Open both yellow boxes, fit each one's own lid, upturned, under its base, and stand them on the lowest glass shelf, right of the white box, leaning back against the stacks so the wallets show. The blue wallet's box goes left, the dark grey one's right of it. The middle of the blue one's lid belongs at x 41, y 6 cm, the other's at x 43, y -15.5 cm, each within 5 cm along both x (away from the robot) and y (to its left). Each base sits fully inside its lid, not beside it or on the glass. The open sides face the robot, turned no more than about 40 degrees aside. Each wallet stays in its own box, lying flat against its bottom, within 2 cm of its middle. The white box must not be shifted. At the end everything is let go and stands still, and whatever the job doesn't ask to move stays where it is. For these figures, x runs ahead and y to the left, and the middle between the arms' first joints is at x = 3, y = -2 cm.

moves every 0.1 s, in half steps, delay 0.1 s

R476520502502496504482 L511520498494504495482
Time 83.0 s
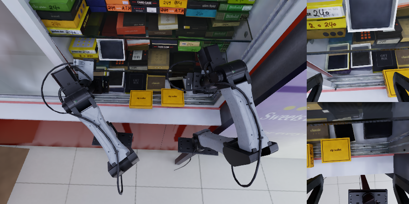C563 R552644346505590544600499491098 L440641353505554584600501494098

R455540504503492510482 L522542496489506492482
R436552506505490514490 L531560495483508490489
R430548511512492518480 L530570492479506488480
R427544516515492521481 L526566492479504488481
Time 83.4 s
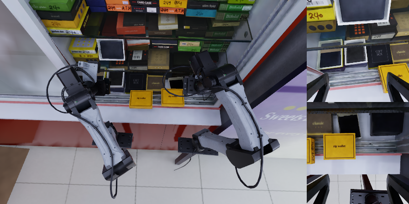C563 R546652345501591542600500497076 L444647353511558580599497488076

R427542519515494523490 L525564493479502488490
R425542522515494523481 L527564493479504488481
R420542521514494525481 L527564493482504487481
R420540521514494525489 L525564493482502487490
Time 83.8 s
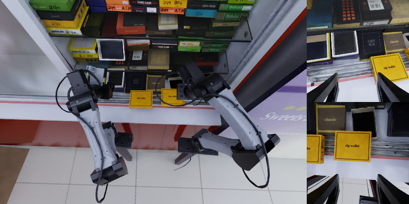C563 R535662345492589544600507503049 L450657352520566572598489483049

R419540520514494525481 L526564494482502487481
R419538520516492526481 L528562496481504489481
R419538520516492526490 L527560497481504489489
R420538521516492526483 L524562498484502488482
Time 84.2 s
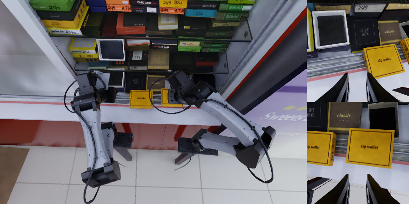C563 R523673346482587546598515510025 L455669350528572563596480479025

R420540521515492523483 L526566499485502489483
R426536521514494522491 L524562498487500491492
R432538520513496519493 L523558499490500493494
R440534518513498517493 L518552503495496496494
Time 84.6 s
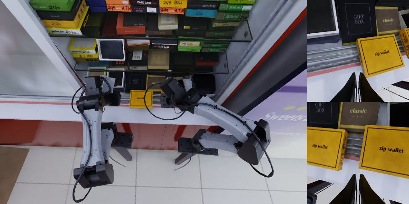C563 R515682347475584548597521515003 L459678349534576556594474478003

R445532517514498515500 L515550503497496498500
R460518518512500511500 L509536504
R468514517513502509500 L504528505501494498500
R474510516511504508500 L503526507501494498500
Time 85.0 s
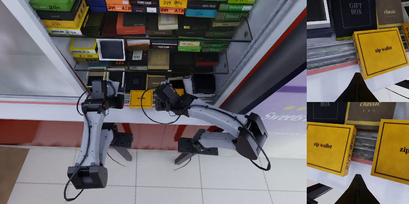C563 R509689348470582549595524518000 L462686349536577554593472477000

R479514512511504505500 L505528504
R485514511508504503500 L505526504500496500500
R486510509508504503500 L503520502
R487510508508502503500 L500518503502494501500
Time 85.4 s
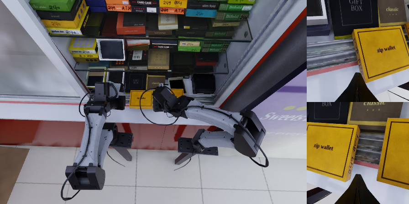C563 R506692348469580551595525518000 L464689349536576554593472478000

R488512506508502503500 L500520503502494501500
R490512507506502502500 L502522501
R491508509506502502500 L499518502
R491500509506502502500 L499510502
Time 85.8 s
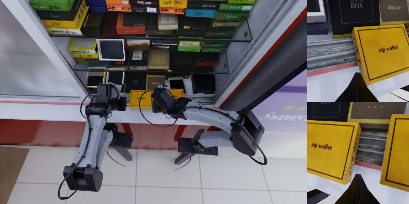C563 R505695348469580552595525518000 L464692349535576555594472478000

R495498506506502502500 L498506503
R496496505 L499504502
R496498505 L497506500
R498498503 L498506499
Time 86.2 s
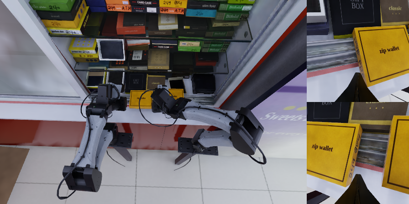C563 R505695349468579552595526518000 L464692350535576555594472479000

R498498503 L498506499
R498498503 L498506499
R498498503 L498506499
R498498503 L498506499
R498498503 L498506499
R498500503 L498504499
hold
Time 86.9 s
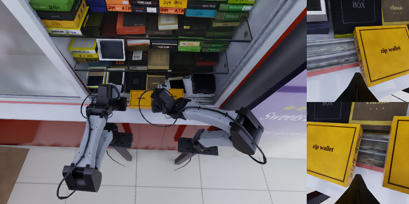C563 R505695349468579553595526519000 L464693350534576555594472480000

hold
hold
hold
R499510504 L502512504
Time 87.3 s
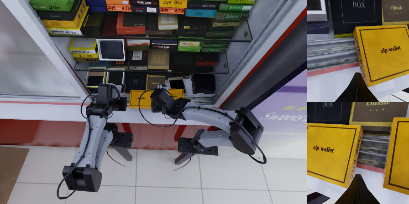C563 R504695349468578554595526518000 L464693350534576555594472480000

R497518508 L504522505
R496522509 L505526506
R497514508 L505516506
R496506509 L503508510
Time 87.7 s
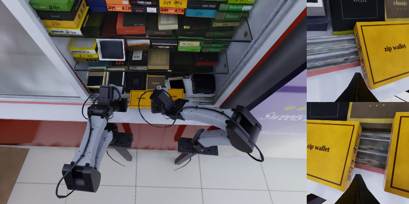C563 R504698349469579553595525518000 L465696350534577555594472480000

R496506509 L505508511
R496510509 L504514508
R496514509 L505520506
R496512509 L504520508
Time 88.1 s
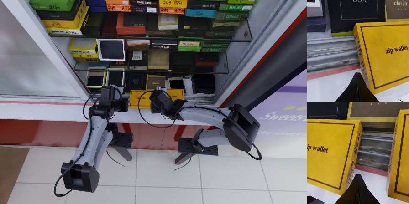C563 R503700350469578554595525518000 L465698351534576556594473480000

R497506508 L503512507
R498502506 L501504506
R499500504 L501500506
R499500504
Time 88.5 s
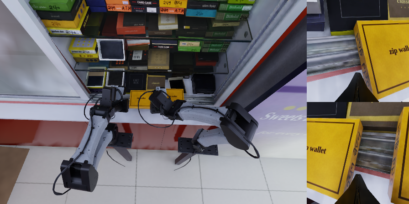C563 R503701350468578554595526518000 L466700351534576556594473480000

hold
R503500502
R503500502
hold
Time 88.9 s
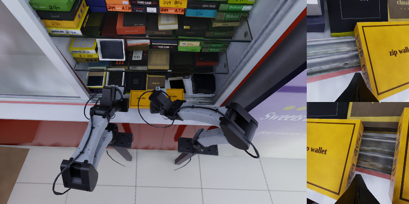C563 R502701351468578554595526518000 L466700352534576556594473480000

R503500502
hold
R503500502
hold
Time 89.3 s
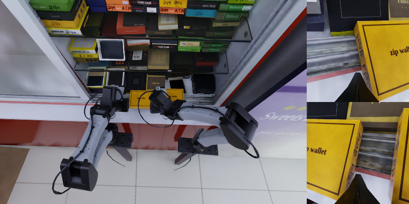C563 R503701351468578554595526518000 L466700352534576555594473480000

hold
hold
hold
R486494499499498504500 L511496498500504497500
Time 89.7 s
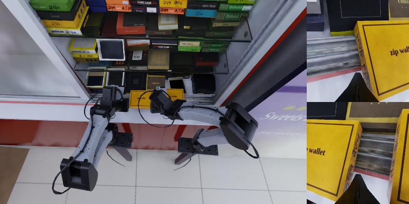C563 R503701351469578554595526518000 L466700352534576555594473480000

R476488500500498507500 L522494496501506496500
R467484501500496510500 L528490496500508493500
R465478504501496513500 L524488498501508491500
R468474504502496514500 L512488501501504491500
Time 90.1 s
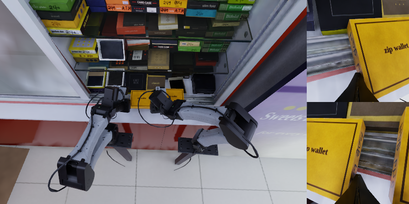C563 R503702351468578553595526519000 L469700351537576554593471477000

R469470505504496515500 L510488500501506491500
R471470506504496515500 L510488500501506491500
R472470504502496514500 L513488499501508491500
R474464506502496514500 L514482498501508491500
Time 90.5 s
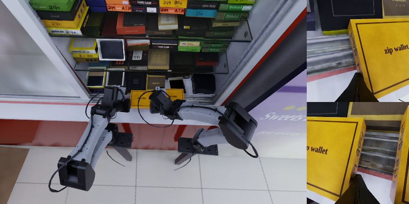C563 R502702351467578553595527519000 L468700351537576554593471478000

R474456506503496512500 L514474498501508491500
R474446506505498514500 L514462498503508492500
R474436506506498512500 L516452499503508492500
R476432505506498512500 L517448497503510492500
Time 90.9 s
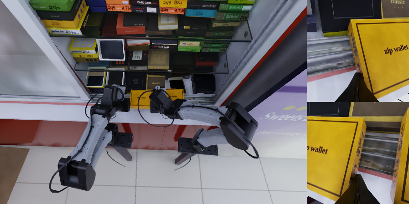C563 R502700351467578553594527519000 L468698351537575554593470478000

R478430504506496512500 L516450495503508492500
R479430502507496510500 L519454491503508492500
R482432502509496511500 L520456490505508494500
R483432503510496510500 L521456488505508494500
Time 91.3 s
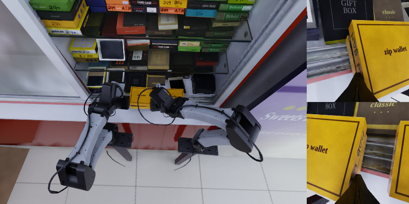C563 R502694351467578554594527519000 L469692352538574556593470477000

R482430502512496511500 L521454491507508493500
R480428503515496511500 L520452492507506493500
R482426502516496512500 L520452492509506494500
R482426502516494512500 L520450492509506494500
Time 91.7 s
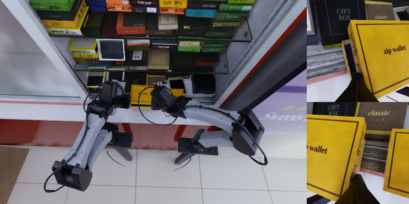C563 R504690351468576556595526519000 L470686352538572558592471474000

R480424503516494512500 L520450492510506493500
R479422505518494513500 L521448495511506491500
R479422505518494513500 L521448495513506492500
R479420505521494512500 L521444498516506492500
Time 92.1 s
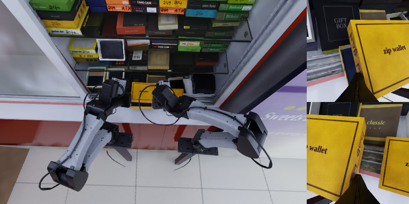C563 R506684351468573560595525520000 L472681352539569561592473473000

R480416508523494512500 L523438499517506493500
R480408510526492512500 L521430505521506491500
R479402515531492512500 L523424509526506492500
R480394520535492513500 L523418516531506491500
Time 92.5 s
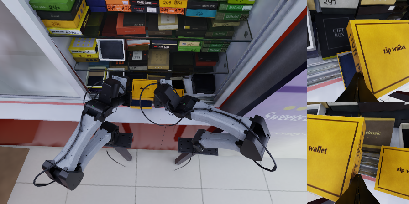C563 R507678352469568566595522522000 L473675352539565566592475470000

R481390523538492513500 L524410522539508491500
R478384526542492513500 L523402526541506490500
R476380530544492514500 L522396528544506490500
R476382527544492514500 L521396525546508491500
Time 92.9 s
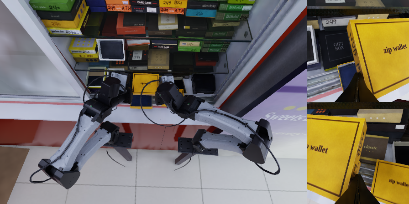C563 R509669355469559575595516527000 L475667355539556573592479467000

R472382524544492514500 L520396524547508490500
R470386525543492516500 L522400521546510491500
R467388525543492516500 L525400520546512491500
R465396524540490519500 L525408520543512492500
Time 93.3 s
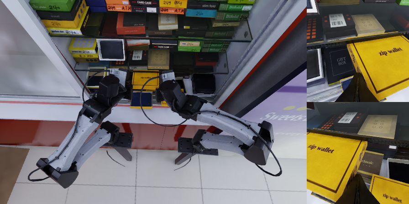C563 R509661359470547583595509530000 L475658359538544581593484466000

R465400524538488520500 L526414522541514490500
R467410525535488520500 L528424520537516490500
R466420523532488521500 L528436520533516492500
R474436523527490514500 L524452522526514494500
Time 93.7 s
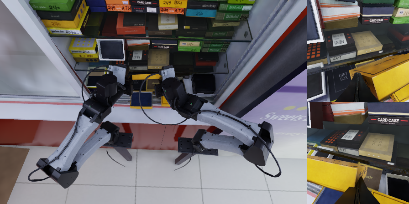C563 R507652362466534588594507533000 L476649362540530587592488462000

R484456525521494508500 L513470527521508498500
R490470527518496506500 L507480527517506500500
R490474527516496505500 L506482526517506500500
R490476527515496506500 L507480527517506500500
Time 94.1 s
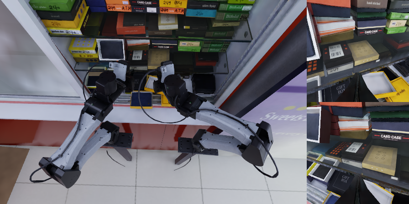C563 R505647366463525590593507536000 L478646366543522588590489459000

R489474529515496506500 L507480527517506500500
R493470527515496506500 L504474528517504500500
R497464525516496505500 L498468526517504500500
R498446516516496505500 L500450517520504500500
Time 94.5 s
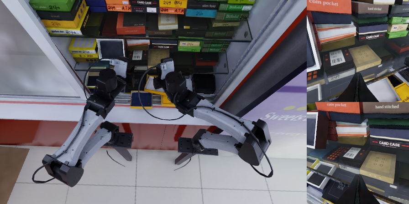C563 R505646371463520591593505536000 L479644371543518588590491458000

R495432506516496505500 L501434508520504500500
R494428508514496505500 L508428506520504500500
R499424512515496506500 L510424507521504498500
R507446517513498507500 L511446513518502498500
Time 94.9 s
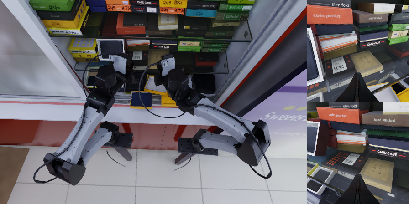C563 R506640373463515592593502537000 L478639373543513589590493457000

R512468518509498504500 L511466515514500501500
R510474517509498504500 L512474514514500501500
R508476513509496504500 L508474513513498499500
R505480511508496506500 L503476512513496499500
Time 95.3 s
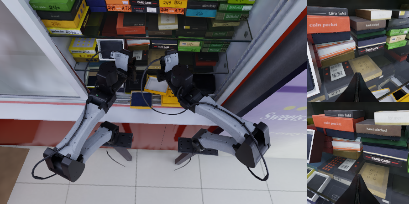C563 R509637376464512592593501536000 L481637375544511589590495456000

R503486510506496505500 L502480511513496499500
R503490510506496505500 L502484511512496501500
R505490511506496505500 L502486511510498500500
R501490506505496504500 L500492507507498500500
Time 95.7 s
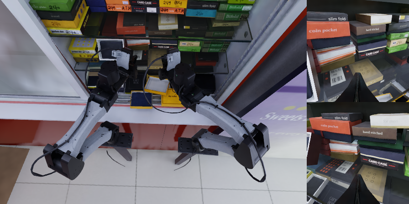C563 R511637378464510593593501536000 L482635377544507590590495457000

R496488502505496504500 L499494504506498502500
R493488500505496504500 L497494500506498502500
R493488500504496505500 L498494499
R493490500504498505500 L498496499
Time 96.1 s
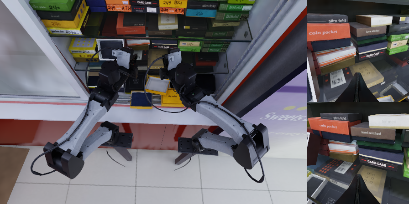C563 R512636378463510592593501537000 L482635378543506590590496457000

R494490501
R494490501 L497496500
R497490500
R497492500
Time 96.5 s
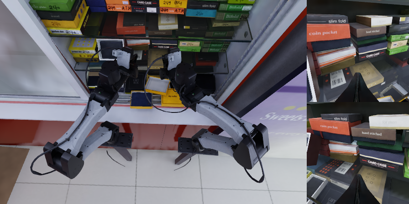C563 R511636379463509592593501537000 L482634378543506590590496457000

R497490500
R496490499
R496490499
R496490499
R497490500
R497490500
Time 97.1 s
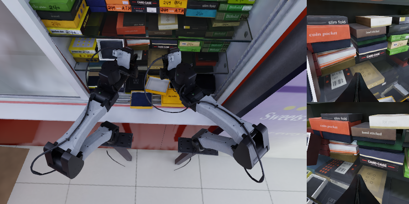C563 R511637379463510592593501537000 L482634378543505590590497457000

R497490500
R518494481499498502500 L509514474493506513514
R541496460496498499500 L516530450487512528510
R538496461 L514530453487512525507
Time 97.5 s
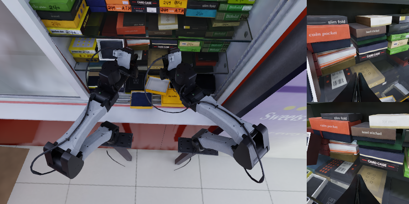C563 R513637378463510592593501537000 L483635377544507590590499456007

R546500454492496497500 L512532449485512531508
R547518455486496492500 L513536448483514537508
R564536450479494488500 L521544441480518545512
R567536445478492489500 L520552438478520548508
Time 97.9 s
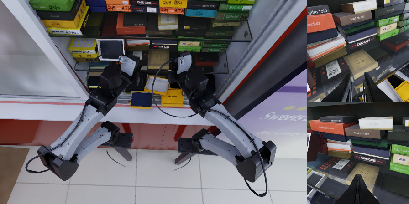C563 R522634371463510593593501537000 L487640368550518585585510448020

R567540445475488487500 L515556445478520551505
R560548447472484487500 L512560449478520551500
R559550449471480486500 L513564458478522551500
R553542447471476489500 L515566462478524551500
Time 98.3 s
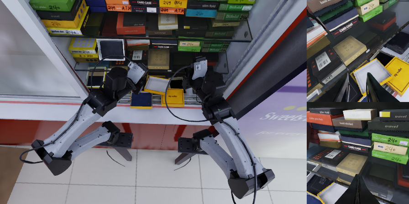C563 R537637365466518592594500534000 L491646360554537576574523437026

R549532446471472489500 L516564467481526550500
R541522443474466491500 L517560470482528549500
R508512451482466497500 L509540477488520533500
R477512464487466501500 L511536478487520532500
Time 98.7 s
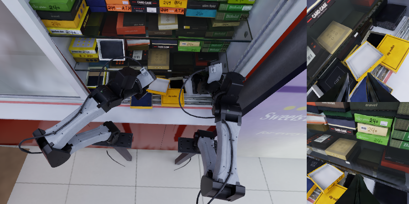C563 R553642360469532589594498533000 L495657356551556565558533426026

R455506470493468503500 L515536476487524532500
R468496479498480503500 L522540479485530538500
R481490486500488503500 L524548480483532540500
R485488489500492503500 L524552480482536542500
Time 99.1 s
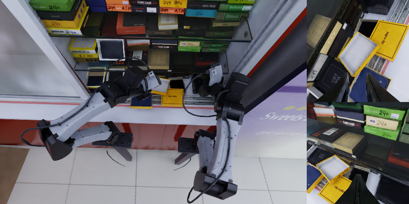C563 R551644357460536584590500543000 L498663355547568556544538418026

R487490491500494503500 L524548480481538540500
R489490492499494502500 L525540483482538539500
R490490490499494502500 L525538486481538536500
R490490490 L524542488480540538500
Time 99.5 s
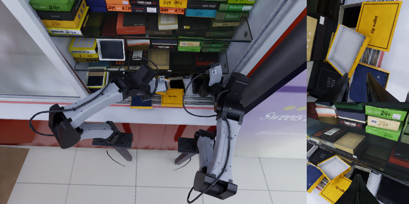C563 R550644357459536584590500544000 L502672355538582543521538410026

R489488492 L523544489477540538500
R490488493 L520540492477540535500
R490488493 L516534492481536530500
R490488493 L510526490481532526500
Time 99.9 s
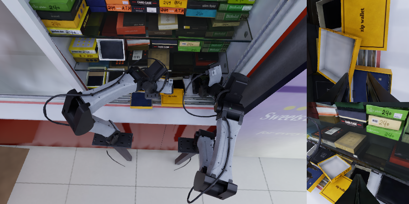C563 R550644357458536583589500545000 L507680357528591531498533405026

R490486493 L502514487485522517500
R490488493 L501510488485518514500
R490488493 L499510487485516514500
R490488493 L503512490484514515500
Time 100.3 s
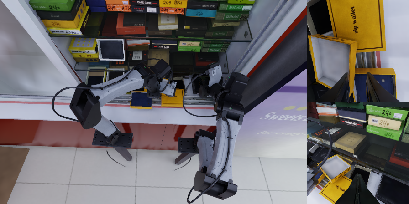C563 R550644357458536583589500545000 L508683358524594525485529406026

R490486493 L501514491484514515500
R490486493 L500514490484514515500
R492488494 L498514489484514515500
R492492494 L497510488485510511500
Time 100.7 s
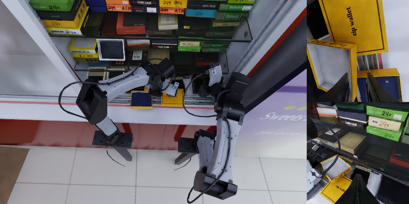C563 R550644357458536584589499545000 L510685359519596521476525406026

R492494494 L493506485487506508500
R494492495 L490502483486502505500
R494492495 L492500484488500503500
R494492495 L492500484488500503500
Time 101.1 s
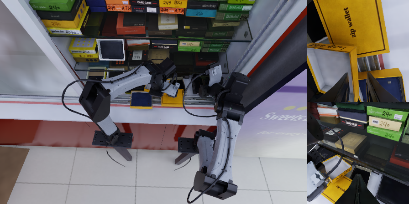C563 R550644357458536583589500545000 L511686360518596520473524407026

R494492495 L492500484488500503500
R494492495 L492500484488500503500
R495494496 L492498484488498503500
R495496496 L492498484488498503500
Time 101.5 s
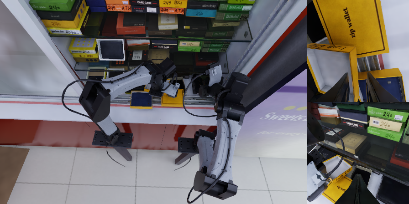C563 R550643356457536583589500546000 L511686360518596519472524407026

R495496496 L492500484488498503500
R497496498 L493500485488498503500
R497496498 L492500487489498502500
R497496498 L493500485489498502500
R497496498 L492500484488498503500
R497496498 L492500484488498503500
R497496498 L490500483488498503500
R497496498 L492500484488498503500
R497496498 L492500484488498503500
R498496499 L493510493492496504500
R498496499 L495520504495494504500
R498496499 L495530506496492505500
L495540511498490506500
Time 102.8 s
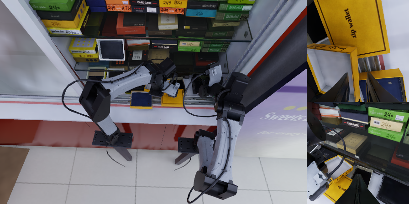C563 R549643356457536583589500546000 L511686360519596520473525407026

L491544506495490506500
L493542503494492505500
L493540500494494505500
L494540498494494505500
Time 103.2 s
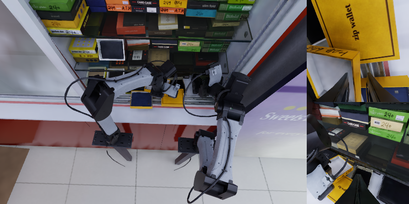C563 R549643356456536583589500546000 L512691362518596522474526407026

L491532496492494504500
L489522495492494504500
L490514493492494504500
L489514492491494506500
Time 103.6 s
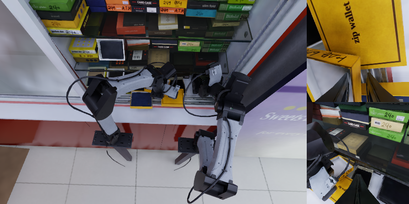C563 R549643356456536583588501547000 L512694363518596523474527407026

L487514491491494506495
L485514489491494506495
L485514489491494506493
L485514489490494507493
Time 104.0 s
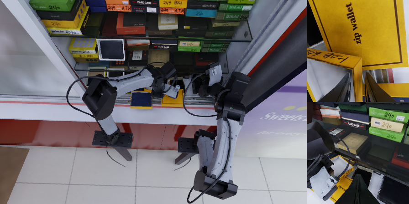C563 R549643356456536583588501547000 L513694363518596523474527407021

L485514489490496507493
L485514489490496507493
L485512489491496506494
L485512489491496506495
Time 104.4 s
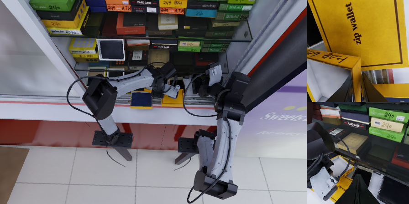C563 R549643356456536583588501547000 L513694363518596523474527407010

L485512489491496506495
L484512488491496506495
L484512488490496507500
L487512488491496506500
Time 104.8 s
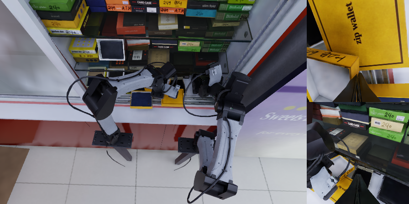C563 R549643356456536583588501547000 L513694363518596523475527407003

L487512488491496506500
L487510488491496506500
L488500479493496507506
L488488472494496505500
L488480459494496505500
L489472450495496504500
L490470449
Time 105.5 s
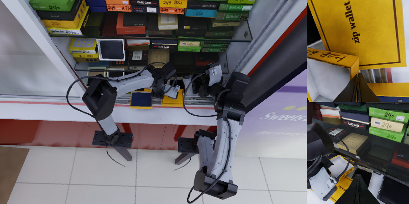C563 R549643356456536583588501547000 L512694362517596523475526407003

L487476456
L486484465496496502500
L483488468495496504500
L483490468496496505500
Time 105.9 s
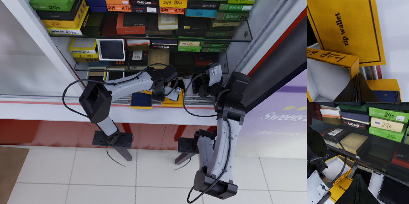C563 R549643356456536583588501547000 L513691357518596522475526407003

L485488469496498505500
L486490475496498505500
L485492479495496504500
L486494485495496504500
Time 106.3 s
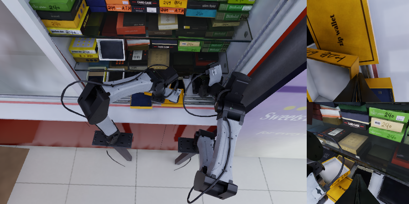C563 R549643356456536583588501547000 L512690354517596522475526407003

L486494485
L488494486
L488492486
L488494486
L488492486
L488492486
L488494486
L489492487
L489492487
L489492487
R513500499492500501514 L504496481502498504500
R527502500484500501508 L520500472505498506500
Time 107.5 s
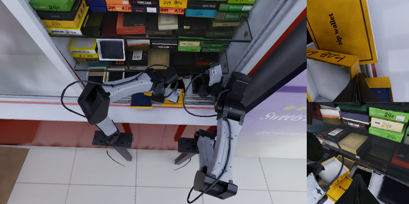C563 R549643356456536582588501547001 L512690354517596522476526406003

R538504498477500501511 L535504469508500506500
R533512492473496503500 L539508474511498505500
R526516484470492503512 L542510483513494507500
R523516482470490503508 L548508488514494505500
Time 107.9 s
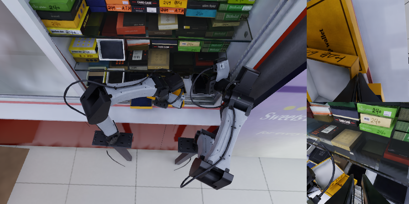C563 R557641358460544580590505543015 L517691348514596525472528408003

R508514481479490505500 L547504492515492503500
R494516481486492505500 L541504495513492502500
R484516481492492504500 L521506498510492500500
R483506483498494503500 L509506501507494500500
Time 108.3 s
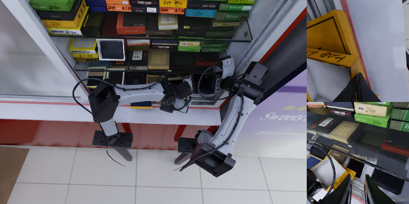C563 R561643358458552575590510543021 L523693345512595530472532410003

R487504488498496503500 L499508502504494501500
R488504489 L492512497
R490504490 L492514494
R490504490 L495508496
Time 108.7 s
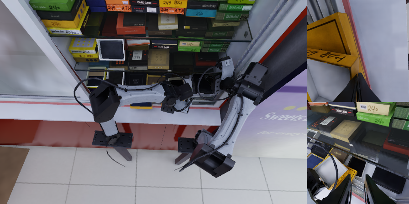C563 R561643357458552574589510544021 L523694345512594532474534410003

R489502492 L498502499502500501514
R489502492 L498502499502500501514
R490502493 L497502498502500501509
R490502493 L497502498
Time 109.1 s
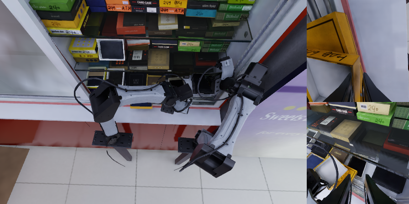C563 R561643357458552574589510544021 L524695345512594532474535410016

R490502493 L497502498
R490502493 L497500498
R490502493 L496484495
R490502493 L496468492
R492502494 L495452489
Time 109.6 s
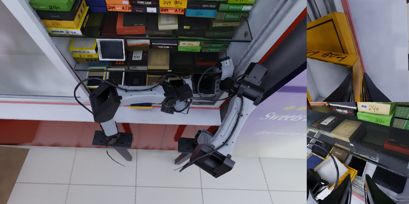C563 R560643356457552574589510544021 L524695345512594533474535410016

R494504495 L497436490
R497506498 L480442493500484493500
R498506499 L462454497499472484500
R500506500 L447468499500460480495
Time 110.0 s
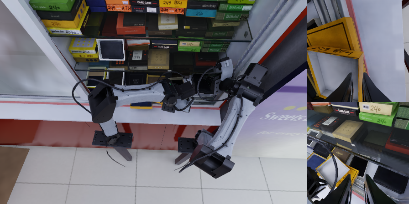C563 R560643356457552574589511545021 L524688344514593533477536410016

R500506500 L440480501496456478495
R500506500 L439488505496452478494
R500506500 L444488509496452475500
R500506500 L450488508498452472500
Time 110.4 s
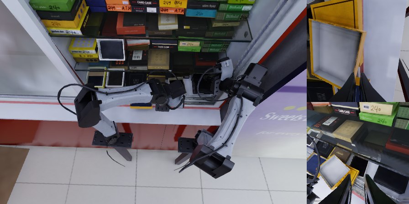C563 R560643356456552574589511545021 L515685344517592535499536407008

R500506500 L451488509498452469500
R490528493491512499500 L451490509498452469495
R479550485482524497500 L450490511499452467495
R475566480476536492500 L449492510499452467500
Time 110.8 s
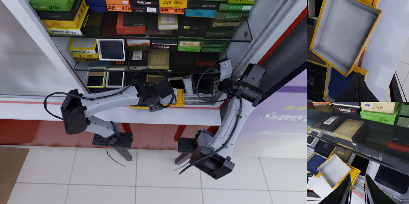C563 R557645355456553572588513545021 L506684345521589539525534409000

R492566484474548488500 L447494511499452467500
R506568495472558487500 L447494511499454467500
R513572502472566487500 L446496513499454467500
R514572508473570486500 L445500512499454467500
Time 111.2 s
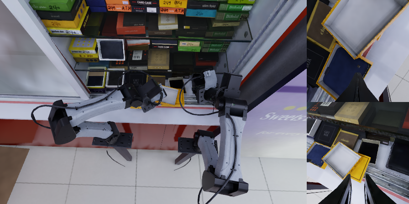C563 R547656348464565567592514536021 L496683346524586545550529418000

R515568513479574485500 L446500510499456467500
R512564524483576485500 L446502510499458467500
R508566530486576485500 L449502510499460467500
R513544534494566488500 L465502507498470476500
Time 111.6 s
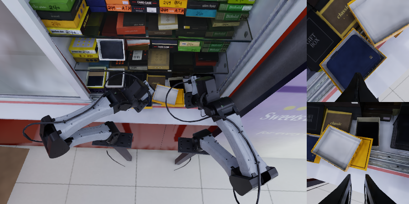C563 R541671345484581556599510514021 L484683348526581553574519435000

R505540538498560489500 L470504508498474476500
R496536539501556491500 L471502506499476477500
R484538535500548493500 L465508507498476479500
R495522531506538495500 L482502502499484484500
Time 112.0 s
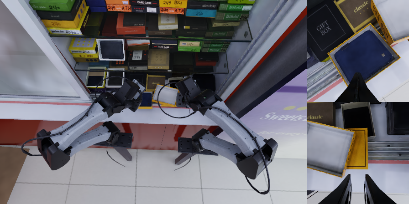C563 R539679347499586551600504495021 L478684349526578556583512445000

R498516530508532496500 L488498503499488484500
R496508529511528498500 L489502502498490486500
R492514529508524496500 L485502504499488487500
R492512529506522495500 L489500502501490488500
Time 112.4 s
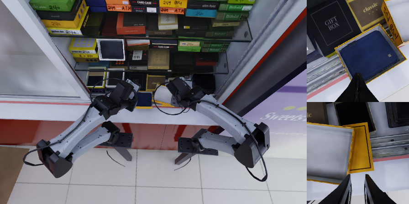C563 R536686348507589545598501483021 L474684350526576559588506454000

R494506528510518497500 L493500503500494490500
R494500528511516495500 L493500503500494490500
R494496528512514497500 L495500504500494490500
R494496528511514495500 L496500502500496493500
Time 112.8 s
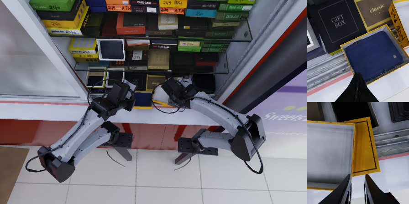C563 R534689349510590543598499478021 L472685350526575560590503457000

R494494528511514495500 L498498503500496493500
R494490528512512497500 L498498503500496493500
R498486526512510497500 L502498501502498494500
R502484524512510497500 L504498501
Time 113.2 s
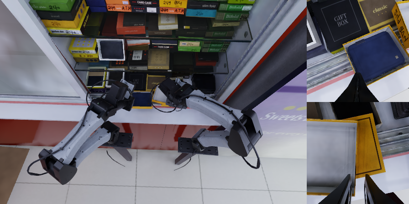C563 R533691350512590541597498475021 L471685351526575561591502460000

R504482525512508497500 L506498502
R505484524514508495500 L505496504
R506484522514506495500 L505496504
R506484522514506495500 L506496502
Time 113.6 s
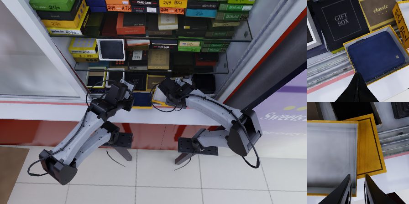C563 R532691350512590541597499474021 L471685350526575561592501460000

R505484521514506495500 L506496502
R506484522512506494500 L506496502
R506484522512506494500 L505496504
R506484522512506494500 L505496504
R506484522512506494500 L506496502
R506484522514506495500 L504496501
R506486519511506495500 L503498502
R505490514507504497500 L503498502
R503492510507502497500 L504498501
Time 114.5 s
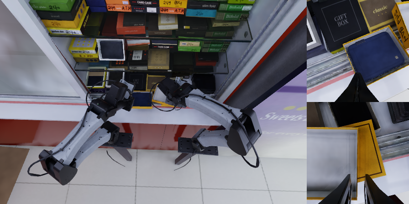C563 R533689352514589544596498473021 L471685350526575561592501460000

R504494508506502499500 L503496502
R504494508504502498500 L503496502
R504496508 L503496502
R504496508 L503496502
R505496506 L503496502
R504496508 L503496502
R503496507 L503496502
R505496506 L503498502
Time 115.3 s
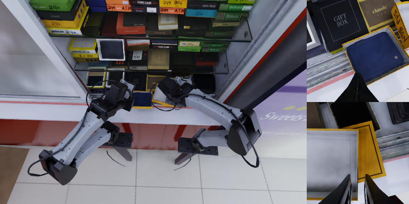C563 R532689352514589544596499473021 L471685351527574561591500460000

R504496508
R503496507
R504496508
R504496508
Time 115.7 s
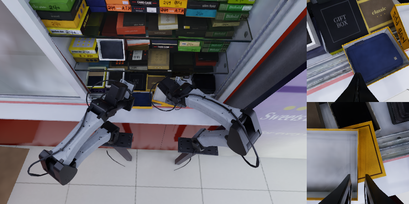C563 R532689352514589544596499473021 L471685351527574562591500460000

R505510516506502499500
R507524525506502499500
R508532526506500499500
R512538521
R509532519
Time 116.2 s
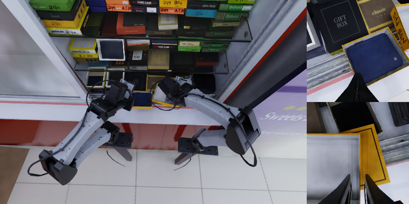C563 R533692354513588546596500472021 L471685351527574562592500460000

R504528518
R503522512
R504516505
R506512502
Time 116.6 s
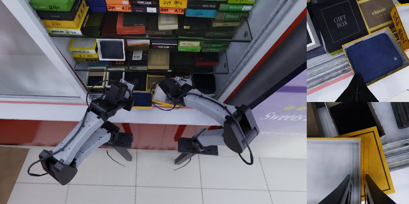C563 R533694357513587547596500472021 L471685351527574562592500460000

R507512500
R508512499500500497495
R508512496498500496495
R508512496498500496493
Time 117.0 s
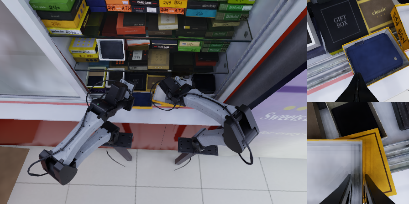C563 R532694357513587548596501473018 L471685351527574562592500460000

R510512497498500496493
R510512497498502496494
R510512497498500496495
R510512497498500496495
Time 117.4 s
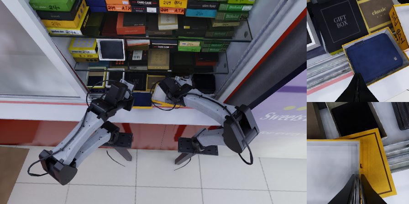C563 R532694357513587548596501473007 L471685351527574562592500460000

R510512497498502496495
R510512497
R510512497
R510512497
R510512497498500496506
R508498486
R507484473498498496500
R501468461501492496500
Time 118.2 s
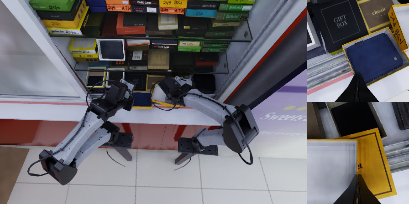C563 R532694357513587547596501473001 L471685351527574562592500460000

R497454453502486497500
R490446453510478497500
R490444453512474494500
R496462468510482493500
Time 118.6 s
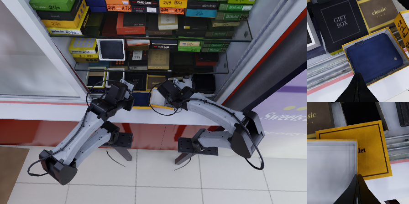C563 R529688350507586550599502483001 L471685351527574562592500460000

R508478486506492492500
R516492499503500492500
R513494502504500495500
R510494503
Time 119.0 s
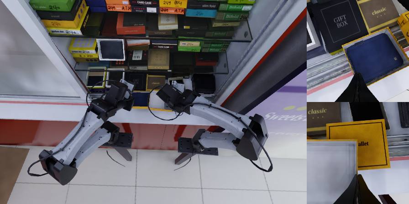C563 R528686346505585552599501489001 L471685351527574562592500460000

R509492504
R510492503
R509492504
R509492504
R510494503
R510494503
R510494503
R509494504
R509494504
R508496503
R509496501
R508496503
R509496501
R509496501
R508496503
R508496503
R508498503
R506498502
R506496502
R506498502
R500452510515498496500
R493406520529494494500
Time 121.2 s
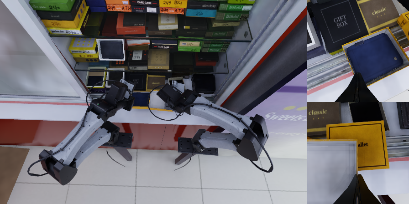C563 R528685347505585553599500490001 L471685351527574562592500460000

R485368531544492494500
R487356535551492495500
R495368538551496490500
R496376539551496488500
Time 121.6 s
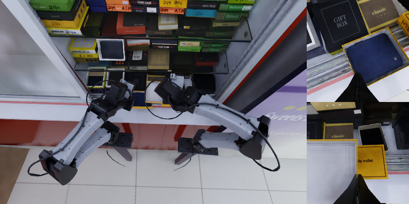C563 R524664351501571571600503496001 L471685351527574562592500460000

R493382544554498490500
R488384548556498494500
R485392555557498497500
R481394560556500501500
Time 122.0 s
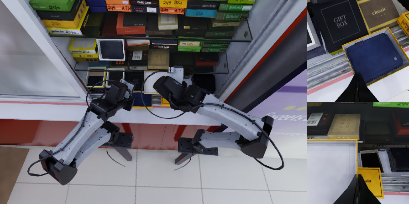C563 R522651356501555583600498500001 L471685351527574562592500460000

R480408569554500504500
R483428574549500504500
R486454581543500502500
R481462585539498504500
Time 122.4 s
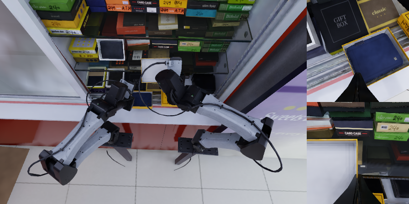C563 R520642366501535594600497500001 L471685351527574562592500460000

R474472587537496507500
R467480590534492507500
R469484584531490508500
R472478573530490509500
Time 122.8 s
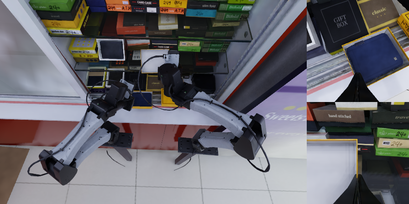C563 R518642379503522597600495498001 L471685351527574562592500460000

R475476558529490511500
R479474536525492510500
R483478530520492510500
R486482527517494507500
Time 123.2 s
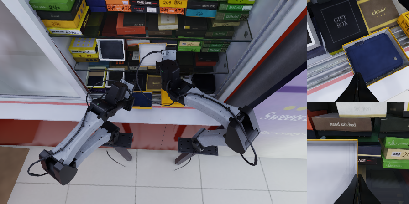C563 R516641387501514599600497500001 L471685351527574562592500460000

R491490530515494506500
R490494527514494505500
R491494523512494504500
R490494520512496504500
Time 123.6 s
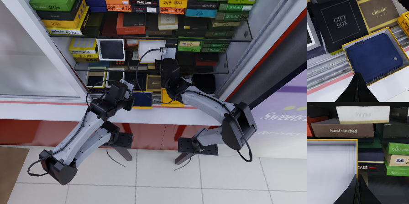C563 R515641391500509600600498500001 L471685351527574562592500460000

R490496520511496505500
R493496520511496505500
R494496515509496504500
R494492508509496504500
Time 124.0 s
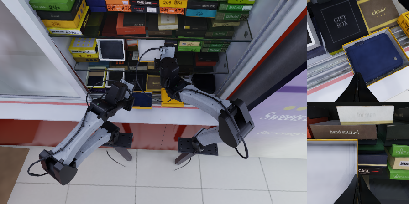C563 R515641394500507600600499500001 L471685351527574562592500460000

R495494504508496503500
R495496504505496504500
R495498504505496504500
R495500504505496504500
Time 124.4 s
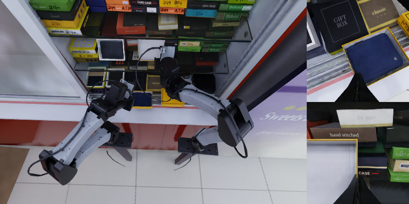C563 R515640394500505600600499500001 L471685351527574562592500460000

R495498504505496504500
R495500504503496502500
R495500504503496502500
R495500504503496502500
R495500504503496502500
R495500504503496502500
R495500504503496502500
R498500503
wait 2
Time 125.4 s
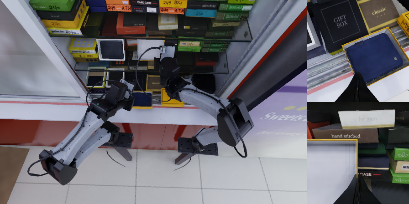C563 R514640395498504600600500502001 L471685351527574562592500460000

hold
hold
hold
hold
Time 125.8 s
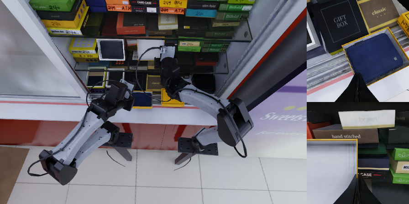C563 R514640395498503600600501502001 L471685351527574562592500460000

hold
hold
R499506504
R500510510
R501512513
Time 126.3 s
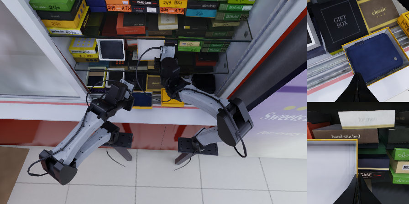C563 R514640395498503600600501502002 L471685351527574562592500460000

R501512513
R499508512
R499506512
R499504509
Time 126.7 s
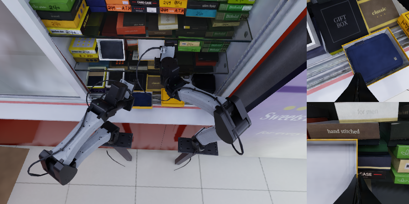C563 R514642397498504600600500502002 L471685351527574562592500460000

R498500503
R499500502500500500514
R499500502500500500514
R499500502500500500509
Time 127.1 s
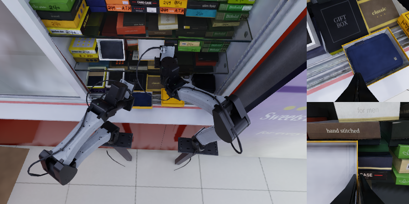C563 R514643398498503600600501502010 L471685351527574562592500460000

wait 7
R500492490
R501486478
R501482468
R504476461
R515478439496496499496
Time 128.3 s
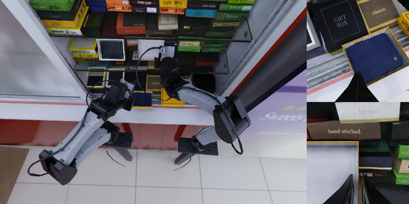C563 R514642397497503600600501503015 L471685351527574562592500460000

R529488422488494496500
R537498415484492495500
R536504413481490496500
R532520412475488494500
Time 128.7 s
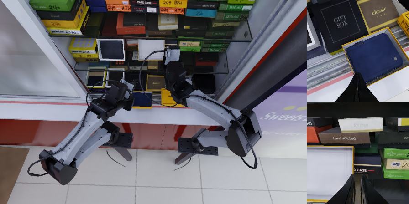C563 R518636386494504600600501506011 L471685351527574562592500460000

R528534417471486492500
R531546419467484494495
R536558420465482494495
R536566423463482493495
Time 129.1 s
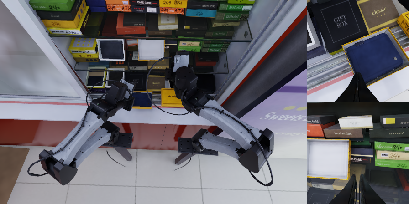C563 R524635372487514598599502513003 L471685351527574562592500460000

R539580429459480495500 L521498495499500494500
R541592436457480498500 L540496489498500489500
R539594447457482498500 L550496489497500488500
R534600450456478500500 L548492495499492484500
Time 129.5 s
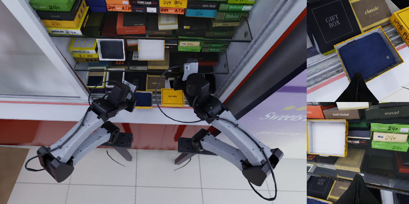C563 R531642364480526595598504519000 L476685349532574559590497456000

R530600452456476503500 L549490501500488483500
R526596457459476505500 L548486502503488482500
R518596454458472507500 L548486505503486482500
R515592452460468508500 L550488509504486481500
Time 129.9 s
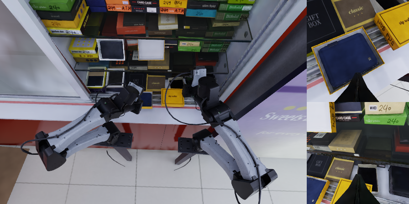C563 R540653359476541588597510522000 L485686346537574556588490454000

R514586451464468509500 L550490509504486481500
R509586447465466511500 L551494515502486480500
R504584446466464513500 L552500517502488480500
R503580448468464514500 L550506519503490482500
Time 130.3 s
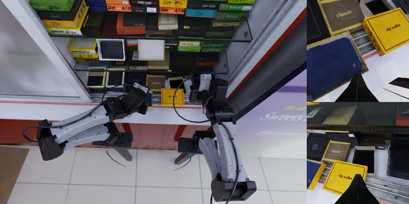C563 R548665356469555578595518525000 L493686346541572556588483456000

R500588456469464512500 L552510520504492481500
R491588461473466513500 L552510523504492481500
R487582466479468512500 L548508525504492481500
R483552473489474509500 L536500521505494484500
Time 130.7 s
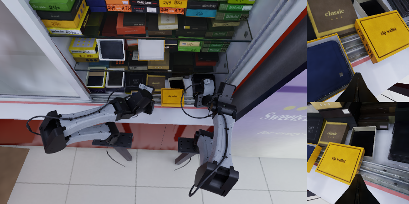C563 R553681352459566563591528530000 L501691348544571555588478459000

R478538486496482505500 L530498519506496485500
R475532494500486503500 L526496519506496485500
R476534500500490503500 L524502518504496488500
R481526506500494503500 L519504514501498491500
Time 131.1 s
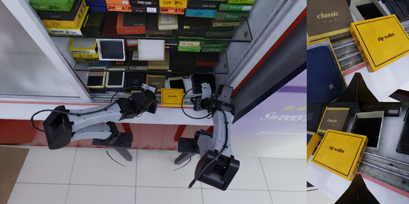C563 R552687351454567559589530534000 L505693350546569556588475459000

R487518508 L519502511501498491500
R490518507 L515502511501498491500
R494520505 L512504511500498493500
R492520504499502502500 L510504510500498493500
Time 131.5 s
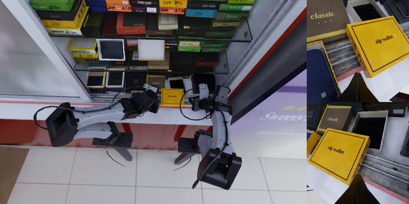C563 R550690353453566559588530537000 L507694351548567556587473459000

R493520503 L510502510500498493500
R492518501 L509502509502498494500
R496512499 L504500508
R494508498 L503498507
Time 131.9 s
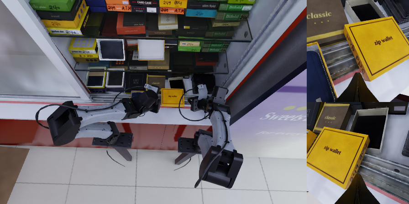C563 R550693354453566559588530537000 L509695351549567556586471458000

R495506496 L501498506
R495506494 L499498504
R494506491 L499500504
R494508491 L499500504
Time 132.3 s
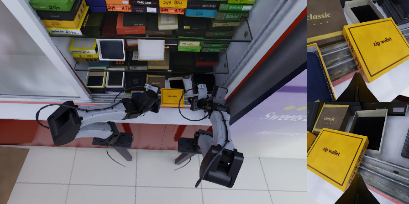C563 R550693354453566559588530536000 L509695352550566556586471458000

R494508491 L499500504
R494508491 L498500503
R494508491 L498500503
R494508491 L498500503
R494506491 L498500503
R496504492 L498500503
R496502495 L499500504
R498502496 L499498504
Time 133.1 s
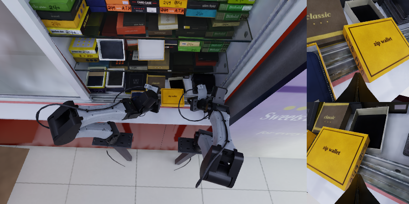C563 R549693354453566559588530536000 L509695352550566556586470459000

R498502496 L499498504
R499502494
R499502494
R499502494
R499502494
R499500494
R499502494
R498502496
hold
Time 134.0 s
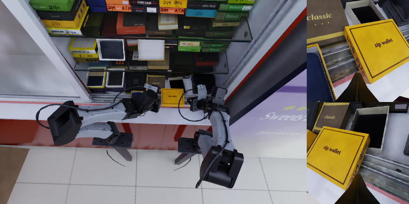C563 R549693353453566559588531536000 L509695352550566557586470459000

hold
R497510500 L502508504
R496518502 L504514508
R496520505 L504518508
R499512509 L505512504
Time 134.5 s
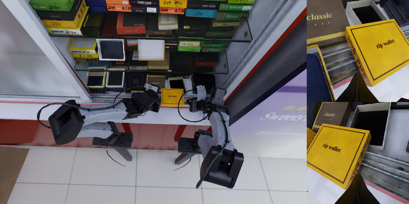C563 R548695353453567558588532536000 L509696353549566557587470460000

R501506513 L506508502
R499508512 L508510503
R498512513 L506514505
R498514513 L505518504
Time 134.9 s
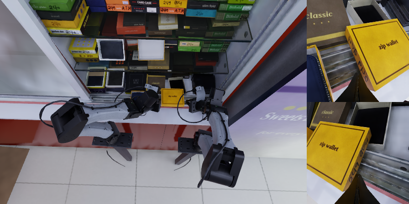C563 R548698353453567557588532536000 L510698354549566557587470461000

R501506513 L505510504
R502500511507500497500 L504504501
R502496511507500497500
R503494510
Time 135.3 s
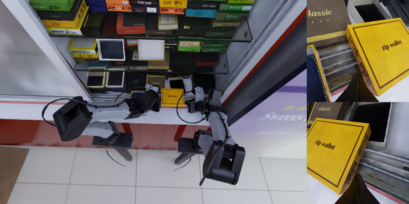C563 R548700353453567557588532535000 L510699355549565558587469461000

R501494508 L500504497
R501494508 L500504497
R501494508 L500504497
R501494506 L500504497
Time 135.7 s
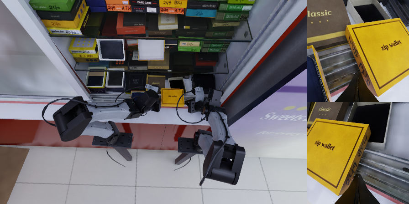C563 R548700354453567557588532536000 L510699355549565557587469460000

R501494506 L500504497
R501494506
R501496506
R501496506
R501496506
R501496506
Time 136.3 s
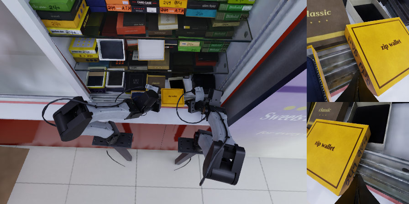C563 R548700354453567558588531536000 L510699355550565557586470460000

R501496506
R499496504
R500498503
R500498503
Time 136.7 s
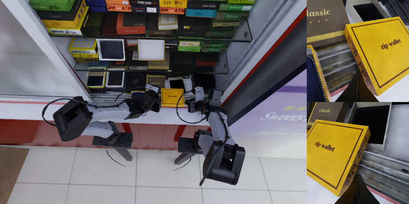C563 R548699354453567558588531536000 L510700355550565557586470459000

R500498503
R500498503
R500498503
hold
R500498503
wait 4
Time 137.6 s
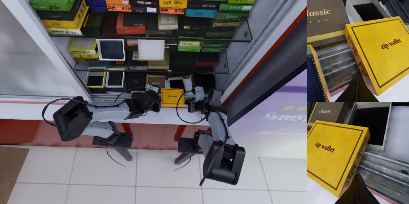C563 R548699354453566558588530536000 L510700355550565557586470459000

hold
R492498497498498503500 L507494497500502497500
R486496495498494506500 L516488495499506494500
R479492492499492509500 L525482493500508490500
R475490490498490513500 L530476492499510487500
R477492491499490512500 L528474496501508488500
R484494491497492510500 L526476499501506488500
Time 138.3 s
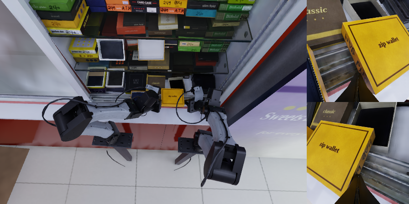C563 R546699354450565557587532539000 L511700354552566555585468458000

R487496493497494508500 L523474502503504490500
R487496493497496508500 L520474502503504490500
R489478492497496508500 L520458502504504491500
R490462493497496508500 L520440502504502491500
R489446495498494506500 L520424502504502491500
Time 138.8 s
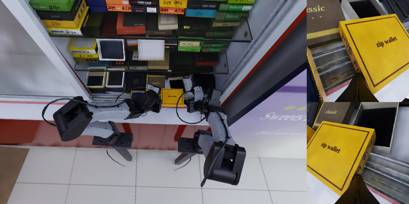C563 R546698354450565557586533539000 L511700353552566554585468458000

R490434497500494507500 L520412502505504489500
R489450495498494506500 L520428502504504488500
R488472489495494506500 L520448500503504490500
R488488486494494508500 L517462500504504491500
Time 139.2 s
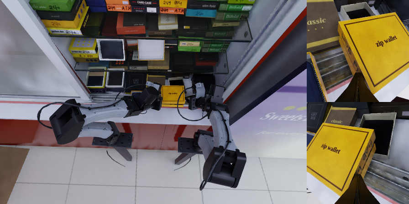C563 R546691355450564558586532539000 L512693354552566555585468458000

R488490489495494506500 L519464501504502491500
R489488495498496506500 L520462502505502489500
R491486496500496507500 L520462502504504488500
R490486497500496507500 L520460502504504488500
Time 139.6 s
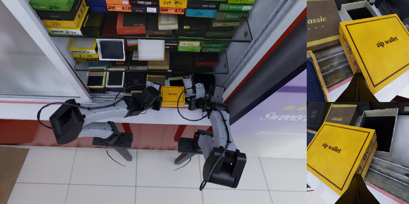C563 R545691354449565556586533539000 L511693353552567554585468458000

R490486497501494506500 L520460502504504488500
R490486497501494506500 L520460502505502489500
R490486497501494506500 L521460505505502489500
R490486497500496507500 L521460505505502489500
R490486497500496507500 L522460504504504488500
R492486497501496506500 L522460504505504486500
R492486497501496506500 L524458505505504486500
R500500500500500500500 L500500500500500500500
hold
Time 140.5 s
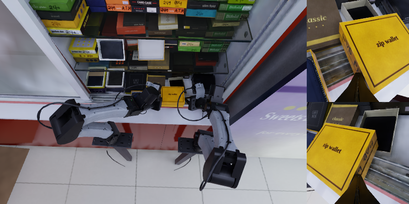C563 R545691353449565556586534539000 L511693353551567554585469458000

hold
L504498498
L504496498
L503496500
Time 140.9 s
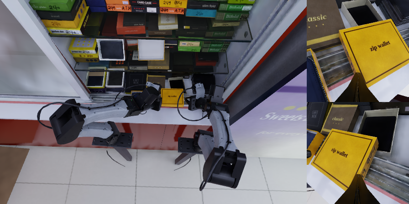C563 R545691353449565556586534539000 L511694353551567553585469458000

L502504501501502496500
L495520506503502490500
L491530509505502484500
L493522513507502480500
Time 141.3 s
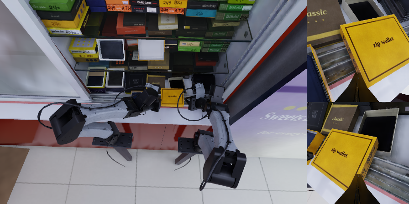C563 R545691353449565556586534539000 L509698352551568553585469458000

L511496513508502481500
L518478513509502484500
L518472513509502487500
L515476511507502490500
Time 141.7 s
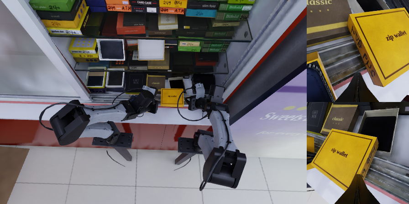C563 R545691353449565556586534539000 L508702353554565553584465457000

L511480508506500492500
L510482507505500494500
L510484507505500494500
L508484506505500494500
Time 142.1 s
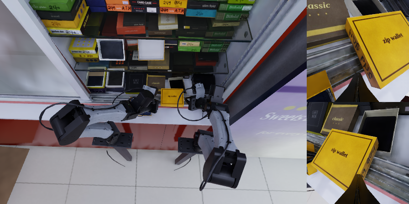C563 R545691353449565556586534539000 L508701353555564553583465457000

L508484506505500494500
L508484506505500494500
L508484506505500494500
L508486506505500494500
L508486506505500494500
L508486506504500495500
L508486506504500495500
L508486506504500495500
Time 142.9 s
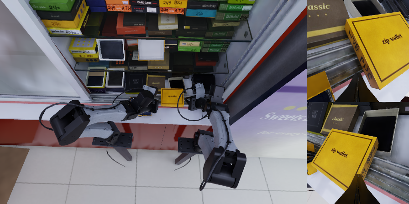C563 R545691353449565556586534539000 L509701353556564554583464456000

L508486506504500495500
L508486506504500495500
L508486506504500495500
R503512500501502496500 L508486506504500495500
R511536498500506490500 L506486505
R517548497501508486500 L505488504
R517538500499508487500 L505490504
R514516505503506490500 L505490504
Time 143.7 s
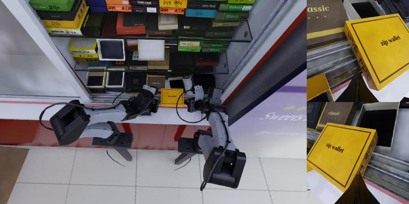C563 R546696352451567556587532538000 L509700353556563554582464456000

R511502508504506491500 L505490504
R509502504502504494500 L503492502
R509504501501504496500 L503492502
R509504501 L503492502
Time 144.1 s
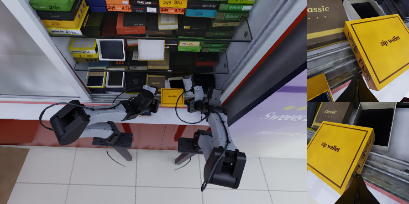C563 R546697353453567557588530537000 L509700354556563554582464456000

R509504501 L503492502
R509504501 L503492502
R509504501 L503492502
R509504501 L503492502
R507504500 L503492502
R504504501 L503492502
R503504500 L503492502
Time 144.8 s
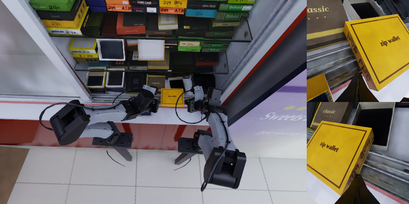C563 R546697353454568557588529537000 L509700354556563554582464456000

R503504500 L503492502
L503494502
L502496501
hold
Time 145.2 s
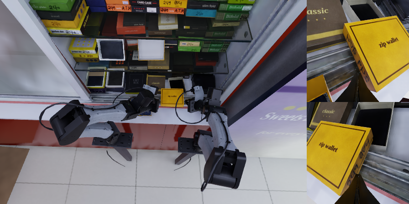C563 R547697353454568558588529537000 L509699354557562554582464456000

hold
R498502499 L504496501
R494500501 L507494500
R492500501 L510494503
R487500501 L510498503
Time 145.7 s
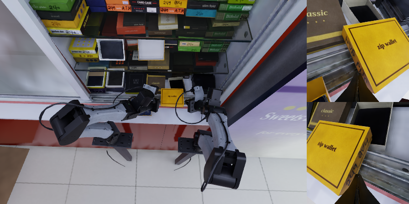C563 R547697353455568558589528536000 L510698354557561555582463456000

R490500500 L506504499
R496498499 L502508497
R496498499 L502504497497500500500
R494498498500498503500 L507502497498500499500
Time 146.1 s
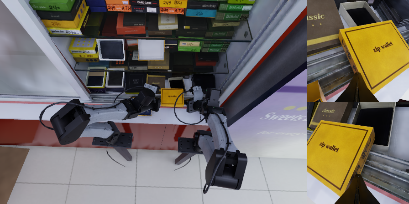C563 R546697353455568558589528536000 L511697354558561554581463455000

R490498497499496504500 L510498497500502497500
R488498496499494504500 L511496495498504496500
R488498496499494504500 L511498495
R488498496499494504500 L508500496
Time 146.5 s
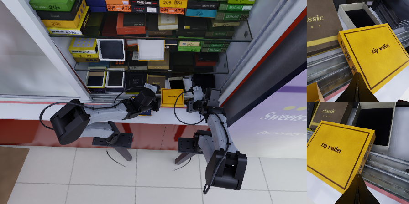C563 R545697353455568558589528536000 L512697355558560555581462455000

R488498496499494504500 L506502495
R488498496499494504500 L506502495
R490496497499496504500 L506502495
R488496496499494504500 L506502495
R488496496499494504500 L506502495
R490496497499494504500 L506502495
R490496497501496506500 L505502496
R490496497501496506500 L505500496
R488496496501494506500 L505500496
R488498496499494504500 L505502496
R488498496499494504500 L505500496
R495498496500496507500 L501502496498500503500
R502500497500498507500 L495504496499498509500
R507500497500498510500 L490506497499496512500
R507500497500496510500 L481510499498494516500
R502504497501496508500 L477516501498492516500
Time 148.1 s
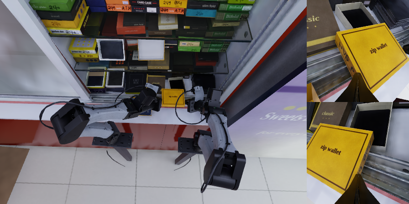C563 R547697353454566559589530535000 L513696354559561553580463454000

R496506495501494506500 L478518504499492514500
R494506495502494504500 L479520502499494512500
R494502498503494502500 L480522503500494510500
R494500501 L480522503500494510500
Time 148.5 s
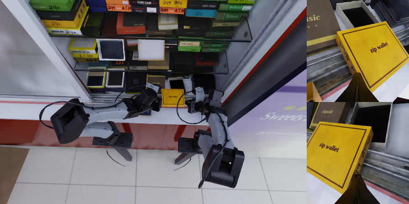C563 R547698353452566558588533535000 L513696354557562553581464454000

R497500500 L480520503500494510500
R494500501 L483518503500494510500
R491500499 L488518503501494508500
R488500499 L490518503501494508500
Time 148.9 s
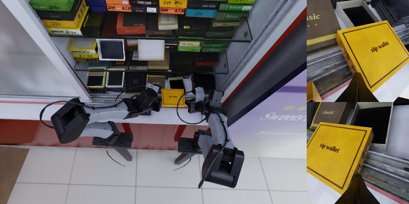C563 R547698353452565558588533536000 L513697353557563553582465454000

R488502499 L492514504501494508500
R486500499 L495508506501492506500
R484500498 L499506504502494504500
R481498496 L505504504
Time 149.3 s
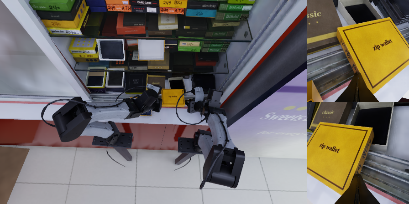C563 R546699354453565559588531536000 L512698354554564555584468456000

R479498495 L507502500
R479498495496496505500 L508500499
R480498493498494506500 L508500499
R480498490497494508500 L508498496
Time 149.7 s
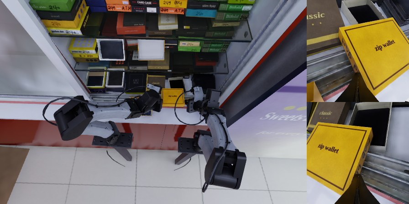C563 R546698354455566560589530534000 L512698355552564557585469457000

R480498490497492508500 L508498496
R480498490497492508500 L508498496
R480498490498492506500 L508498496
R480498490498492506500 L508498496
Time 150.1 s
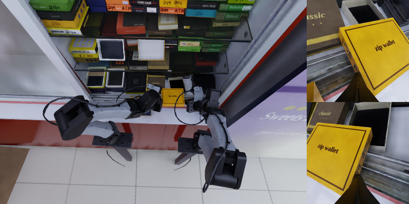C563 R546698354456566560590530533000 L512698355551564557585469458000

R480498490498492506500 L508498496
R480498490499492509500 L508498496
R480498490499492509500 L508498496
R480498490499490509500 L508498496
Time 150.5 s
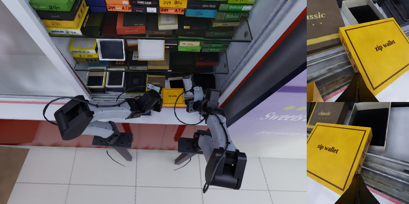C563 R546698354456567560590529533000 L512698355551564557585469458000

R480498490499490509500 L508498496
R478500489497490508500 L508498496
R478498489499490509500 L505498496
R478498489499490509500 L505498496
R478498489499490509500 L505498496
R478498489499490509500 L505498496
R478498489499490509500 L505498496
R478498489497490508500 L505498496
R478498489497490508500 L505498496
R477494491499488509500 L505492496
R476490492497486510500 L506486495498502496500
R477484491497484510500 L509478494497502493500
R479478492499482512500 L509472494499502492500
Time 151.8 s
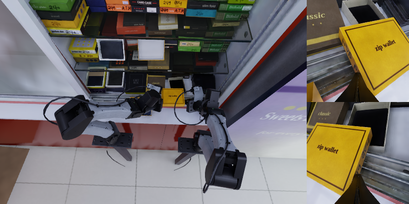C563 R546698354456567561590529533000 L512698355551565557586470458000

R482468494501480513500 L511464495500502490500
R487460498501480513500 L512456497500502490500
R487452498503482512500 L512448501503500490500
R485448497505482511500 L509446501504500491500
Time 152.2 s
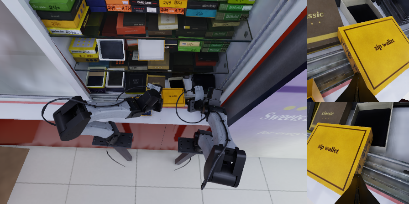C563 R547697354453566558588531536000 L513696354551566555585469458000

R483450493503484510500 L509446501506500492500
R483448490503484510500 L508446503505500494500
R483444490506486509500 L509442504507500493500
R484442488507486510500 L511438505510500493500
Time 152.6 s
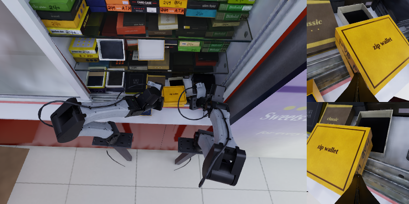C563 R548691355451566558587531539000 L514691353552565555585468457000

R485438487510488510500 L511434505515500493500
R486434485511488513500 L511430508516498495500
R486430485513488512500 L511426513521498495500
R483428485513486512500 L510422517524498495500
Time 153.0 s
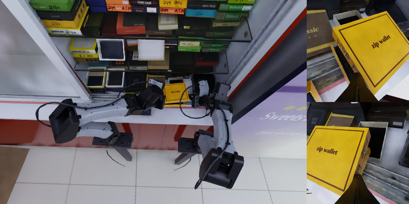C563 R550683356452562562587527540000 L516683352554563555583468455000

R482424487516486512500 L507418517525498496500
R482420487519484511500 L506416519528496496500
R483416490522484511500 L505412521532496496500
R483414490525484510500 L504410522535496496500
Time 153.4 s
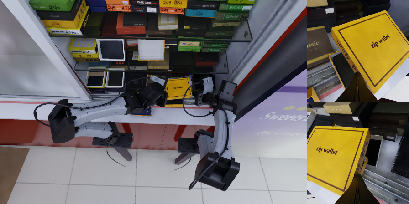C563 R552673356453556568588522543000 L518674353556557560582472451000

R481414492525484510500 L501408526537496497500
R480414493527484510500 L500410527537496497500
R480418493527484510500 L497412528538494495500
R479420495529486508500 L496416526538494495500
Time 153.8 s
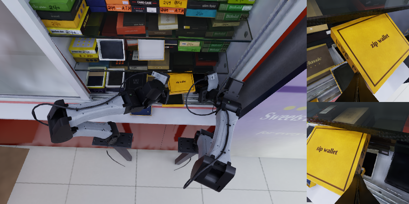C563 R553664358452548574587517546000 L519665354557550566582478446000

R478420496531486505500 L498418526539494494500
R479416502534486505500 L500416527537494493500
R480416508536488504500 L502420531539494491500
R479418512536488504500 L504424532537494490500
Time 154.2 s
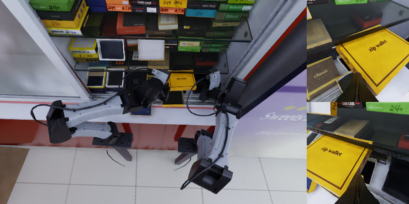C563 R553658358452540578587512548000 L519658357556541572582487444000

R478424516535490503500 L504430535536494491500
R477434518532490503500 L503440537532494493500
R479444519528490503500 L503450537529496494500
R480450520526492502500 L506458536526498494500
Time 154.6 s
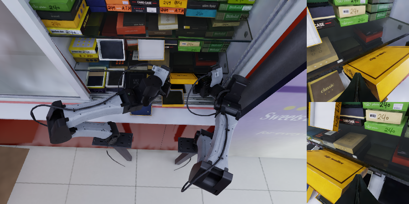C563 R553651362452529583587505549000 L519651361555530578583493444000

R481456523524494500500 L507466535522498494500
R482464524522494501500 L508472533519500494500
R484470525517496500500 L509478531516500495500
R483472527516496502500 L509482531516502495500
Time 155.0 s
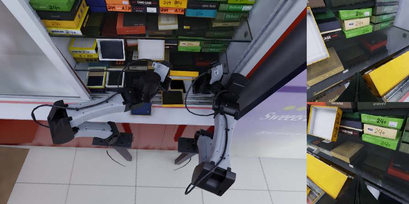C563 R552646365453521586588498548000 L519647366553522582584498446000

R486476529514498501500 L509484531515504496500
R488478531514498501500 L511488530514506498500
R491468526514500501500 L509480521512506497500
R495460521514504498500 L508474513511506498500
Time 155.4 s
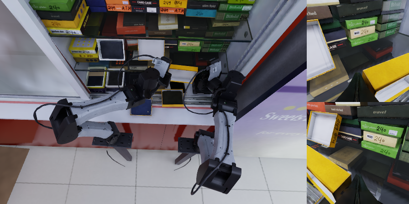C563 R551645370453517587587496548000 L519644372551516585586500448000

R496442512516506499500 L506464505512506501500
R498430506517506497500 L509450501510506500500
R504422505517506497500 L515448503510506500500
R506428505517506497500 L519458504509506501500
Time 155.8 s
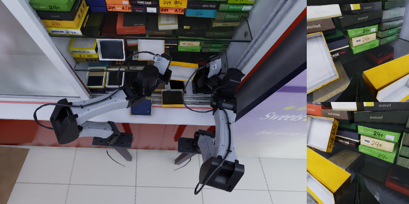C563 R551641372455514588589495546000 L519638373551511585586503449000

R513452509513508499500 L527486510505506504500
R518470513510508500500 L531506515504508505500
R518476513508506499500 L531512515502508504500
R516478512510504500500 L529512511502510504500
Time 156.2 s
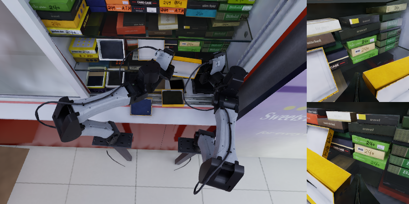C563 R554637373459511591591493541000 L522633375551507586586504449000

R515480511510502500500 L527514507502510504500
R513480509510502500500 L526518509502510504500
R511484508508502499500 L523520509501508506500
R510486507508500499500 L522522511500508507500
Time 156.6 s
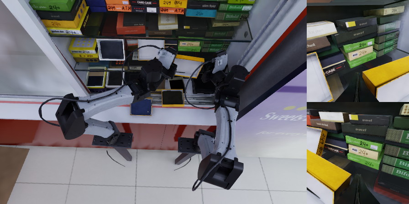C563 R557636375462510592592493538000 L525633377553504585585504447000

R508488506508500499500 L519522508498508506500
R502488504508498499500 L514522505497506508500
R498486503507498497500 L509522501497506508500
R496486502506496499500 L507522500496504509500
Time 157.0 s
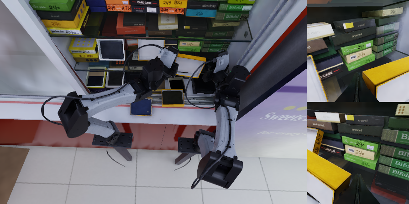C563 R558636376464509593593493537000 L526633378554503584584504446000

R497486500506496499500 L507522500497504508500
R497486500506496499500 L507522500497504508500
R496486499506498499500 L507524500496504509500
R494486501506498499500 L506522502496504509500
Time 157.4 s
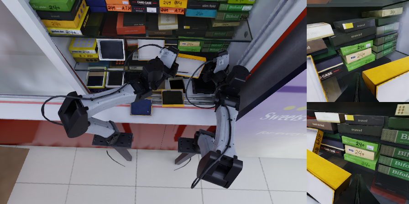C563 R558637376464509593593493537000 L527633378554502584584504446000

R494486501506498499500 L506522502496504509500
R496486499506498499500 L504524501496504509500
R496488499506498499500 L506524499496504509500
R496488499506498499500 L506524499496504509500
R494488501506498499500 L504524501496504509500
R496488499504498498500 L504524501496504509500
R496486499504498498500 L506524499496504509500
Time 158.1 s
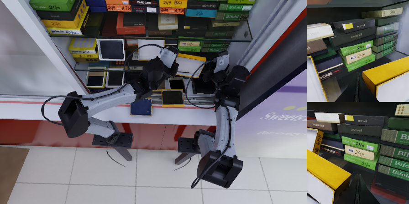C563 R559636376464508593593493537000 L527633378554502584584504446000

R496482499504498498500 L506524499496504509500
R496478499504498498500 L504522501496504509500
R496474499 L504520501496504509500
R496470499 L506518499496504509500
R496470499506498499500 L506518499496504509500
R496472499506498499500 L506522499494504508500
R497478508 L508524506494504508500
R501478516504498498500 L512524514494504508500
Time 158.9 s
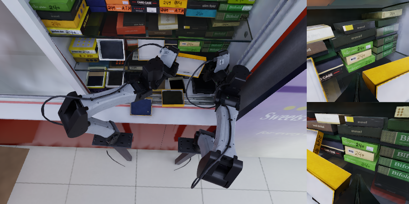C563 R559636376464508593593493537000 L527632379554502584584505446000

R501478513505498496500 L511524513494504508500
R501474513507498497500 L513522512494506508500
R501474513510498497500 L512524511494506508500
R501474516510498497500 L513522512495506506500
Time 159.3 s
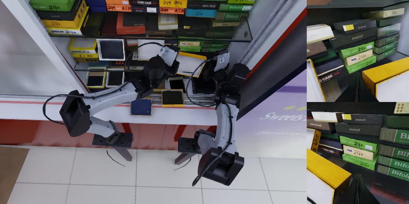C563 R559637378464510593593494537000 L527632381554502584584505446000

R503474517510498497500 L513524512495506506500
R503472517510498497500 L515524513495506506500
R502472514510496497500 L516522512495504506500
R500468510510498497500 L513522507497504508500
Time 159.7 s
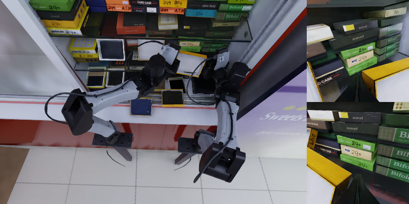C563 R560638380464510593593495537000 L528632383554503584584505446000

R498466506510496497500 L510522503497506508500
R496462502511496495500 L507520500495506506500
R496462502511496495500 L507522500495504506500
R494462501511496495500 L507522500495504506500
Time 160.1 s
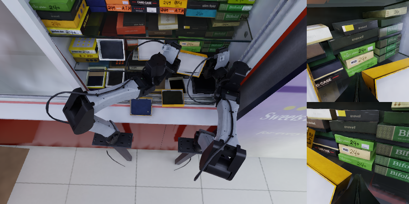C563 R561638381464510593593495537000 L529632383554503584584505446000

R494464501511496495500 L507522500495504506500
R494464501511496495500 L506522499495504506500
R494464501511496495500 L506522499495504506500
R494464501511496495500 L507524500495504506500
R494464501511496495500 L507524500495504506500
R496468499510496497500 L506526499494504508500
R494476498507496497500 L506530499493504510500
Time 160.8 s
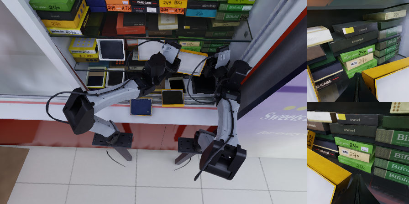C563 R561636382464509593593494537000 L529631383554501584584504446000

R494482498507496497500 L506530499493504510500
R494486498507496497500 L506530499493504510500
R494488498506496499500 L506530499493504510500
R494488498504496498500 L506530499493504510500
R494488498504496498500 L506530499493504510500
R494488498504496498500 L506530499493504510500
R494490498 L507530500493504510500
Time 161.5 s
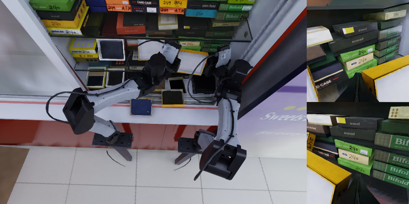C563 R561635382464508593593493537000 L529631383554501584584504446000

R492492497 L506530499493504510500
R492492497 L506530499493504510500
R494494498 L506530499493504510500
R494494498 L506530499493504510500
R494494498 L507530500493504510500
R492494497 L506530499493504510500
R494496498 L507530500493504510500
R494496498 L507530500493504510500
R494496498 L506530499493504510500
R494496498 L506530499493504510500
R494496498 L506530499493504510500
R494496498 L507530500493504510500
R494496501506498499500 L508530503496504509500
R492496504508498499500 L510532507499504509500
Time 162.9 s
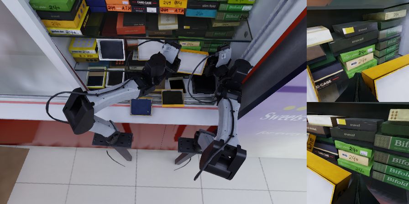C563 R561634382464508593593493537000 L529631383554501584584504446000

R494496508510498500500 L510532510500504510500
R494502508507498500500 L510532510503504510500
R495510511506498502500 L510532510504504508500
R493512513506498502500 L511534508506506509500
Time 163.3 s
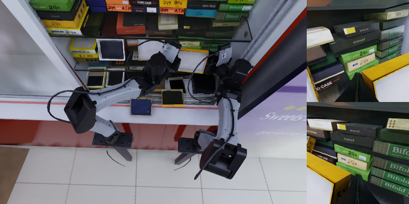C563 R561632383464503593592489536000 L529632385553499585585506447000

R496512519 L513536512503506510500
R498514523 L515540516500508510500
R500514527 L518544520499508512500
R502512531 L520546524496510512500
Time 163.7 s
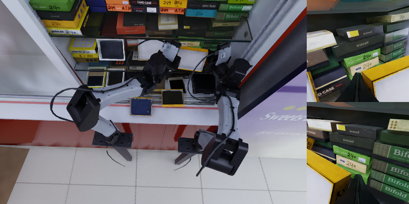C563 R561633385462501593592487538000 L529631388552496585585506448000

R503508534 L521544525496510512500
R505504538 L522538528496510512500
R505498541 L521532530495510511500
R505498541 L521530530495510511500
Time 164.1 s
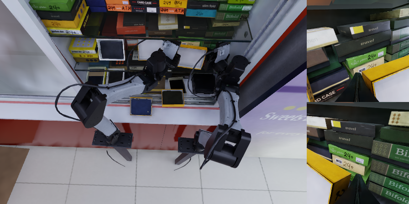C563 R561634391461502592591488539000 L530634394552495586586507449000

R506500539502504504500 L519532528495510511500
R507502535500506503500 L518534523493510513500
R507504532499508504500 L519534518493510513500
R506502522499508504500 L517532507493510513500
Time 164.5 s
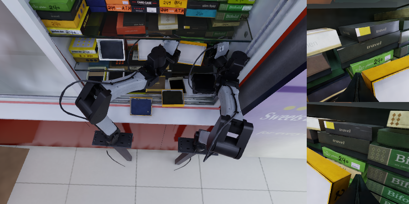C563 R562634396459501591591487540000 L530633400552495585586507449000

R509504521499508504500 L518534506493510513500
R508506523498508503500 L517536507493510513500
R510508527498508503500 L518538513493510513500
R510508527496508505500 L518538513492510511500
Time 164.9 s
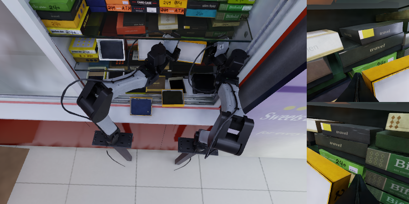C563 R562634399459500591590487540000 L530633402552495585585507448000

R508510523496508505500 L517536507492508511500
R507508517498508503500 L515534503492508511500
R506508512498510503500 L514534498492508511500
R507508510495510504500 L515536496492508511500
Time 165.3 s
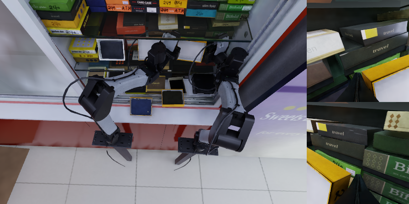C563 R562633400459499591590486541000 L530633404553495585585507448000

R507510510495510504500 L515538496492508511500
R507510510495510504500 L515538496492508511500
R507512510495510504500 L515538496492508511500
R507514510494510505500 L515538496492508511500
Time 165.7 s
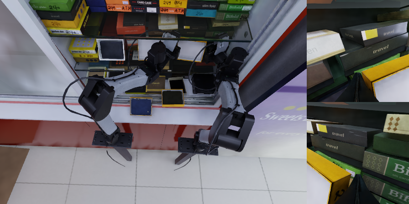C563 R562633400459499591590486540000 L530633404553495585585507448000

R507514510494510505500 L515538496492508511500
R506514509494508505500 L514536495492508511500
R506514509495508504500 L514532495493506510500
R506514509495508504500 L512524494494506508500
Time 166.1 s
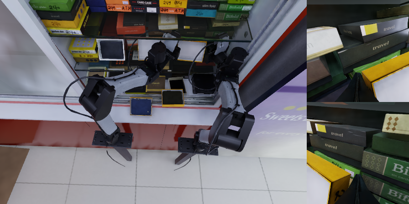C563 R562633400460499591591486540000 L531634404553496584584508447000

R506514509495508504500 L509524494494506508500
R504514508494508505500 L510524493494504508500
R504514508494508505500 L510524493494504508500
R506514509495508504500 L510524493494504508500
R506514509495508504500 L510524493494504508500
R504514508495508504500 L510524493494504508500
R504514508494508505500 L510524493494504508500
R506514509494508505500 L510524493494504508500
R506514509495508504500 L509524494494504508500
R505516511495508504500 L509522494495504506500
R505518514495508504500 L509522494495504506500
R507520515494508505500 L507520493495504506500
R507522517494508505500 L507518493495504506500
R507522517494508505500 L507518493495504506500
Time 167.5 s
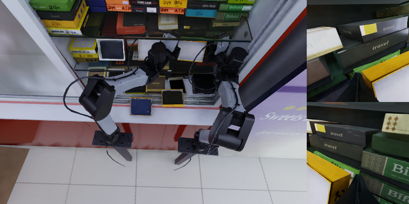C563 R562633401460498591591486540000 L531634404554496584584509447000

R507524517492508504500 L506516492494504505500
R508524516492508504500 L503514492494504505500
R511522513492508504500 L499514492494504505500
R513522512492508504500 L497514490494504505500
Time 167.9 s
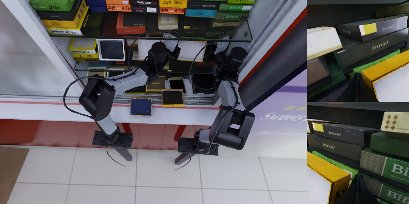C563 R563633401460498592591486540000 L531634404554497584584509447000

R513522512492508504500 L494512491494504505500
R516522512492508504500 L493512490494504505500
R519522511492508504500 L490512490494502505500
R519522511492508504500 L490512490495502504500
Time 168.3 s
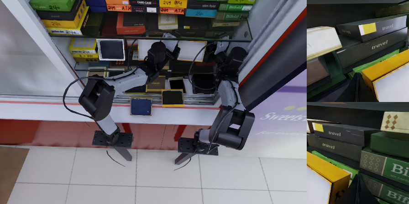C563 R563633401460498592591486540000 L531635404555497583583509445000

R517522510492506504500 L489510492495500504500
R517522510492506504500 L489510492
R517522510492506504500 L489510492
R517522510492508504500 L490510493
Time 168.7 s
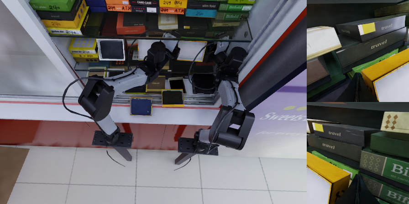C563 R563633401460498592591486540000 L531635404556498583583509445000

R517522510492508504500 L490510493
R517522510492506504500 L490510493
R517522510492506504500 L490512493
R517522510492506504500 L490510493
R517522510492506504500 L489510495
R517522510492506504500 L491510496
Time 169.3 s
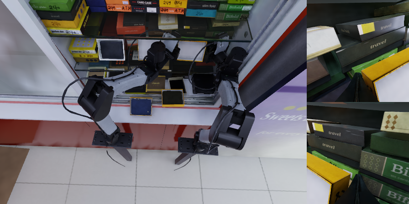C563 R563633401460498592591486540000 L531635403556498583583509444000

R517522510492506504500 L491510496
R515522511492506504500 L491510496
R511520508492504504500 L490510497
R510520507493504503500 L488510496
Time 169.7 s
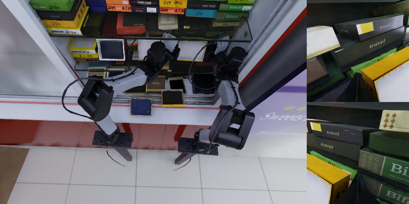C563 R563634402461498592591486539000 L531635403557499582582509444000

R510520507493504503500 L488510496
R510520507493504503500 L488510496
R510520507493504503500 L487510498
R510520507493502503500 L487510498
R508518506493502503500 L488508499
R508516503495502504500 L487504501
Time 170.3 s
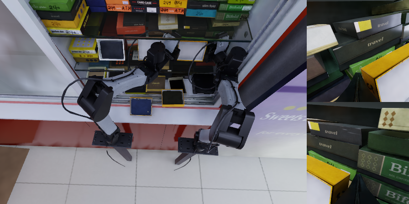C563 R563634402461498592591486538000 L531635403558499582581510443000

R508516503495502504500 L487504501
R508518503495502504500 L486504502
R508518503493502503500 L486504502
R508516503493502503500 L486504502
R508516503493502503500 L486504502
R508516503493502503500 L488504503
R508516503493502503500 L488504503
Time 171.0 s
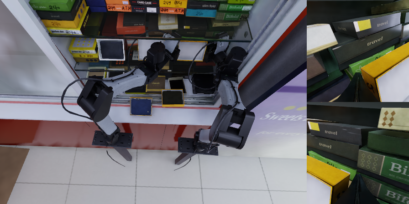C563 R563634402461498592591487538000 L531636402558500582581510442000

R508516503493502503500 L486498505500494500500
R508516503496502502500 L486498505500494500500
R508516503 L488498506501494498500
R508516503 L488498506501494498500
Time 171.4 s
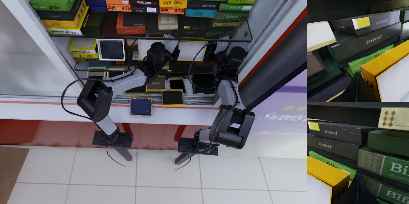C563 R563634402461498592591487538000 L531636402558501581581510442000

R508514503 L488498506501492498500
R506514502 L488496506501492498500
R507512500 L487494508501492498500
R507512500 L487494508501492498500
R508514503 L486494509501492498500
R509514504 L485494511501492498500
R511512505 L483496513501492498500
R512510504 L484494515501492498500
R514510505 L483494517501492498500
R514512508 L482494519501492498500
R514510508 L483494517501492498500
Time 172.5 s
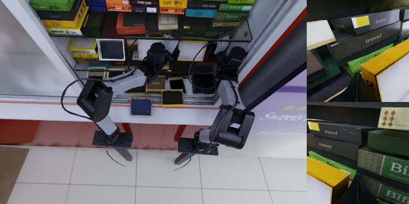C563 R563634402461498592592487538000 L531637402558501581581510442000

R514510508 L483494517501492498500
R514510508 L483494517501492498500
R514510508 L482494519501492498500
R514512508 L482494519501492498500
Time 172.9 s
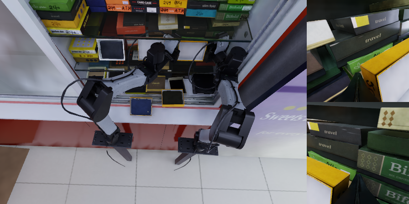C563 R563634402462498592592487538000 L531637402559501581580510441000

R514512508 L482494519501490498500
R513512507 L480494518501490498500
R513512507 L480494518501490498500
R513510507 L480494518501490498500
R513510507 L480494518501490498500
R513510507 L482494519501490498500
R513512507 L480494518501490498500
R513510507 L480492518502490497500
R514510505 L482492519502490497500
R514510505 L482494519502490497500
R514510505 L480492518502490497500
R514510505 L480492518502490497500
R513512507 L480492518502490497500
R513512507 L482492519502490497500
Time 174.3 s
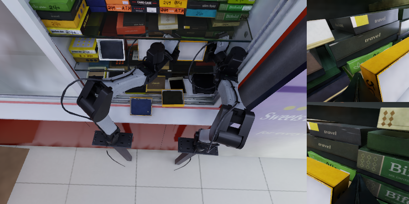C563 R563634403462498592592487538000 L531637402560502580580510440000

R514510505 L480492518502490497500
R514510505 L483492517502490497500
R514510505 L483492517502490497500
R514512505 L483492517502490497500
R514510505 L483492517502490497500
R514510505 L483492517502490497500
R514510505 L483492517504490498500
R514510505 L485492514504490498500
R516510505 L486492512502490497500
R518510503 L483492513502490497500
R519510504 L482492512502490497500
R520510502 L481490513504490498500
R520510502 L481490513504490498500
R520510502 L481492513501490498500
R520510502 L481490513502490497500
R520510502 L481492513502490497500
R520510502 L481490513504492498500
R520510502 L482490512504492498500
R520510502 L482490512502490497500
R520510502 L482490512502490497500
R520510502 L482490512502490497500
R520510502 L482490512504490498500
R520510502 L482490512504490498500
R520510502 L482490512502490497500
R520510502 L482490512502490497500
R520510502 L482490512502490497500
R520510502 L482490512504490498500
R520510502 L482490512504490498500
R520510502 L483490510502492497500
R520510502497504500500 L483490510502492497500
R522508504497506500500 L481492509502490497500
R522508504497508500500 L481490509503490500500
R522506504499510502500 L480490508504490498500
R524506505499512502500 L480490508502488497500
R524506505499514502500 L480490508502488497500
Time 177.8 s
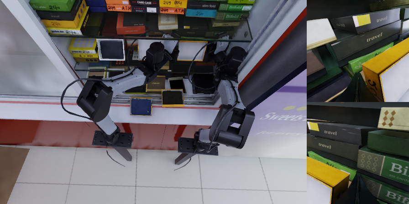C563 R563634403461498592592487538000 L531637402559502580580510441000

R524504505500518500500 L478488506502488497500
R525502503500520500500 L478488506504488498500
R526500502500520500500 L479488505504488498500
R519476491507518497500 L482486504504490498500
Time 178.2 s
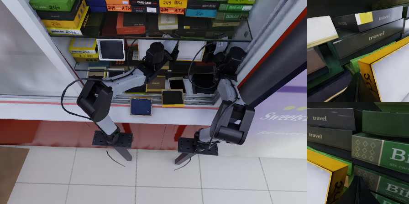C563 R564639405462502593592490538000 L530638403558502581581510442000

R514472491510518497500 L482484504502490497500
R514472491510518497500 L483484503502492497500
R514472491510518497500 L483484503504492498500
R514472491510516497500 L483484503504492498500
R514470491510516497500 L483484503504492498500
R514472491510516497500 L483484503504492498500
R514472491510516497500 L483484503502492497500
R514472491510516497500 L483484503504492498500
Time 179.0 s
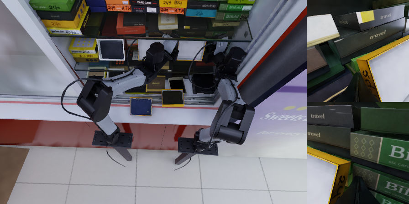C563 R565639405462502593592490538000 L530638403558502582581510443000

R514472491510516497500 L486484502502492497500
R514472491510516497500 L486486502502494497500
R514472491510516497500 L486486502502494497500
R513472492508514499500 L487486501504494498500
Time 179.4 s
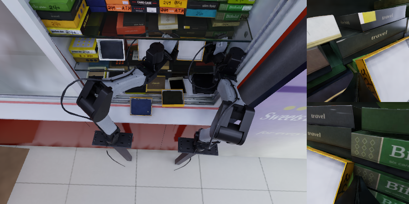C563 R564639405463502593592490537000 L530638403557502582582510443000

R516476495507512497500 L487486501504494498500
R512486501506508499500 L489486502502494497500
R508498503 L489486502502494497500
R506498505 L489486502502494497500
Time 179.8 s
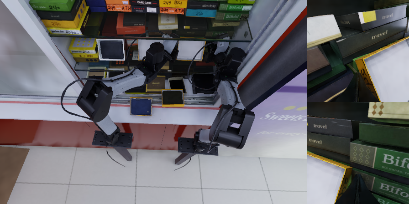C563 R566636403467500595594488532000 L530638403557502582582510443000

R505500504 L489486502504494498500
R504498505 L489486502504494498500
R504498505 L490486500502496497500
R504498505 L491486499
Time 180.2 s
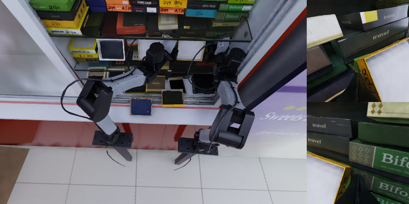C563 R566636403468500595594488532000 L529638403556502583582510444000

R504498505 L491486499
R504498505 L493488500
R502498504 L493488500
L493490500
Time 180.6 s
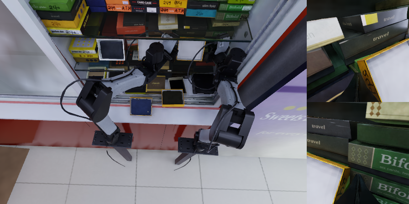C563 R566635403469499595594488531000 L529637403556502583582510444000

L494492501
L494494501
L494494501
L494494501
L494494501
L494494501
L494494501
L494494501
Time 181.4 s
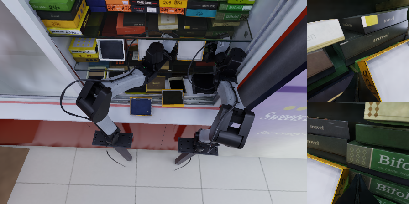C563 R567635404469499595594488530000 L529637403556501583583510444000

L494494501
L494494501
L496496502
L496498502
L496498502
L497498500
L497498500
L497498500
L497496500
L497498500
R501498486500502500500 L495496486
R500498473500506500500 L493496473
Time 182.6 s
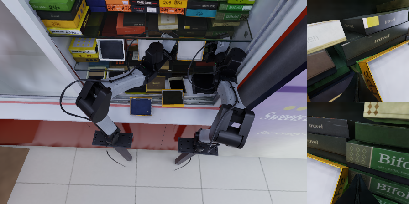C563 R567636404469499595595488530000 L528636403555501583583510445000

R498498452500508500500 L493494455501496498500
R495498435498512499500 L493490445501494498500
R496502423497514500500 L495494432500490500500
R497508419493516503500 L488498427497484500500
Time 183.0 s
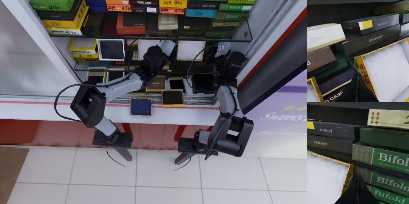C563 R566633397473497596596487526000 L526634396554499584584510447000

R500522418485518504507 L473504428492474501507
R499528420476516505507 L458512432486468502507
R498536424470514508509 L439520441478460504510
R494538426466512510506 L425528446472456504506
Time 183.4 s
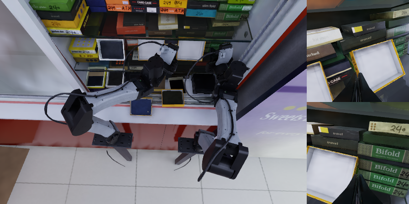C563 R566631384481498598597488519004 L524632382547500588588507454005

R496546450467510508500 L442534468476464505500
R496546455466508510507 L442538471475464507506
R494538456469506509507 L448538473475466507506
R492530453471506509500 L451530465476470505500
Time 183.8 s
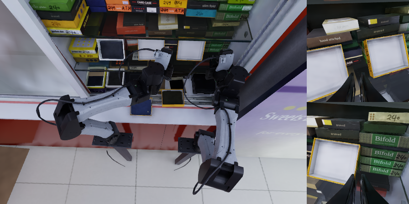C563 R565634376486509599599493515013 L515634375532509594595503468013

R492518460479504505500 L460512476484476501500
R491516464482502504506 L462504480487478501506
R492518470482502504506 L468506482489480502506
R491516471484502505500 L474506478489484502500
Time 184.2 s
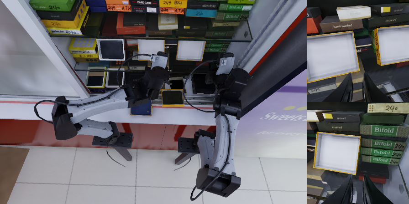C563 R565635370489516598599496512018 L510636371521517596598501478018

R493514473486502505500 L476504482492486501500
R492510474488500503500 L476502485492486501500
R492508474490500503500 L479500485492486501500
R490504476490500503500 L482500484493488503500
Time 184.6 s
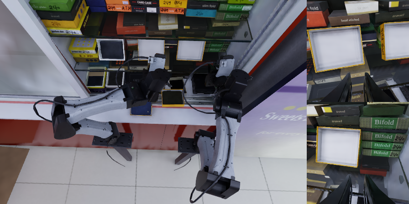C563 R564636367490522597599499511020 L507637368516521596599500484020

R492504474492500501500 L483502485493488503500
R492504480493500503500 L485504489495490504500
R492504484 L489500495496492502500
R494504488 L494500498498494503500
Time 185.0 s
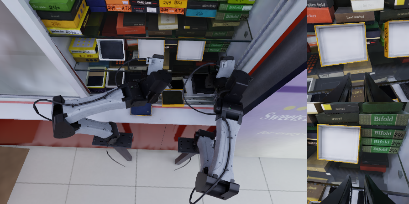C563 R564636365491524597600500509020 L504637366512524596599499488020

R493500490 L497498498
R493498490 L498496499
R493498490 L500494500
R493496490 L501494498
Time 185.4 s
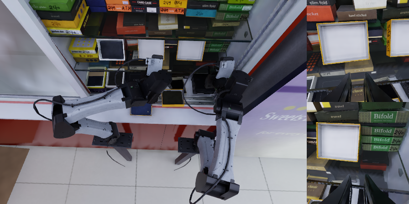C563 R564637365491526596600501509020 L504638366511525596599499489020

R493496490 L501494498
R493496493 L501494498
R493496493 L503494500
R493496493 L503494500
R493496493 L503494500
R493496493 L503494500
R493496493 L503496500
R495496494
R498498496 L502504501
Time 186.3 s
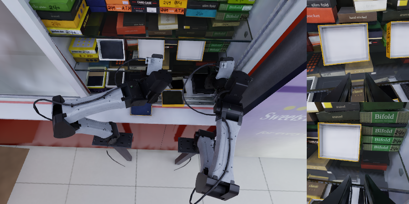C563 R564637364491525596600501510020 L504636366510524596599499489020

L502504501
L502504501
L502504501
R483522485487502498500 L483524490493498503500
R468542472474506498500 L462544480488496503500
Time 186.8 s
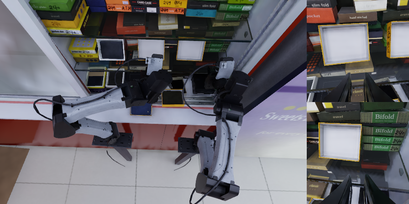C563 R564637364490526596600501510020 L503636366510525596599499490020

R468544472471506499500 L459548478486496505500
R481556469464514499500 L447560474484496505500
R489568467458522497500 L442570471480496508500
R489564470464520496500 L452568475481498509500
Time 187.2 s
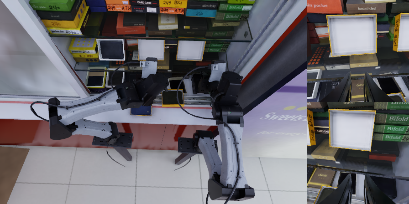C563 R555641359488538592599501512020 L497641363508529595600498492020

R491570469459522495500 L449572471478498506500
R495574466457526494500 L448578470476498505500
R496560472465522494500 L456570473478500506500
R497566470463524493500 L452574470478500506500
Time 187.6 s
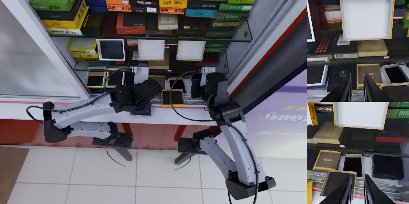C563 R548650354490554583599502511020 L489648359506537593600498495020

R498568469460526493500 L452578468478498506500
R496558472466520495500 L457576471480498508500
R500564476466518495500 L457580471481500509500
R505570479467518494500 L457586471484500508500
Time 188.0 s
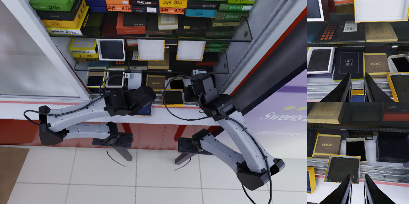C563 R545658350495569572600502505020 L482656356504543590600497496020

R501568481469514495500 L461584472485500507500
R501580486467508494500 L466588473488500506500
R504590488467506494500 L468590472491500506500
R507594487466502495500 L470596473493500507500
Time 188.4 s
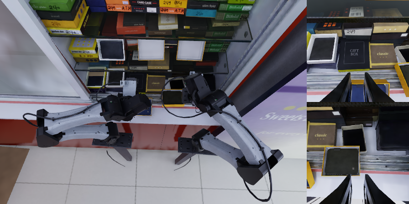C563 R544666349499578563600501499020 L476667352504547588600497497020

R504596495468500497500 L469594475494498505500
R502590501471498499500 L468588479498496503500
R496578505478494499500 L470576483499496504500
R495568511483494500500 L475566487500494503500
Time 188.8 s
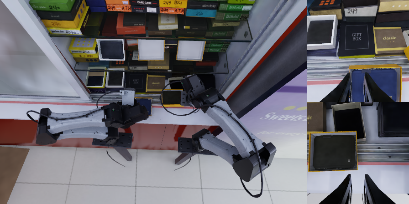C563 R545679348502587549600499497020 L473682347505551586600499495020

R495558514487494501500 L480552490503494502500
R497550515492494501500 L480548493503494502500
R499544512493494500500 L481540496505494504500
R500540510494494498500 L484534498504496505500
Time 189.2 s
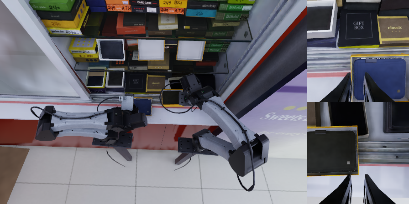C563 R544686351501590544600500498020 L472690345505552586600498496020

R500536510495496496500 L487528498504496505500
R503534510495496496500 L488526499504496505500
R504534508 L488526499504498508500
R505534506 L486526499504498508500
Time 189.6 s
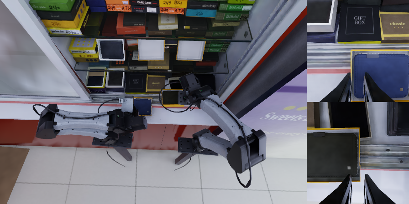C563 R544689353500590543600500499020 L472693345505552585600496497020

R504534505 L486526499504498508500
R503532502495498496500 L486520499504498508500
R506526499 L486514502504498508500
R506524495 L486510502504498508500
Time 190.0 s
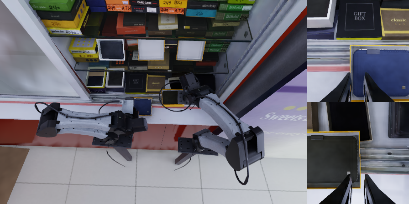C563 R544691355500590543600500499020 L472696344505552585600495497020

R507522493495498496500 L483508503506498509500
R506522492495498496500 L483508503505498511500
R507524490494498498500 L483508503505498511500
R507522490492498497500 L483510503503498512500
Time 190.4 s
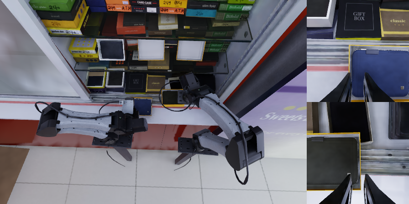C563 R544691355500590544600501499020 L472696344505551586600494497020

R507522490494498495500 L483508503503500512500
R505522489494496495500 L483508503505500511500
R507522490494498495500 L483508503505500511500
R507522490494498495500 L483508503505500511500
R507522490494498495500 L483506503505500511500
R507522490494498495500 L483506503505500511500
R507522490494498495500 L483506503505500511500
R506526492494498495500 L482510504505500511500
R506528495494496495500 L481514506503500512500
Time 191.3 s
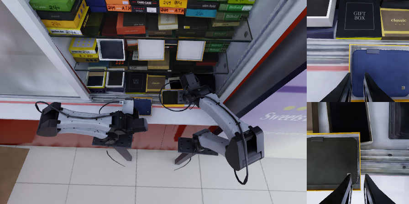C563 R544692355500590544600501499020 L472697344505551586600495497020

R506528499494496498500 L484516505503500510500
R502524504 L488516506501500508500
R501524506 L488516506501500508500
R499524504 L488516506501500508500
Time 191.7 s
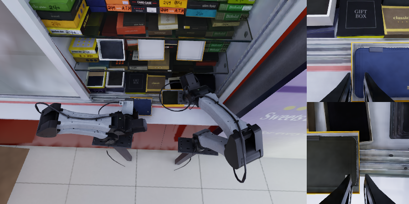C563 R544694356500590543600500499020 L471698345505551586600497497020

R502522501 L489514505501502508500
R504518498 L490510503501502506500
R504514495 L492508501
R504514495 L492506501500500507500
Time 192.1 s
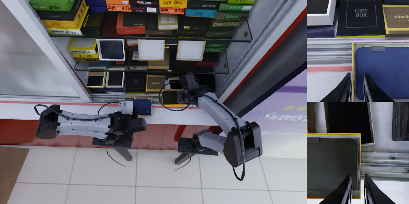C563 R544695357499590543600501500020 L471699345505550586600497496020

R504514495 L489508502500498507500
R505514494 L489508502500498507500
R505514494 L489508502500498507500
R505514494 L489508502499500509500
R505514494 L489508502499500509500
R505514494 L490508500500500507500
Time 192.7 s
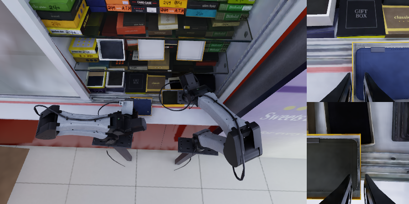C563 R544695357499590543600501500020 L471699345505550586600497496020

R502512494 L490510500500500507500
R501508496 L491510499500500507500
R500504497 L490510500500498507500
L490510500500498507500
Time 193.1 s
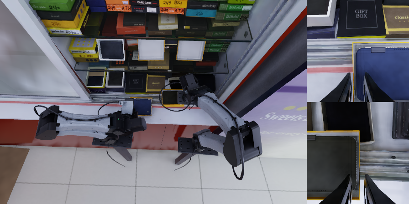C563 R544696357500591541600500500020 L471699345505550586600498496020

L490508500500498507500
L490508500
L490508500
L490508500
L490508500
L490508500
R501506506 L490514503
R501512508 L490520507500498507500
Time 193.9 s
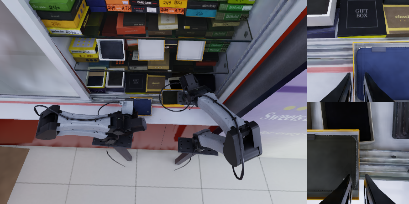C563 R544696356500591541600500500020 L471699345504550586600498496020

R500510507 L491518506500500507500
R501510508 L493518507498500506500
R501510513 L495518506
R500510510 L494520505498500506500
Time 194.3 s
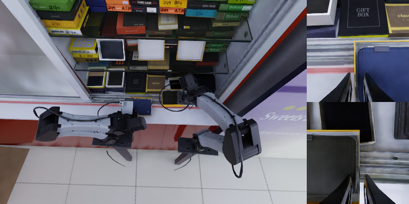C563 R544698357500591541600500501020 L470701346503549587600499497020

R500512510 L496524505495502506500
R499510512 L496524505495502506500
R499508512 L496526505495502506500
R501506508 L500520500495504506500
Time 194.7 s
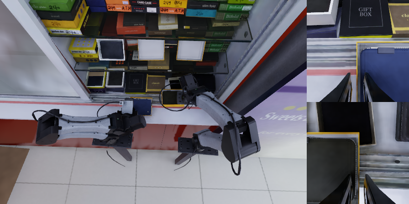C563 R544700358500591541600500501020 L469702348502549587600500498020

R501504506 L501516498495504504500
R500502503 L500514497495502504500
L497514498495502504500
L495514496494502505500
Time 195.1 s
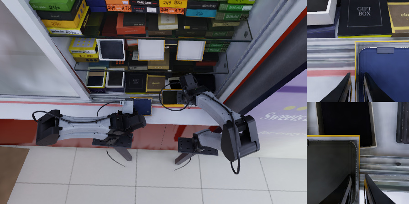C563 R544700359500591541600500501020 L470703348503548587600499497020

L495516496494502505500
L495516496494500505500
L495514496495500504500
L495514496495500504500
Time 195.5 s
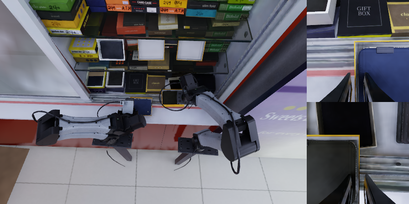C563 R544700359500591541600500501020 L470703348503549587600500497020

L495514496495500504500
L495514496495500504500
L495514496
L495512496
L495512496
L495512496
L495512496
L495512496
L495512496
L495512496
L495510496
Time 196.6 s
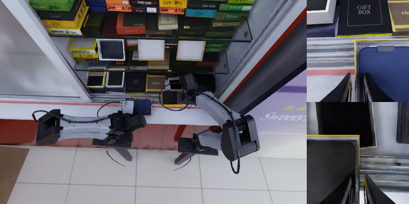C563 R544701359500591541600500501020 L470704348502549587600501497020

L497508498
L496506499
L496506499
L496504499
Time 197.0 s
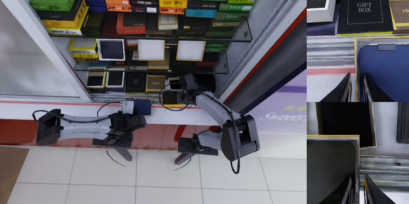C563 R544701359500591541600500501020 L470704348502550587600501497020

L498504499
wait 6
R500500500500500500495 L498502499499502502495
R500500500500500500495 L498502499499502502495
R500502500500500497494 L497502500500500500494
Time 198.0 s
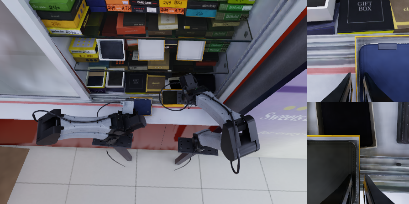C563 R544700359499591542600500501017 L469705348502551586600501497017

R501502498500500497494 L497500500500500500494
R501502498500500497495 L497500500502500501495
R504500498500500497495 L497498500502500501495
R505502496498500499495 L496498502502500501495
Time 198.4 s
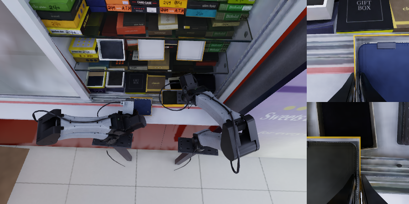C563 R544701360499591542600501501008 L470705348503551586600500497008

R505502496498500499495 L496498502500500503495
R501502496 L497498500
R501502496 L496498499
R501502496 L497498500
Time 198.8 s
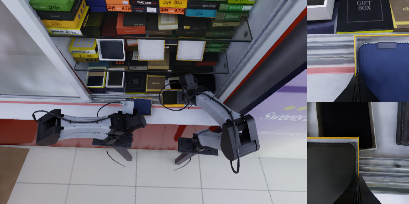C563 R544700360500591542600500501002 L470705348503551586600500497002

R501502496498500499507 L497498500502500501507
R499502494
R501502496
R501502496
R501502496
R501502496
R501502496
R501502496
R501502496
R501502496
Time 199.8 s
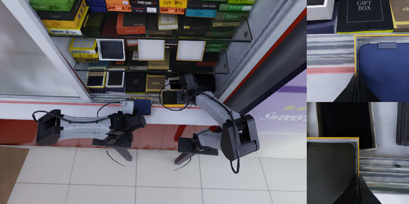C563 R544700360500591542600500501002 L470705348503551586600500497002

R501502496
R501502496
R502502494
R501492488 L497488500
R501484481 L498478499
R502474474 L498468499
R502466470 L503458500
R498458469503502500500 L506448502
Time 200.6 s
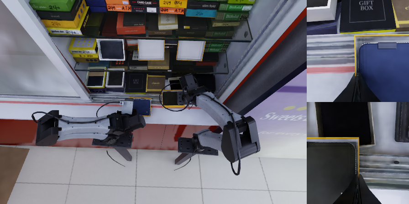C563 R545700358500591541600499501002 L468704347501552586600503497002

R497448473509504501500 L510440503502498494500
R496438472518506503500 L513430507504498491500
R498432469523508502500 L511424508504498491500
R499430464526510502500 L510422510504498491500
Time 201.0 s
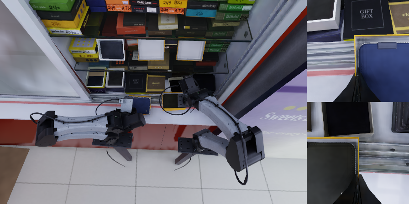C563 R544695352501590543600499502002 L468697347501552585600505496002

R503434462524512500500 L509420511502500494500
R507454473517512500500 L509442509
R511468488510512500500 L508462506
R512478501507512500500 L510482503
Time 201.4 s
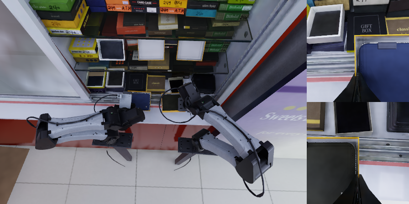C563 R543688346501586551600498501002 L468688348500551586600505497002

R505478506506508502500 L513484502500500493500
R501476508508506503500 L515482503501500488500
R499476509508504503500 L516482502501500488500
R499476509508504503500 L518482503502500487500
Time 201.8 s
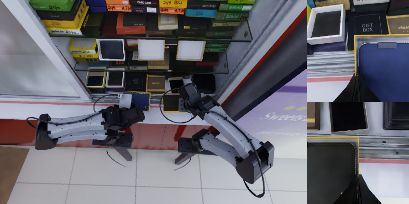C563 R545689346503586551600497499002 L467688348499551586600507497002

R499476509509504504500 L518482503502500487500
R499474509509504504500 L516482505502500487500
R499474509509504504500 L516482505502498487500
R499474509509504504500 L516482505502500487500
R499476509509504504500 L518482503502500487500
R499476509509504504500 L518482503502500487500
R499476509508504503500 L518482503502500487500
R497476508508502503500 L516482505502498487500
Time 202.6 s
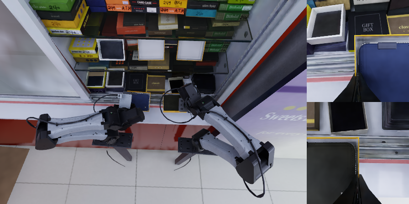C563 R545688346503586551600497498002 L467688348499551586600508496002

R496476509508502503500 L516482505502498487500
R496476509508502503500 L516482505502500487500
R496476509508502503500 L516482505502500487500
R496476509508502503500 L518482503502500487500
R496476509508502503500 L518482503502500487500
R494476508506502505500 L518482503502500487500
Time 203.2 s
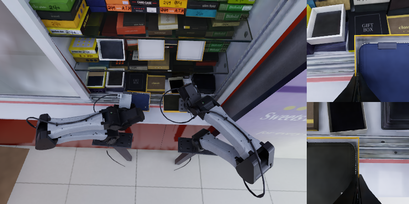C563 R545688346504586551600497498002 L467688348499551586600507497002

R494480508506502505500 L516482505502500487500
R496490505 L516482505502500487500
R499496502 L516482505502500487500
R499494502 L518482503502500487500
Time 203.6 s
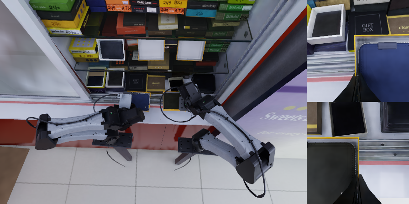C563 R545686347503585553600498497002 L467688348499551586600507497002

R499496502 L518482503502500487500
R499494502 L518482503502500487500
R499496502 L516482505502500487500
R499494502 L516482505502500487500
R499496502 L515484503501500488500
R499496502 L513488502501500491500
R499494502 L513488502501500491500
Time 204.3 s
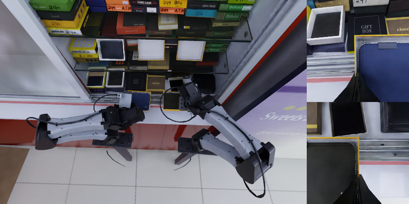C563 R545686347503585553600498497002 L467687348500551586600506497002

R499496502 L512490501501500491500
R499496502 L510490503500500493500
R499494502 L510490503500500493500
R506464505512500501500 L524458508501500491500
R516432509520500500500 L539424511501502491500
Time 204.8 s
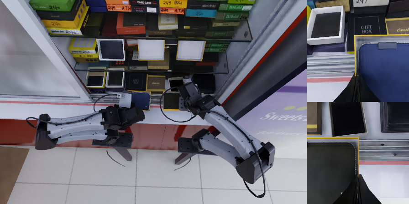C563 R545686346503585553600498497002 L468687348500551586600505497002

R522402514527500500500 L551396515501502491500
R527392514530500499500 L548394515502502494500
R531398515528500496500 L541402515503500500500
R531406512527498493500 L537406517503500502500
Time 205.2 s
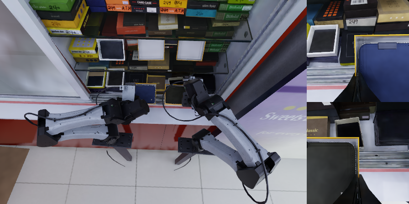C563 R547671349501576565600502496002 L475671350503549587600499497002

R529406518530498492500 L535404520506500502500
R525402523534496495500 L533400526512500501500
R523396534541498495500 L528398533519500501500
R516390543547496497500 L525396540523498502500
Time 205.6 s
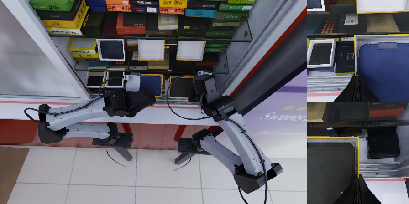C563 R552657351504566575600500495002 L482656353505547588600498496002

R507390555551494498500 L525400548526498502500
R506392564553496499500 L527402554530498499500
R500402569553494499500 L527418559528498498500
R495412575554492500500 L524430562530498497500
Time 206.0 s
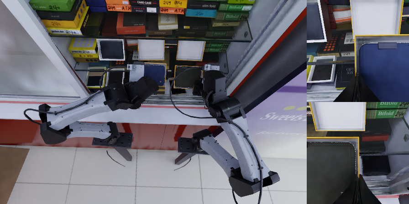C563 R556645357507551586600498493002 L485644360502539592600502497002

R492438583550492499500 L521446567526496494500
R491464587543492499500 L518460570526496492500
R488478585538492498500 L520484568520498492500
R488474578537492500500 L521494562516502495500
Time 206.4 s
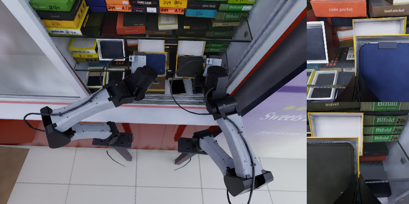C563 R557641367508535593600498492002 L485639370497529596600503502002

R489468563537494500500 L524492552516506492500
R490460545533494502500 L524484535513508489500
R491462536530494502500 L523484529513508489500
R495464531529494501500 L522486528511506488500
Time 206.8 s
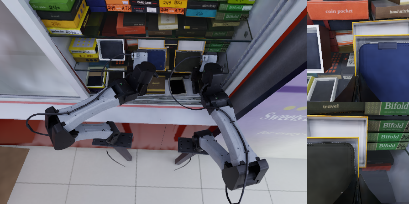C563 R556643376508528596600497493002 L486640376495525597600505504002

R495474531524496500500 L516492529510504490500
R494482528522496501500 L516494526509504491500
R493480527520496500500 L517494525509506491500
R495480524520496500500 L515492523510506490500
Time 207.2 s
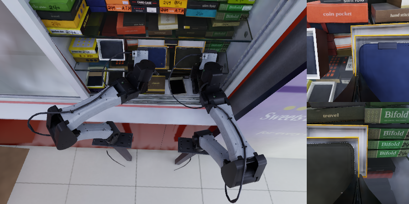C563 R556642380508522597600498492002 L486640380495522597600504505002

R495480524520496500500 L515492523510506490500
R496482519519496501500 L515492521509506491500
R495482514516494502500 L517490515509506491500
R494480508514494501500 L515488511507506490500
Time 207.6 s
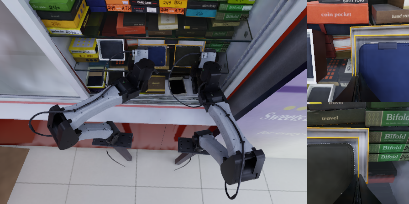C563 R556642383508519598600498492002 L486641382494521598600503505002

R495480504512494501500 L514490508506506492500
R495484504512496501500 L514490508506506492500
R495486504510496500500 L513490507506506492500
R495486504510496500500 L513490507506506492500
R495486504510496500500 L513490507506506492500
R495486504510496500500 L513490507506506492500
R496486505510496500500 L513490507506504492500
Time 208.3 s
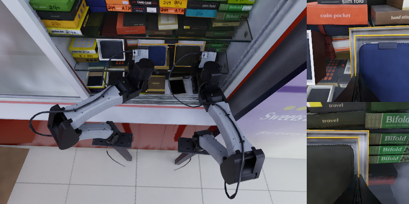C563 R556641383508517598600498492002 L487641382495521598600503505002

R495488504509496501500 L513490507506504492500
R496490502507496500500 L513490507506504492500
R499492502506498502500 L513490507506504492500
R499494502 L513490507506504492500
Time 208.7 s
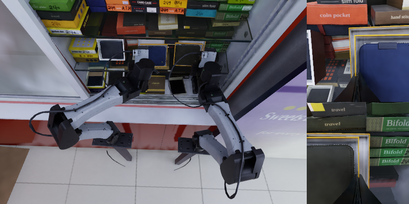C563 R556640383507515599600498493002 L487641382495521598600503505002

R499496502 L511492505505504494500
R499496502 L508494503504504495500
R499496502 L503496502
R499496502 L503498502
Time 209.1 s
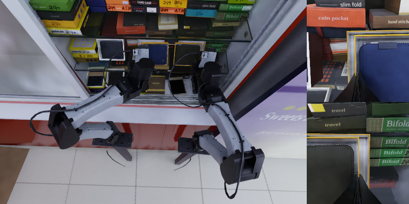C563 R556640383507514599600498493002 L488640383496519598600500504002

R499496502
hold
hold
hold
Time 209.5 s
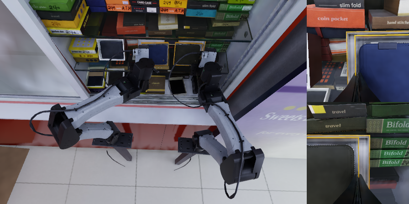C563 R556640384507513599600498494002 L488639383497519598600500503002

hold
hold
hold
hold
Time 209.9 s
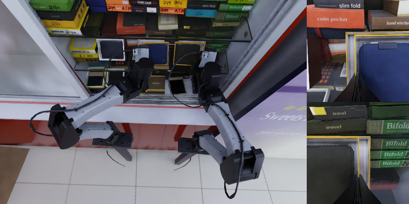C563 R556639384506513599600499494002 L488639383497518598600500503002

R510494510510494503500 L491492513510504497500
R519486521520490507500 L484486525520510492500
R515486521518490506500 L485482524519508494500
R502482524523486506500 L494472523524512490500
R494480523524484508500 L502464521527516487500
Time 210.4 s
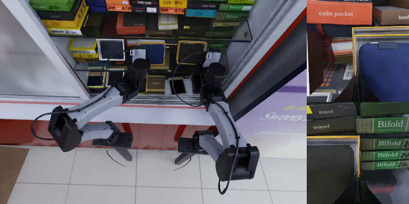C563 R560641386506508599600501494002 L485642387498515599600500502002

R495482521524486508500 L502472518524514488500
R499488519517490507500 L501478516520512490500
R494484515515490506500 L509474511517510490500
R495486514514492505500 L509482511513508492500
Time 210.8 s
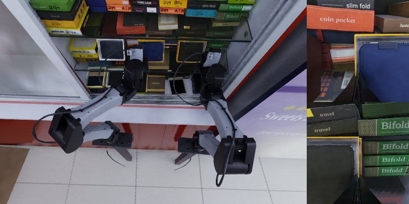C563 R561641390500500600600504500002 L484641391503506600600496497002

R496490509509494504500 L509488509509506494500
R496498509505496504500 L507496510505506496500
R497498510 L506500512
R499502512500500503500 L505500514501504498500
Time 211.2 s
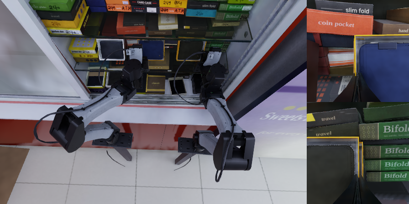C563 R560641392498497600600504502002 L484641392504503600600494496002

R500502507 L504500508
R500498503 L506496502
R502494501 L506492499
R502494501 L506492499
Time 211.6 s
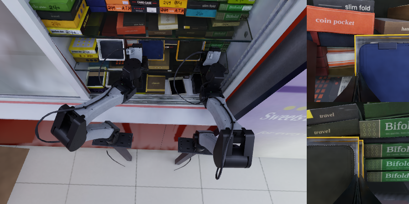C563 R560642393498498600600504503002 L484642394505504600600495495002

R499494502 L506492499
R499496502 L506492499
R502496501 L506492499
R502496501 L504492501
R502496501 L503492500
R500496503 L503492500
R500496503 L503492500
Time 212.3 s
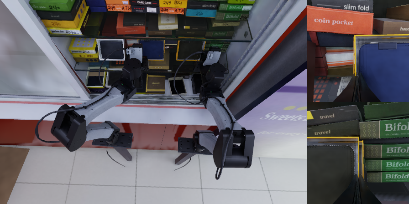C563 R560642393498497600600504503002 L484642394506504600600495495002

R502496501 L503492500
R500496500 L502492501
R500494500 L502492501
R503496500 L500494500
R506496499 L498494499
R508496499 L496496499
R508498499 L494498498
R508498499 L492498497
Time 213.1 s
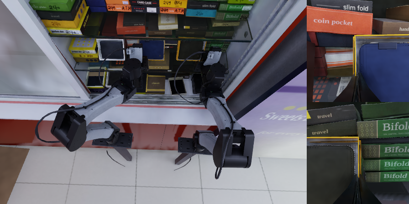C563 R561642393498497600600504502002 L484642394506503600600494494002

R506498499 L492500497
R501500498499502502500 L492500497500496500500
R498502499498504499500 L492500497499492502500
R498502499497508498500 L494500498499488504500
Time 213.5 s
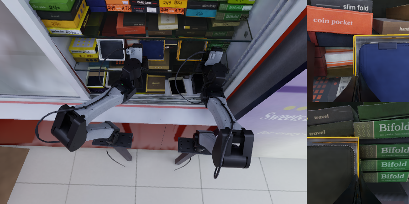C563 R563642393499497600600505502002 L484642394506503600600494494002

R498502499496512495500 L494500498498486506500
R496502499495514494500 L498500499497486508500
R498502499495514494500 L497496500497484508500
R503504500494512495500 L497496500495488506500
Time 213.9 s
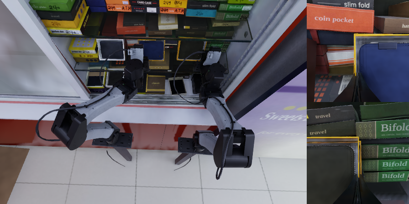C563 R561642393502497600600503498002 L484643393502504600600497498002

R506504499491510496500 L494498501494490505500
R506506499491508496500 L493502500492492504500
R503508500488506496500 L496504499492494504500
R503506500488506496500 L496502499493494503500
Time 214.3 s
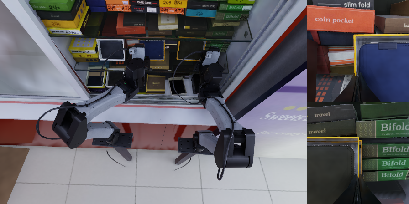C563 R561642393504498600600502496002 L484643394499506600600499501002

R503506500490506497500 L498500499494496501500
R503506500491504496500
R503506500492504497500
R503506500492504497500
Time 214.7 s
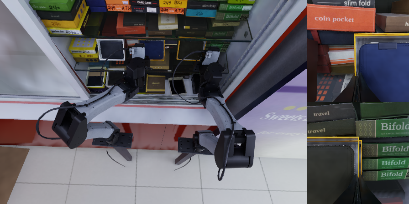C563 R561642393505499600600502495002 L484643394498507600600499502002

R503506500492504497500
R503506500492504497500
R503506500492504497500
R503506500492504497500
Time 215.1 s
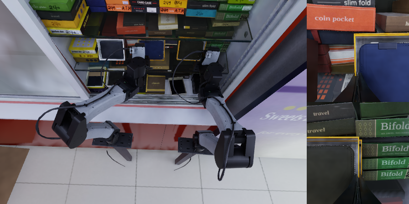C563 R562643393505500600600502495002 L484643393498508600600500502002

hold
hold
hold
hold
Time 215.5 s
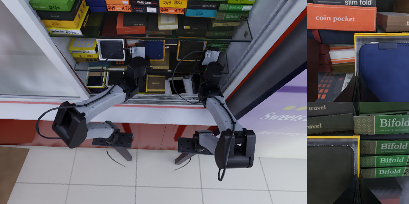C563 R562643393507503600600501493002 L484643393497509600600499503002

hold
R498496499
hold
hold
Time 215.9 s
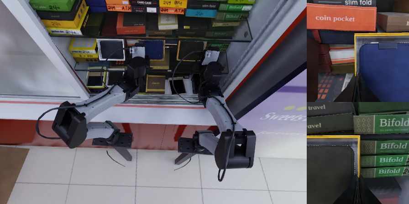C563 R562643393507503600600500493002 L484643393497509600600499503002

hold
hold
R497496500502498501514 L500500500500500500514
R497496500502498501514 L500500500500500500513
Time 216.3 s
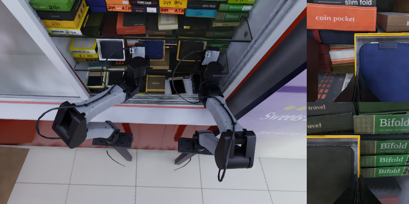C563 R562643393507503600600500493004 L484643393497509600600499503004

R499498502502498501509 L500500500500500500509
hold
hold
hold
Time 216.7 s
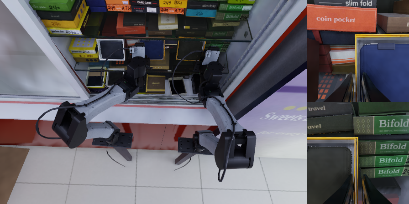C563 R562643393507503600600500493015 L484642393497508600600499503015

R497490483 L500494483
R496482465500498500500 L503484465499502502500
R490476439493494500500 L505476439496508502500
R483480424486488499500 L501470424492512501500
R484502447483490500500 L494480444493506503500
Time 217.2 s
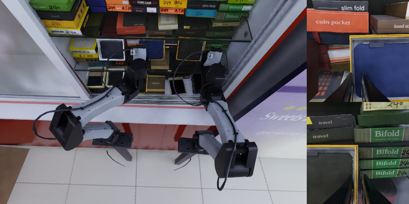C563 R562636384505500600600501495015 L486638386502508600600498498015

R481518447474486498500 L497494443488508506500
R480534449467484498500 L499512443483512510500
R478534442465482497500 L505512435480516510500
R484528454474488498500 L495506452487510508500
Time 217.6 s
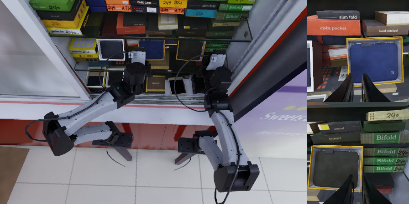C563 R559633376499506600600500501015 L488635378508511599600498492015

R487528461477490498500 L494508461488506506500
R489532467477490498500 L495516466487506511500
R489532470477490498500 L499514464489506509500
R491522471481492499500 L495506466491506506500
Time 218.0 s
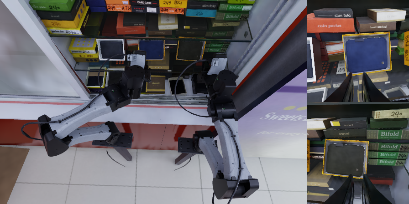C563 R557632369494512599600500506015 L489634371514516598599499486015

R493518475483494500500 L490506473492502504500
R495518479484494498500 L489506477494502505500
R496518482486494499500 L491508481494502505500
R496516482488496499500 L492506480494502505500
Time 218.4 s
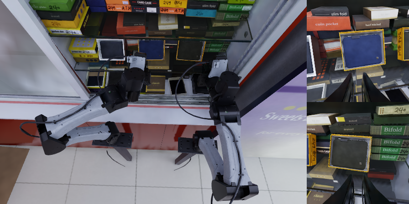C563 R556632365490517598600500510015 L490634367518518597598499482015

R495514484488494499500 L492504480494502505500
R495512486491496499500 L492504484496502505500
R497512493493498500500 L488506489
R498514496493498500500 L486508495
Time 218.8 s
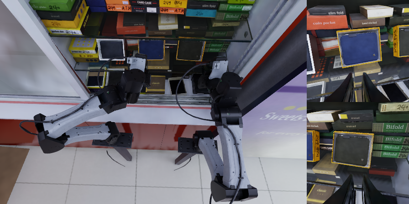C563 R555632362489520597599500512015 L490633365520520596598499480015

R501514498 L490508497
R500510500 L491510499
R500508500 L492510497
R502508501 L492510497
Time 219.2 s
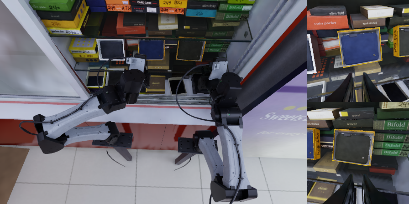C563 R555633362488521597599501512015 L490633364520520596598499480015

R502508501 L492510497
R502508501 L491510499
R500508503 L491510499
R500508503 L492508497
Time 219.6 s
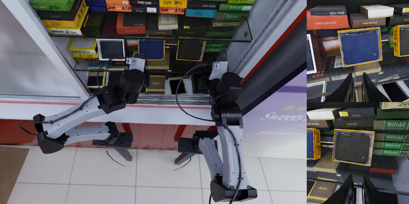C563 R555633362488521597599501512015 L490633364520520596598499480015

R502508501 L494508498
R502508501 L494508498
R500508503 L494508498
R502508501 L494508498
R502508501 L494508498
R500508503 L496508499
R502508501 L496508499
R502508501 L496508499
R502508501 L496508499
R502508501 L496508499
R502508501 L496506499
R502508501 L496508499
R500506503498500499540 L497506500498498503540
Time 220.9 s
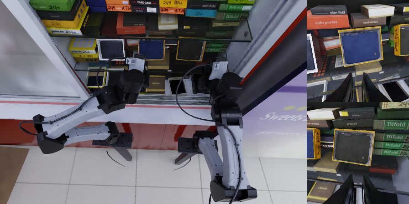C563 R555633362488522597599501512015 L489633364519520596598500480015

R500506503498500499540 L497506500499498502540
R500504503498500499540 L497506500499498502540
R499504502498500499540 L497502500500500500540
R500504503498500499535 L500504500499500502535
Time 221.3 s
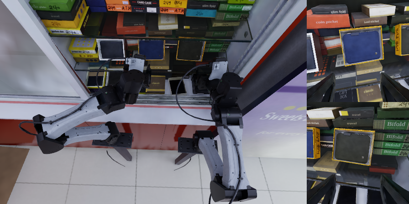C563 R555633362488522597599500513073 L489634364519521596598500481072

R500506503497500500515 L500504500499500502516
R500504503 L500504500
R500504503
R500504503
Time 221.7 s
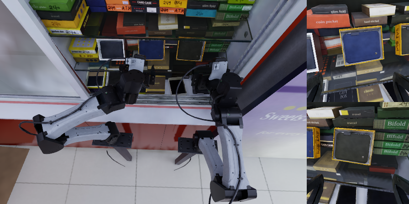C563 R555634362488522597599500513097 L489634364519521596598500481097

hold
hold
hold
hold
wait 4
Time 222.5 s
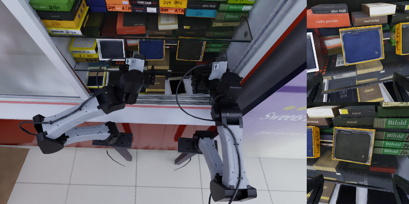C563 R555634362488523597599500513097 L489634364519521596598500481097

hold
hold
hold
hold
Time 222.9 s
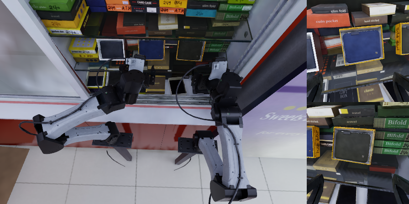C563 R555634362488523597599500513097 L489634364519521596598500481097

hold
hold
hold
hold
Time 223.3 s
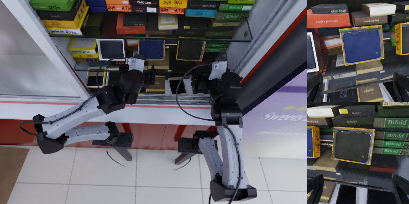C563 R555634362488523597599500513097 L489634364519521596598500481097

hold
hold
hold
hold
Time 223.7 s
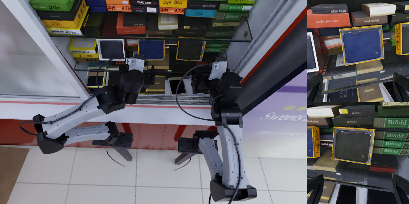C563 R555634362488523597599500513097 L489634364519521596598500481098

done
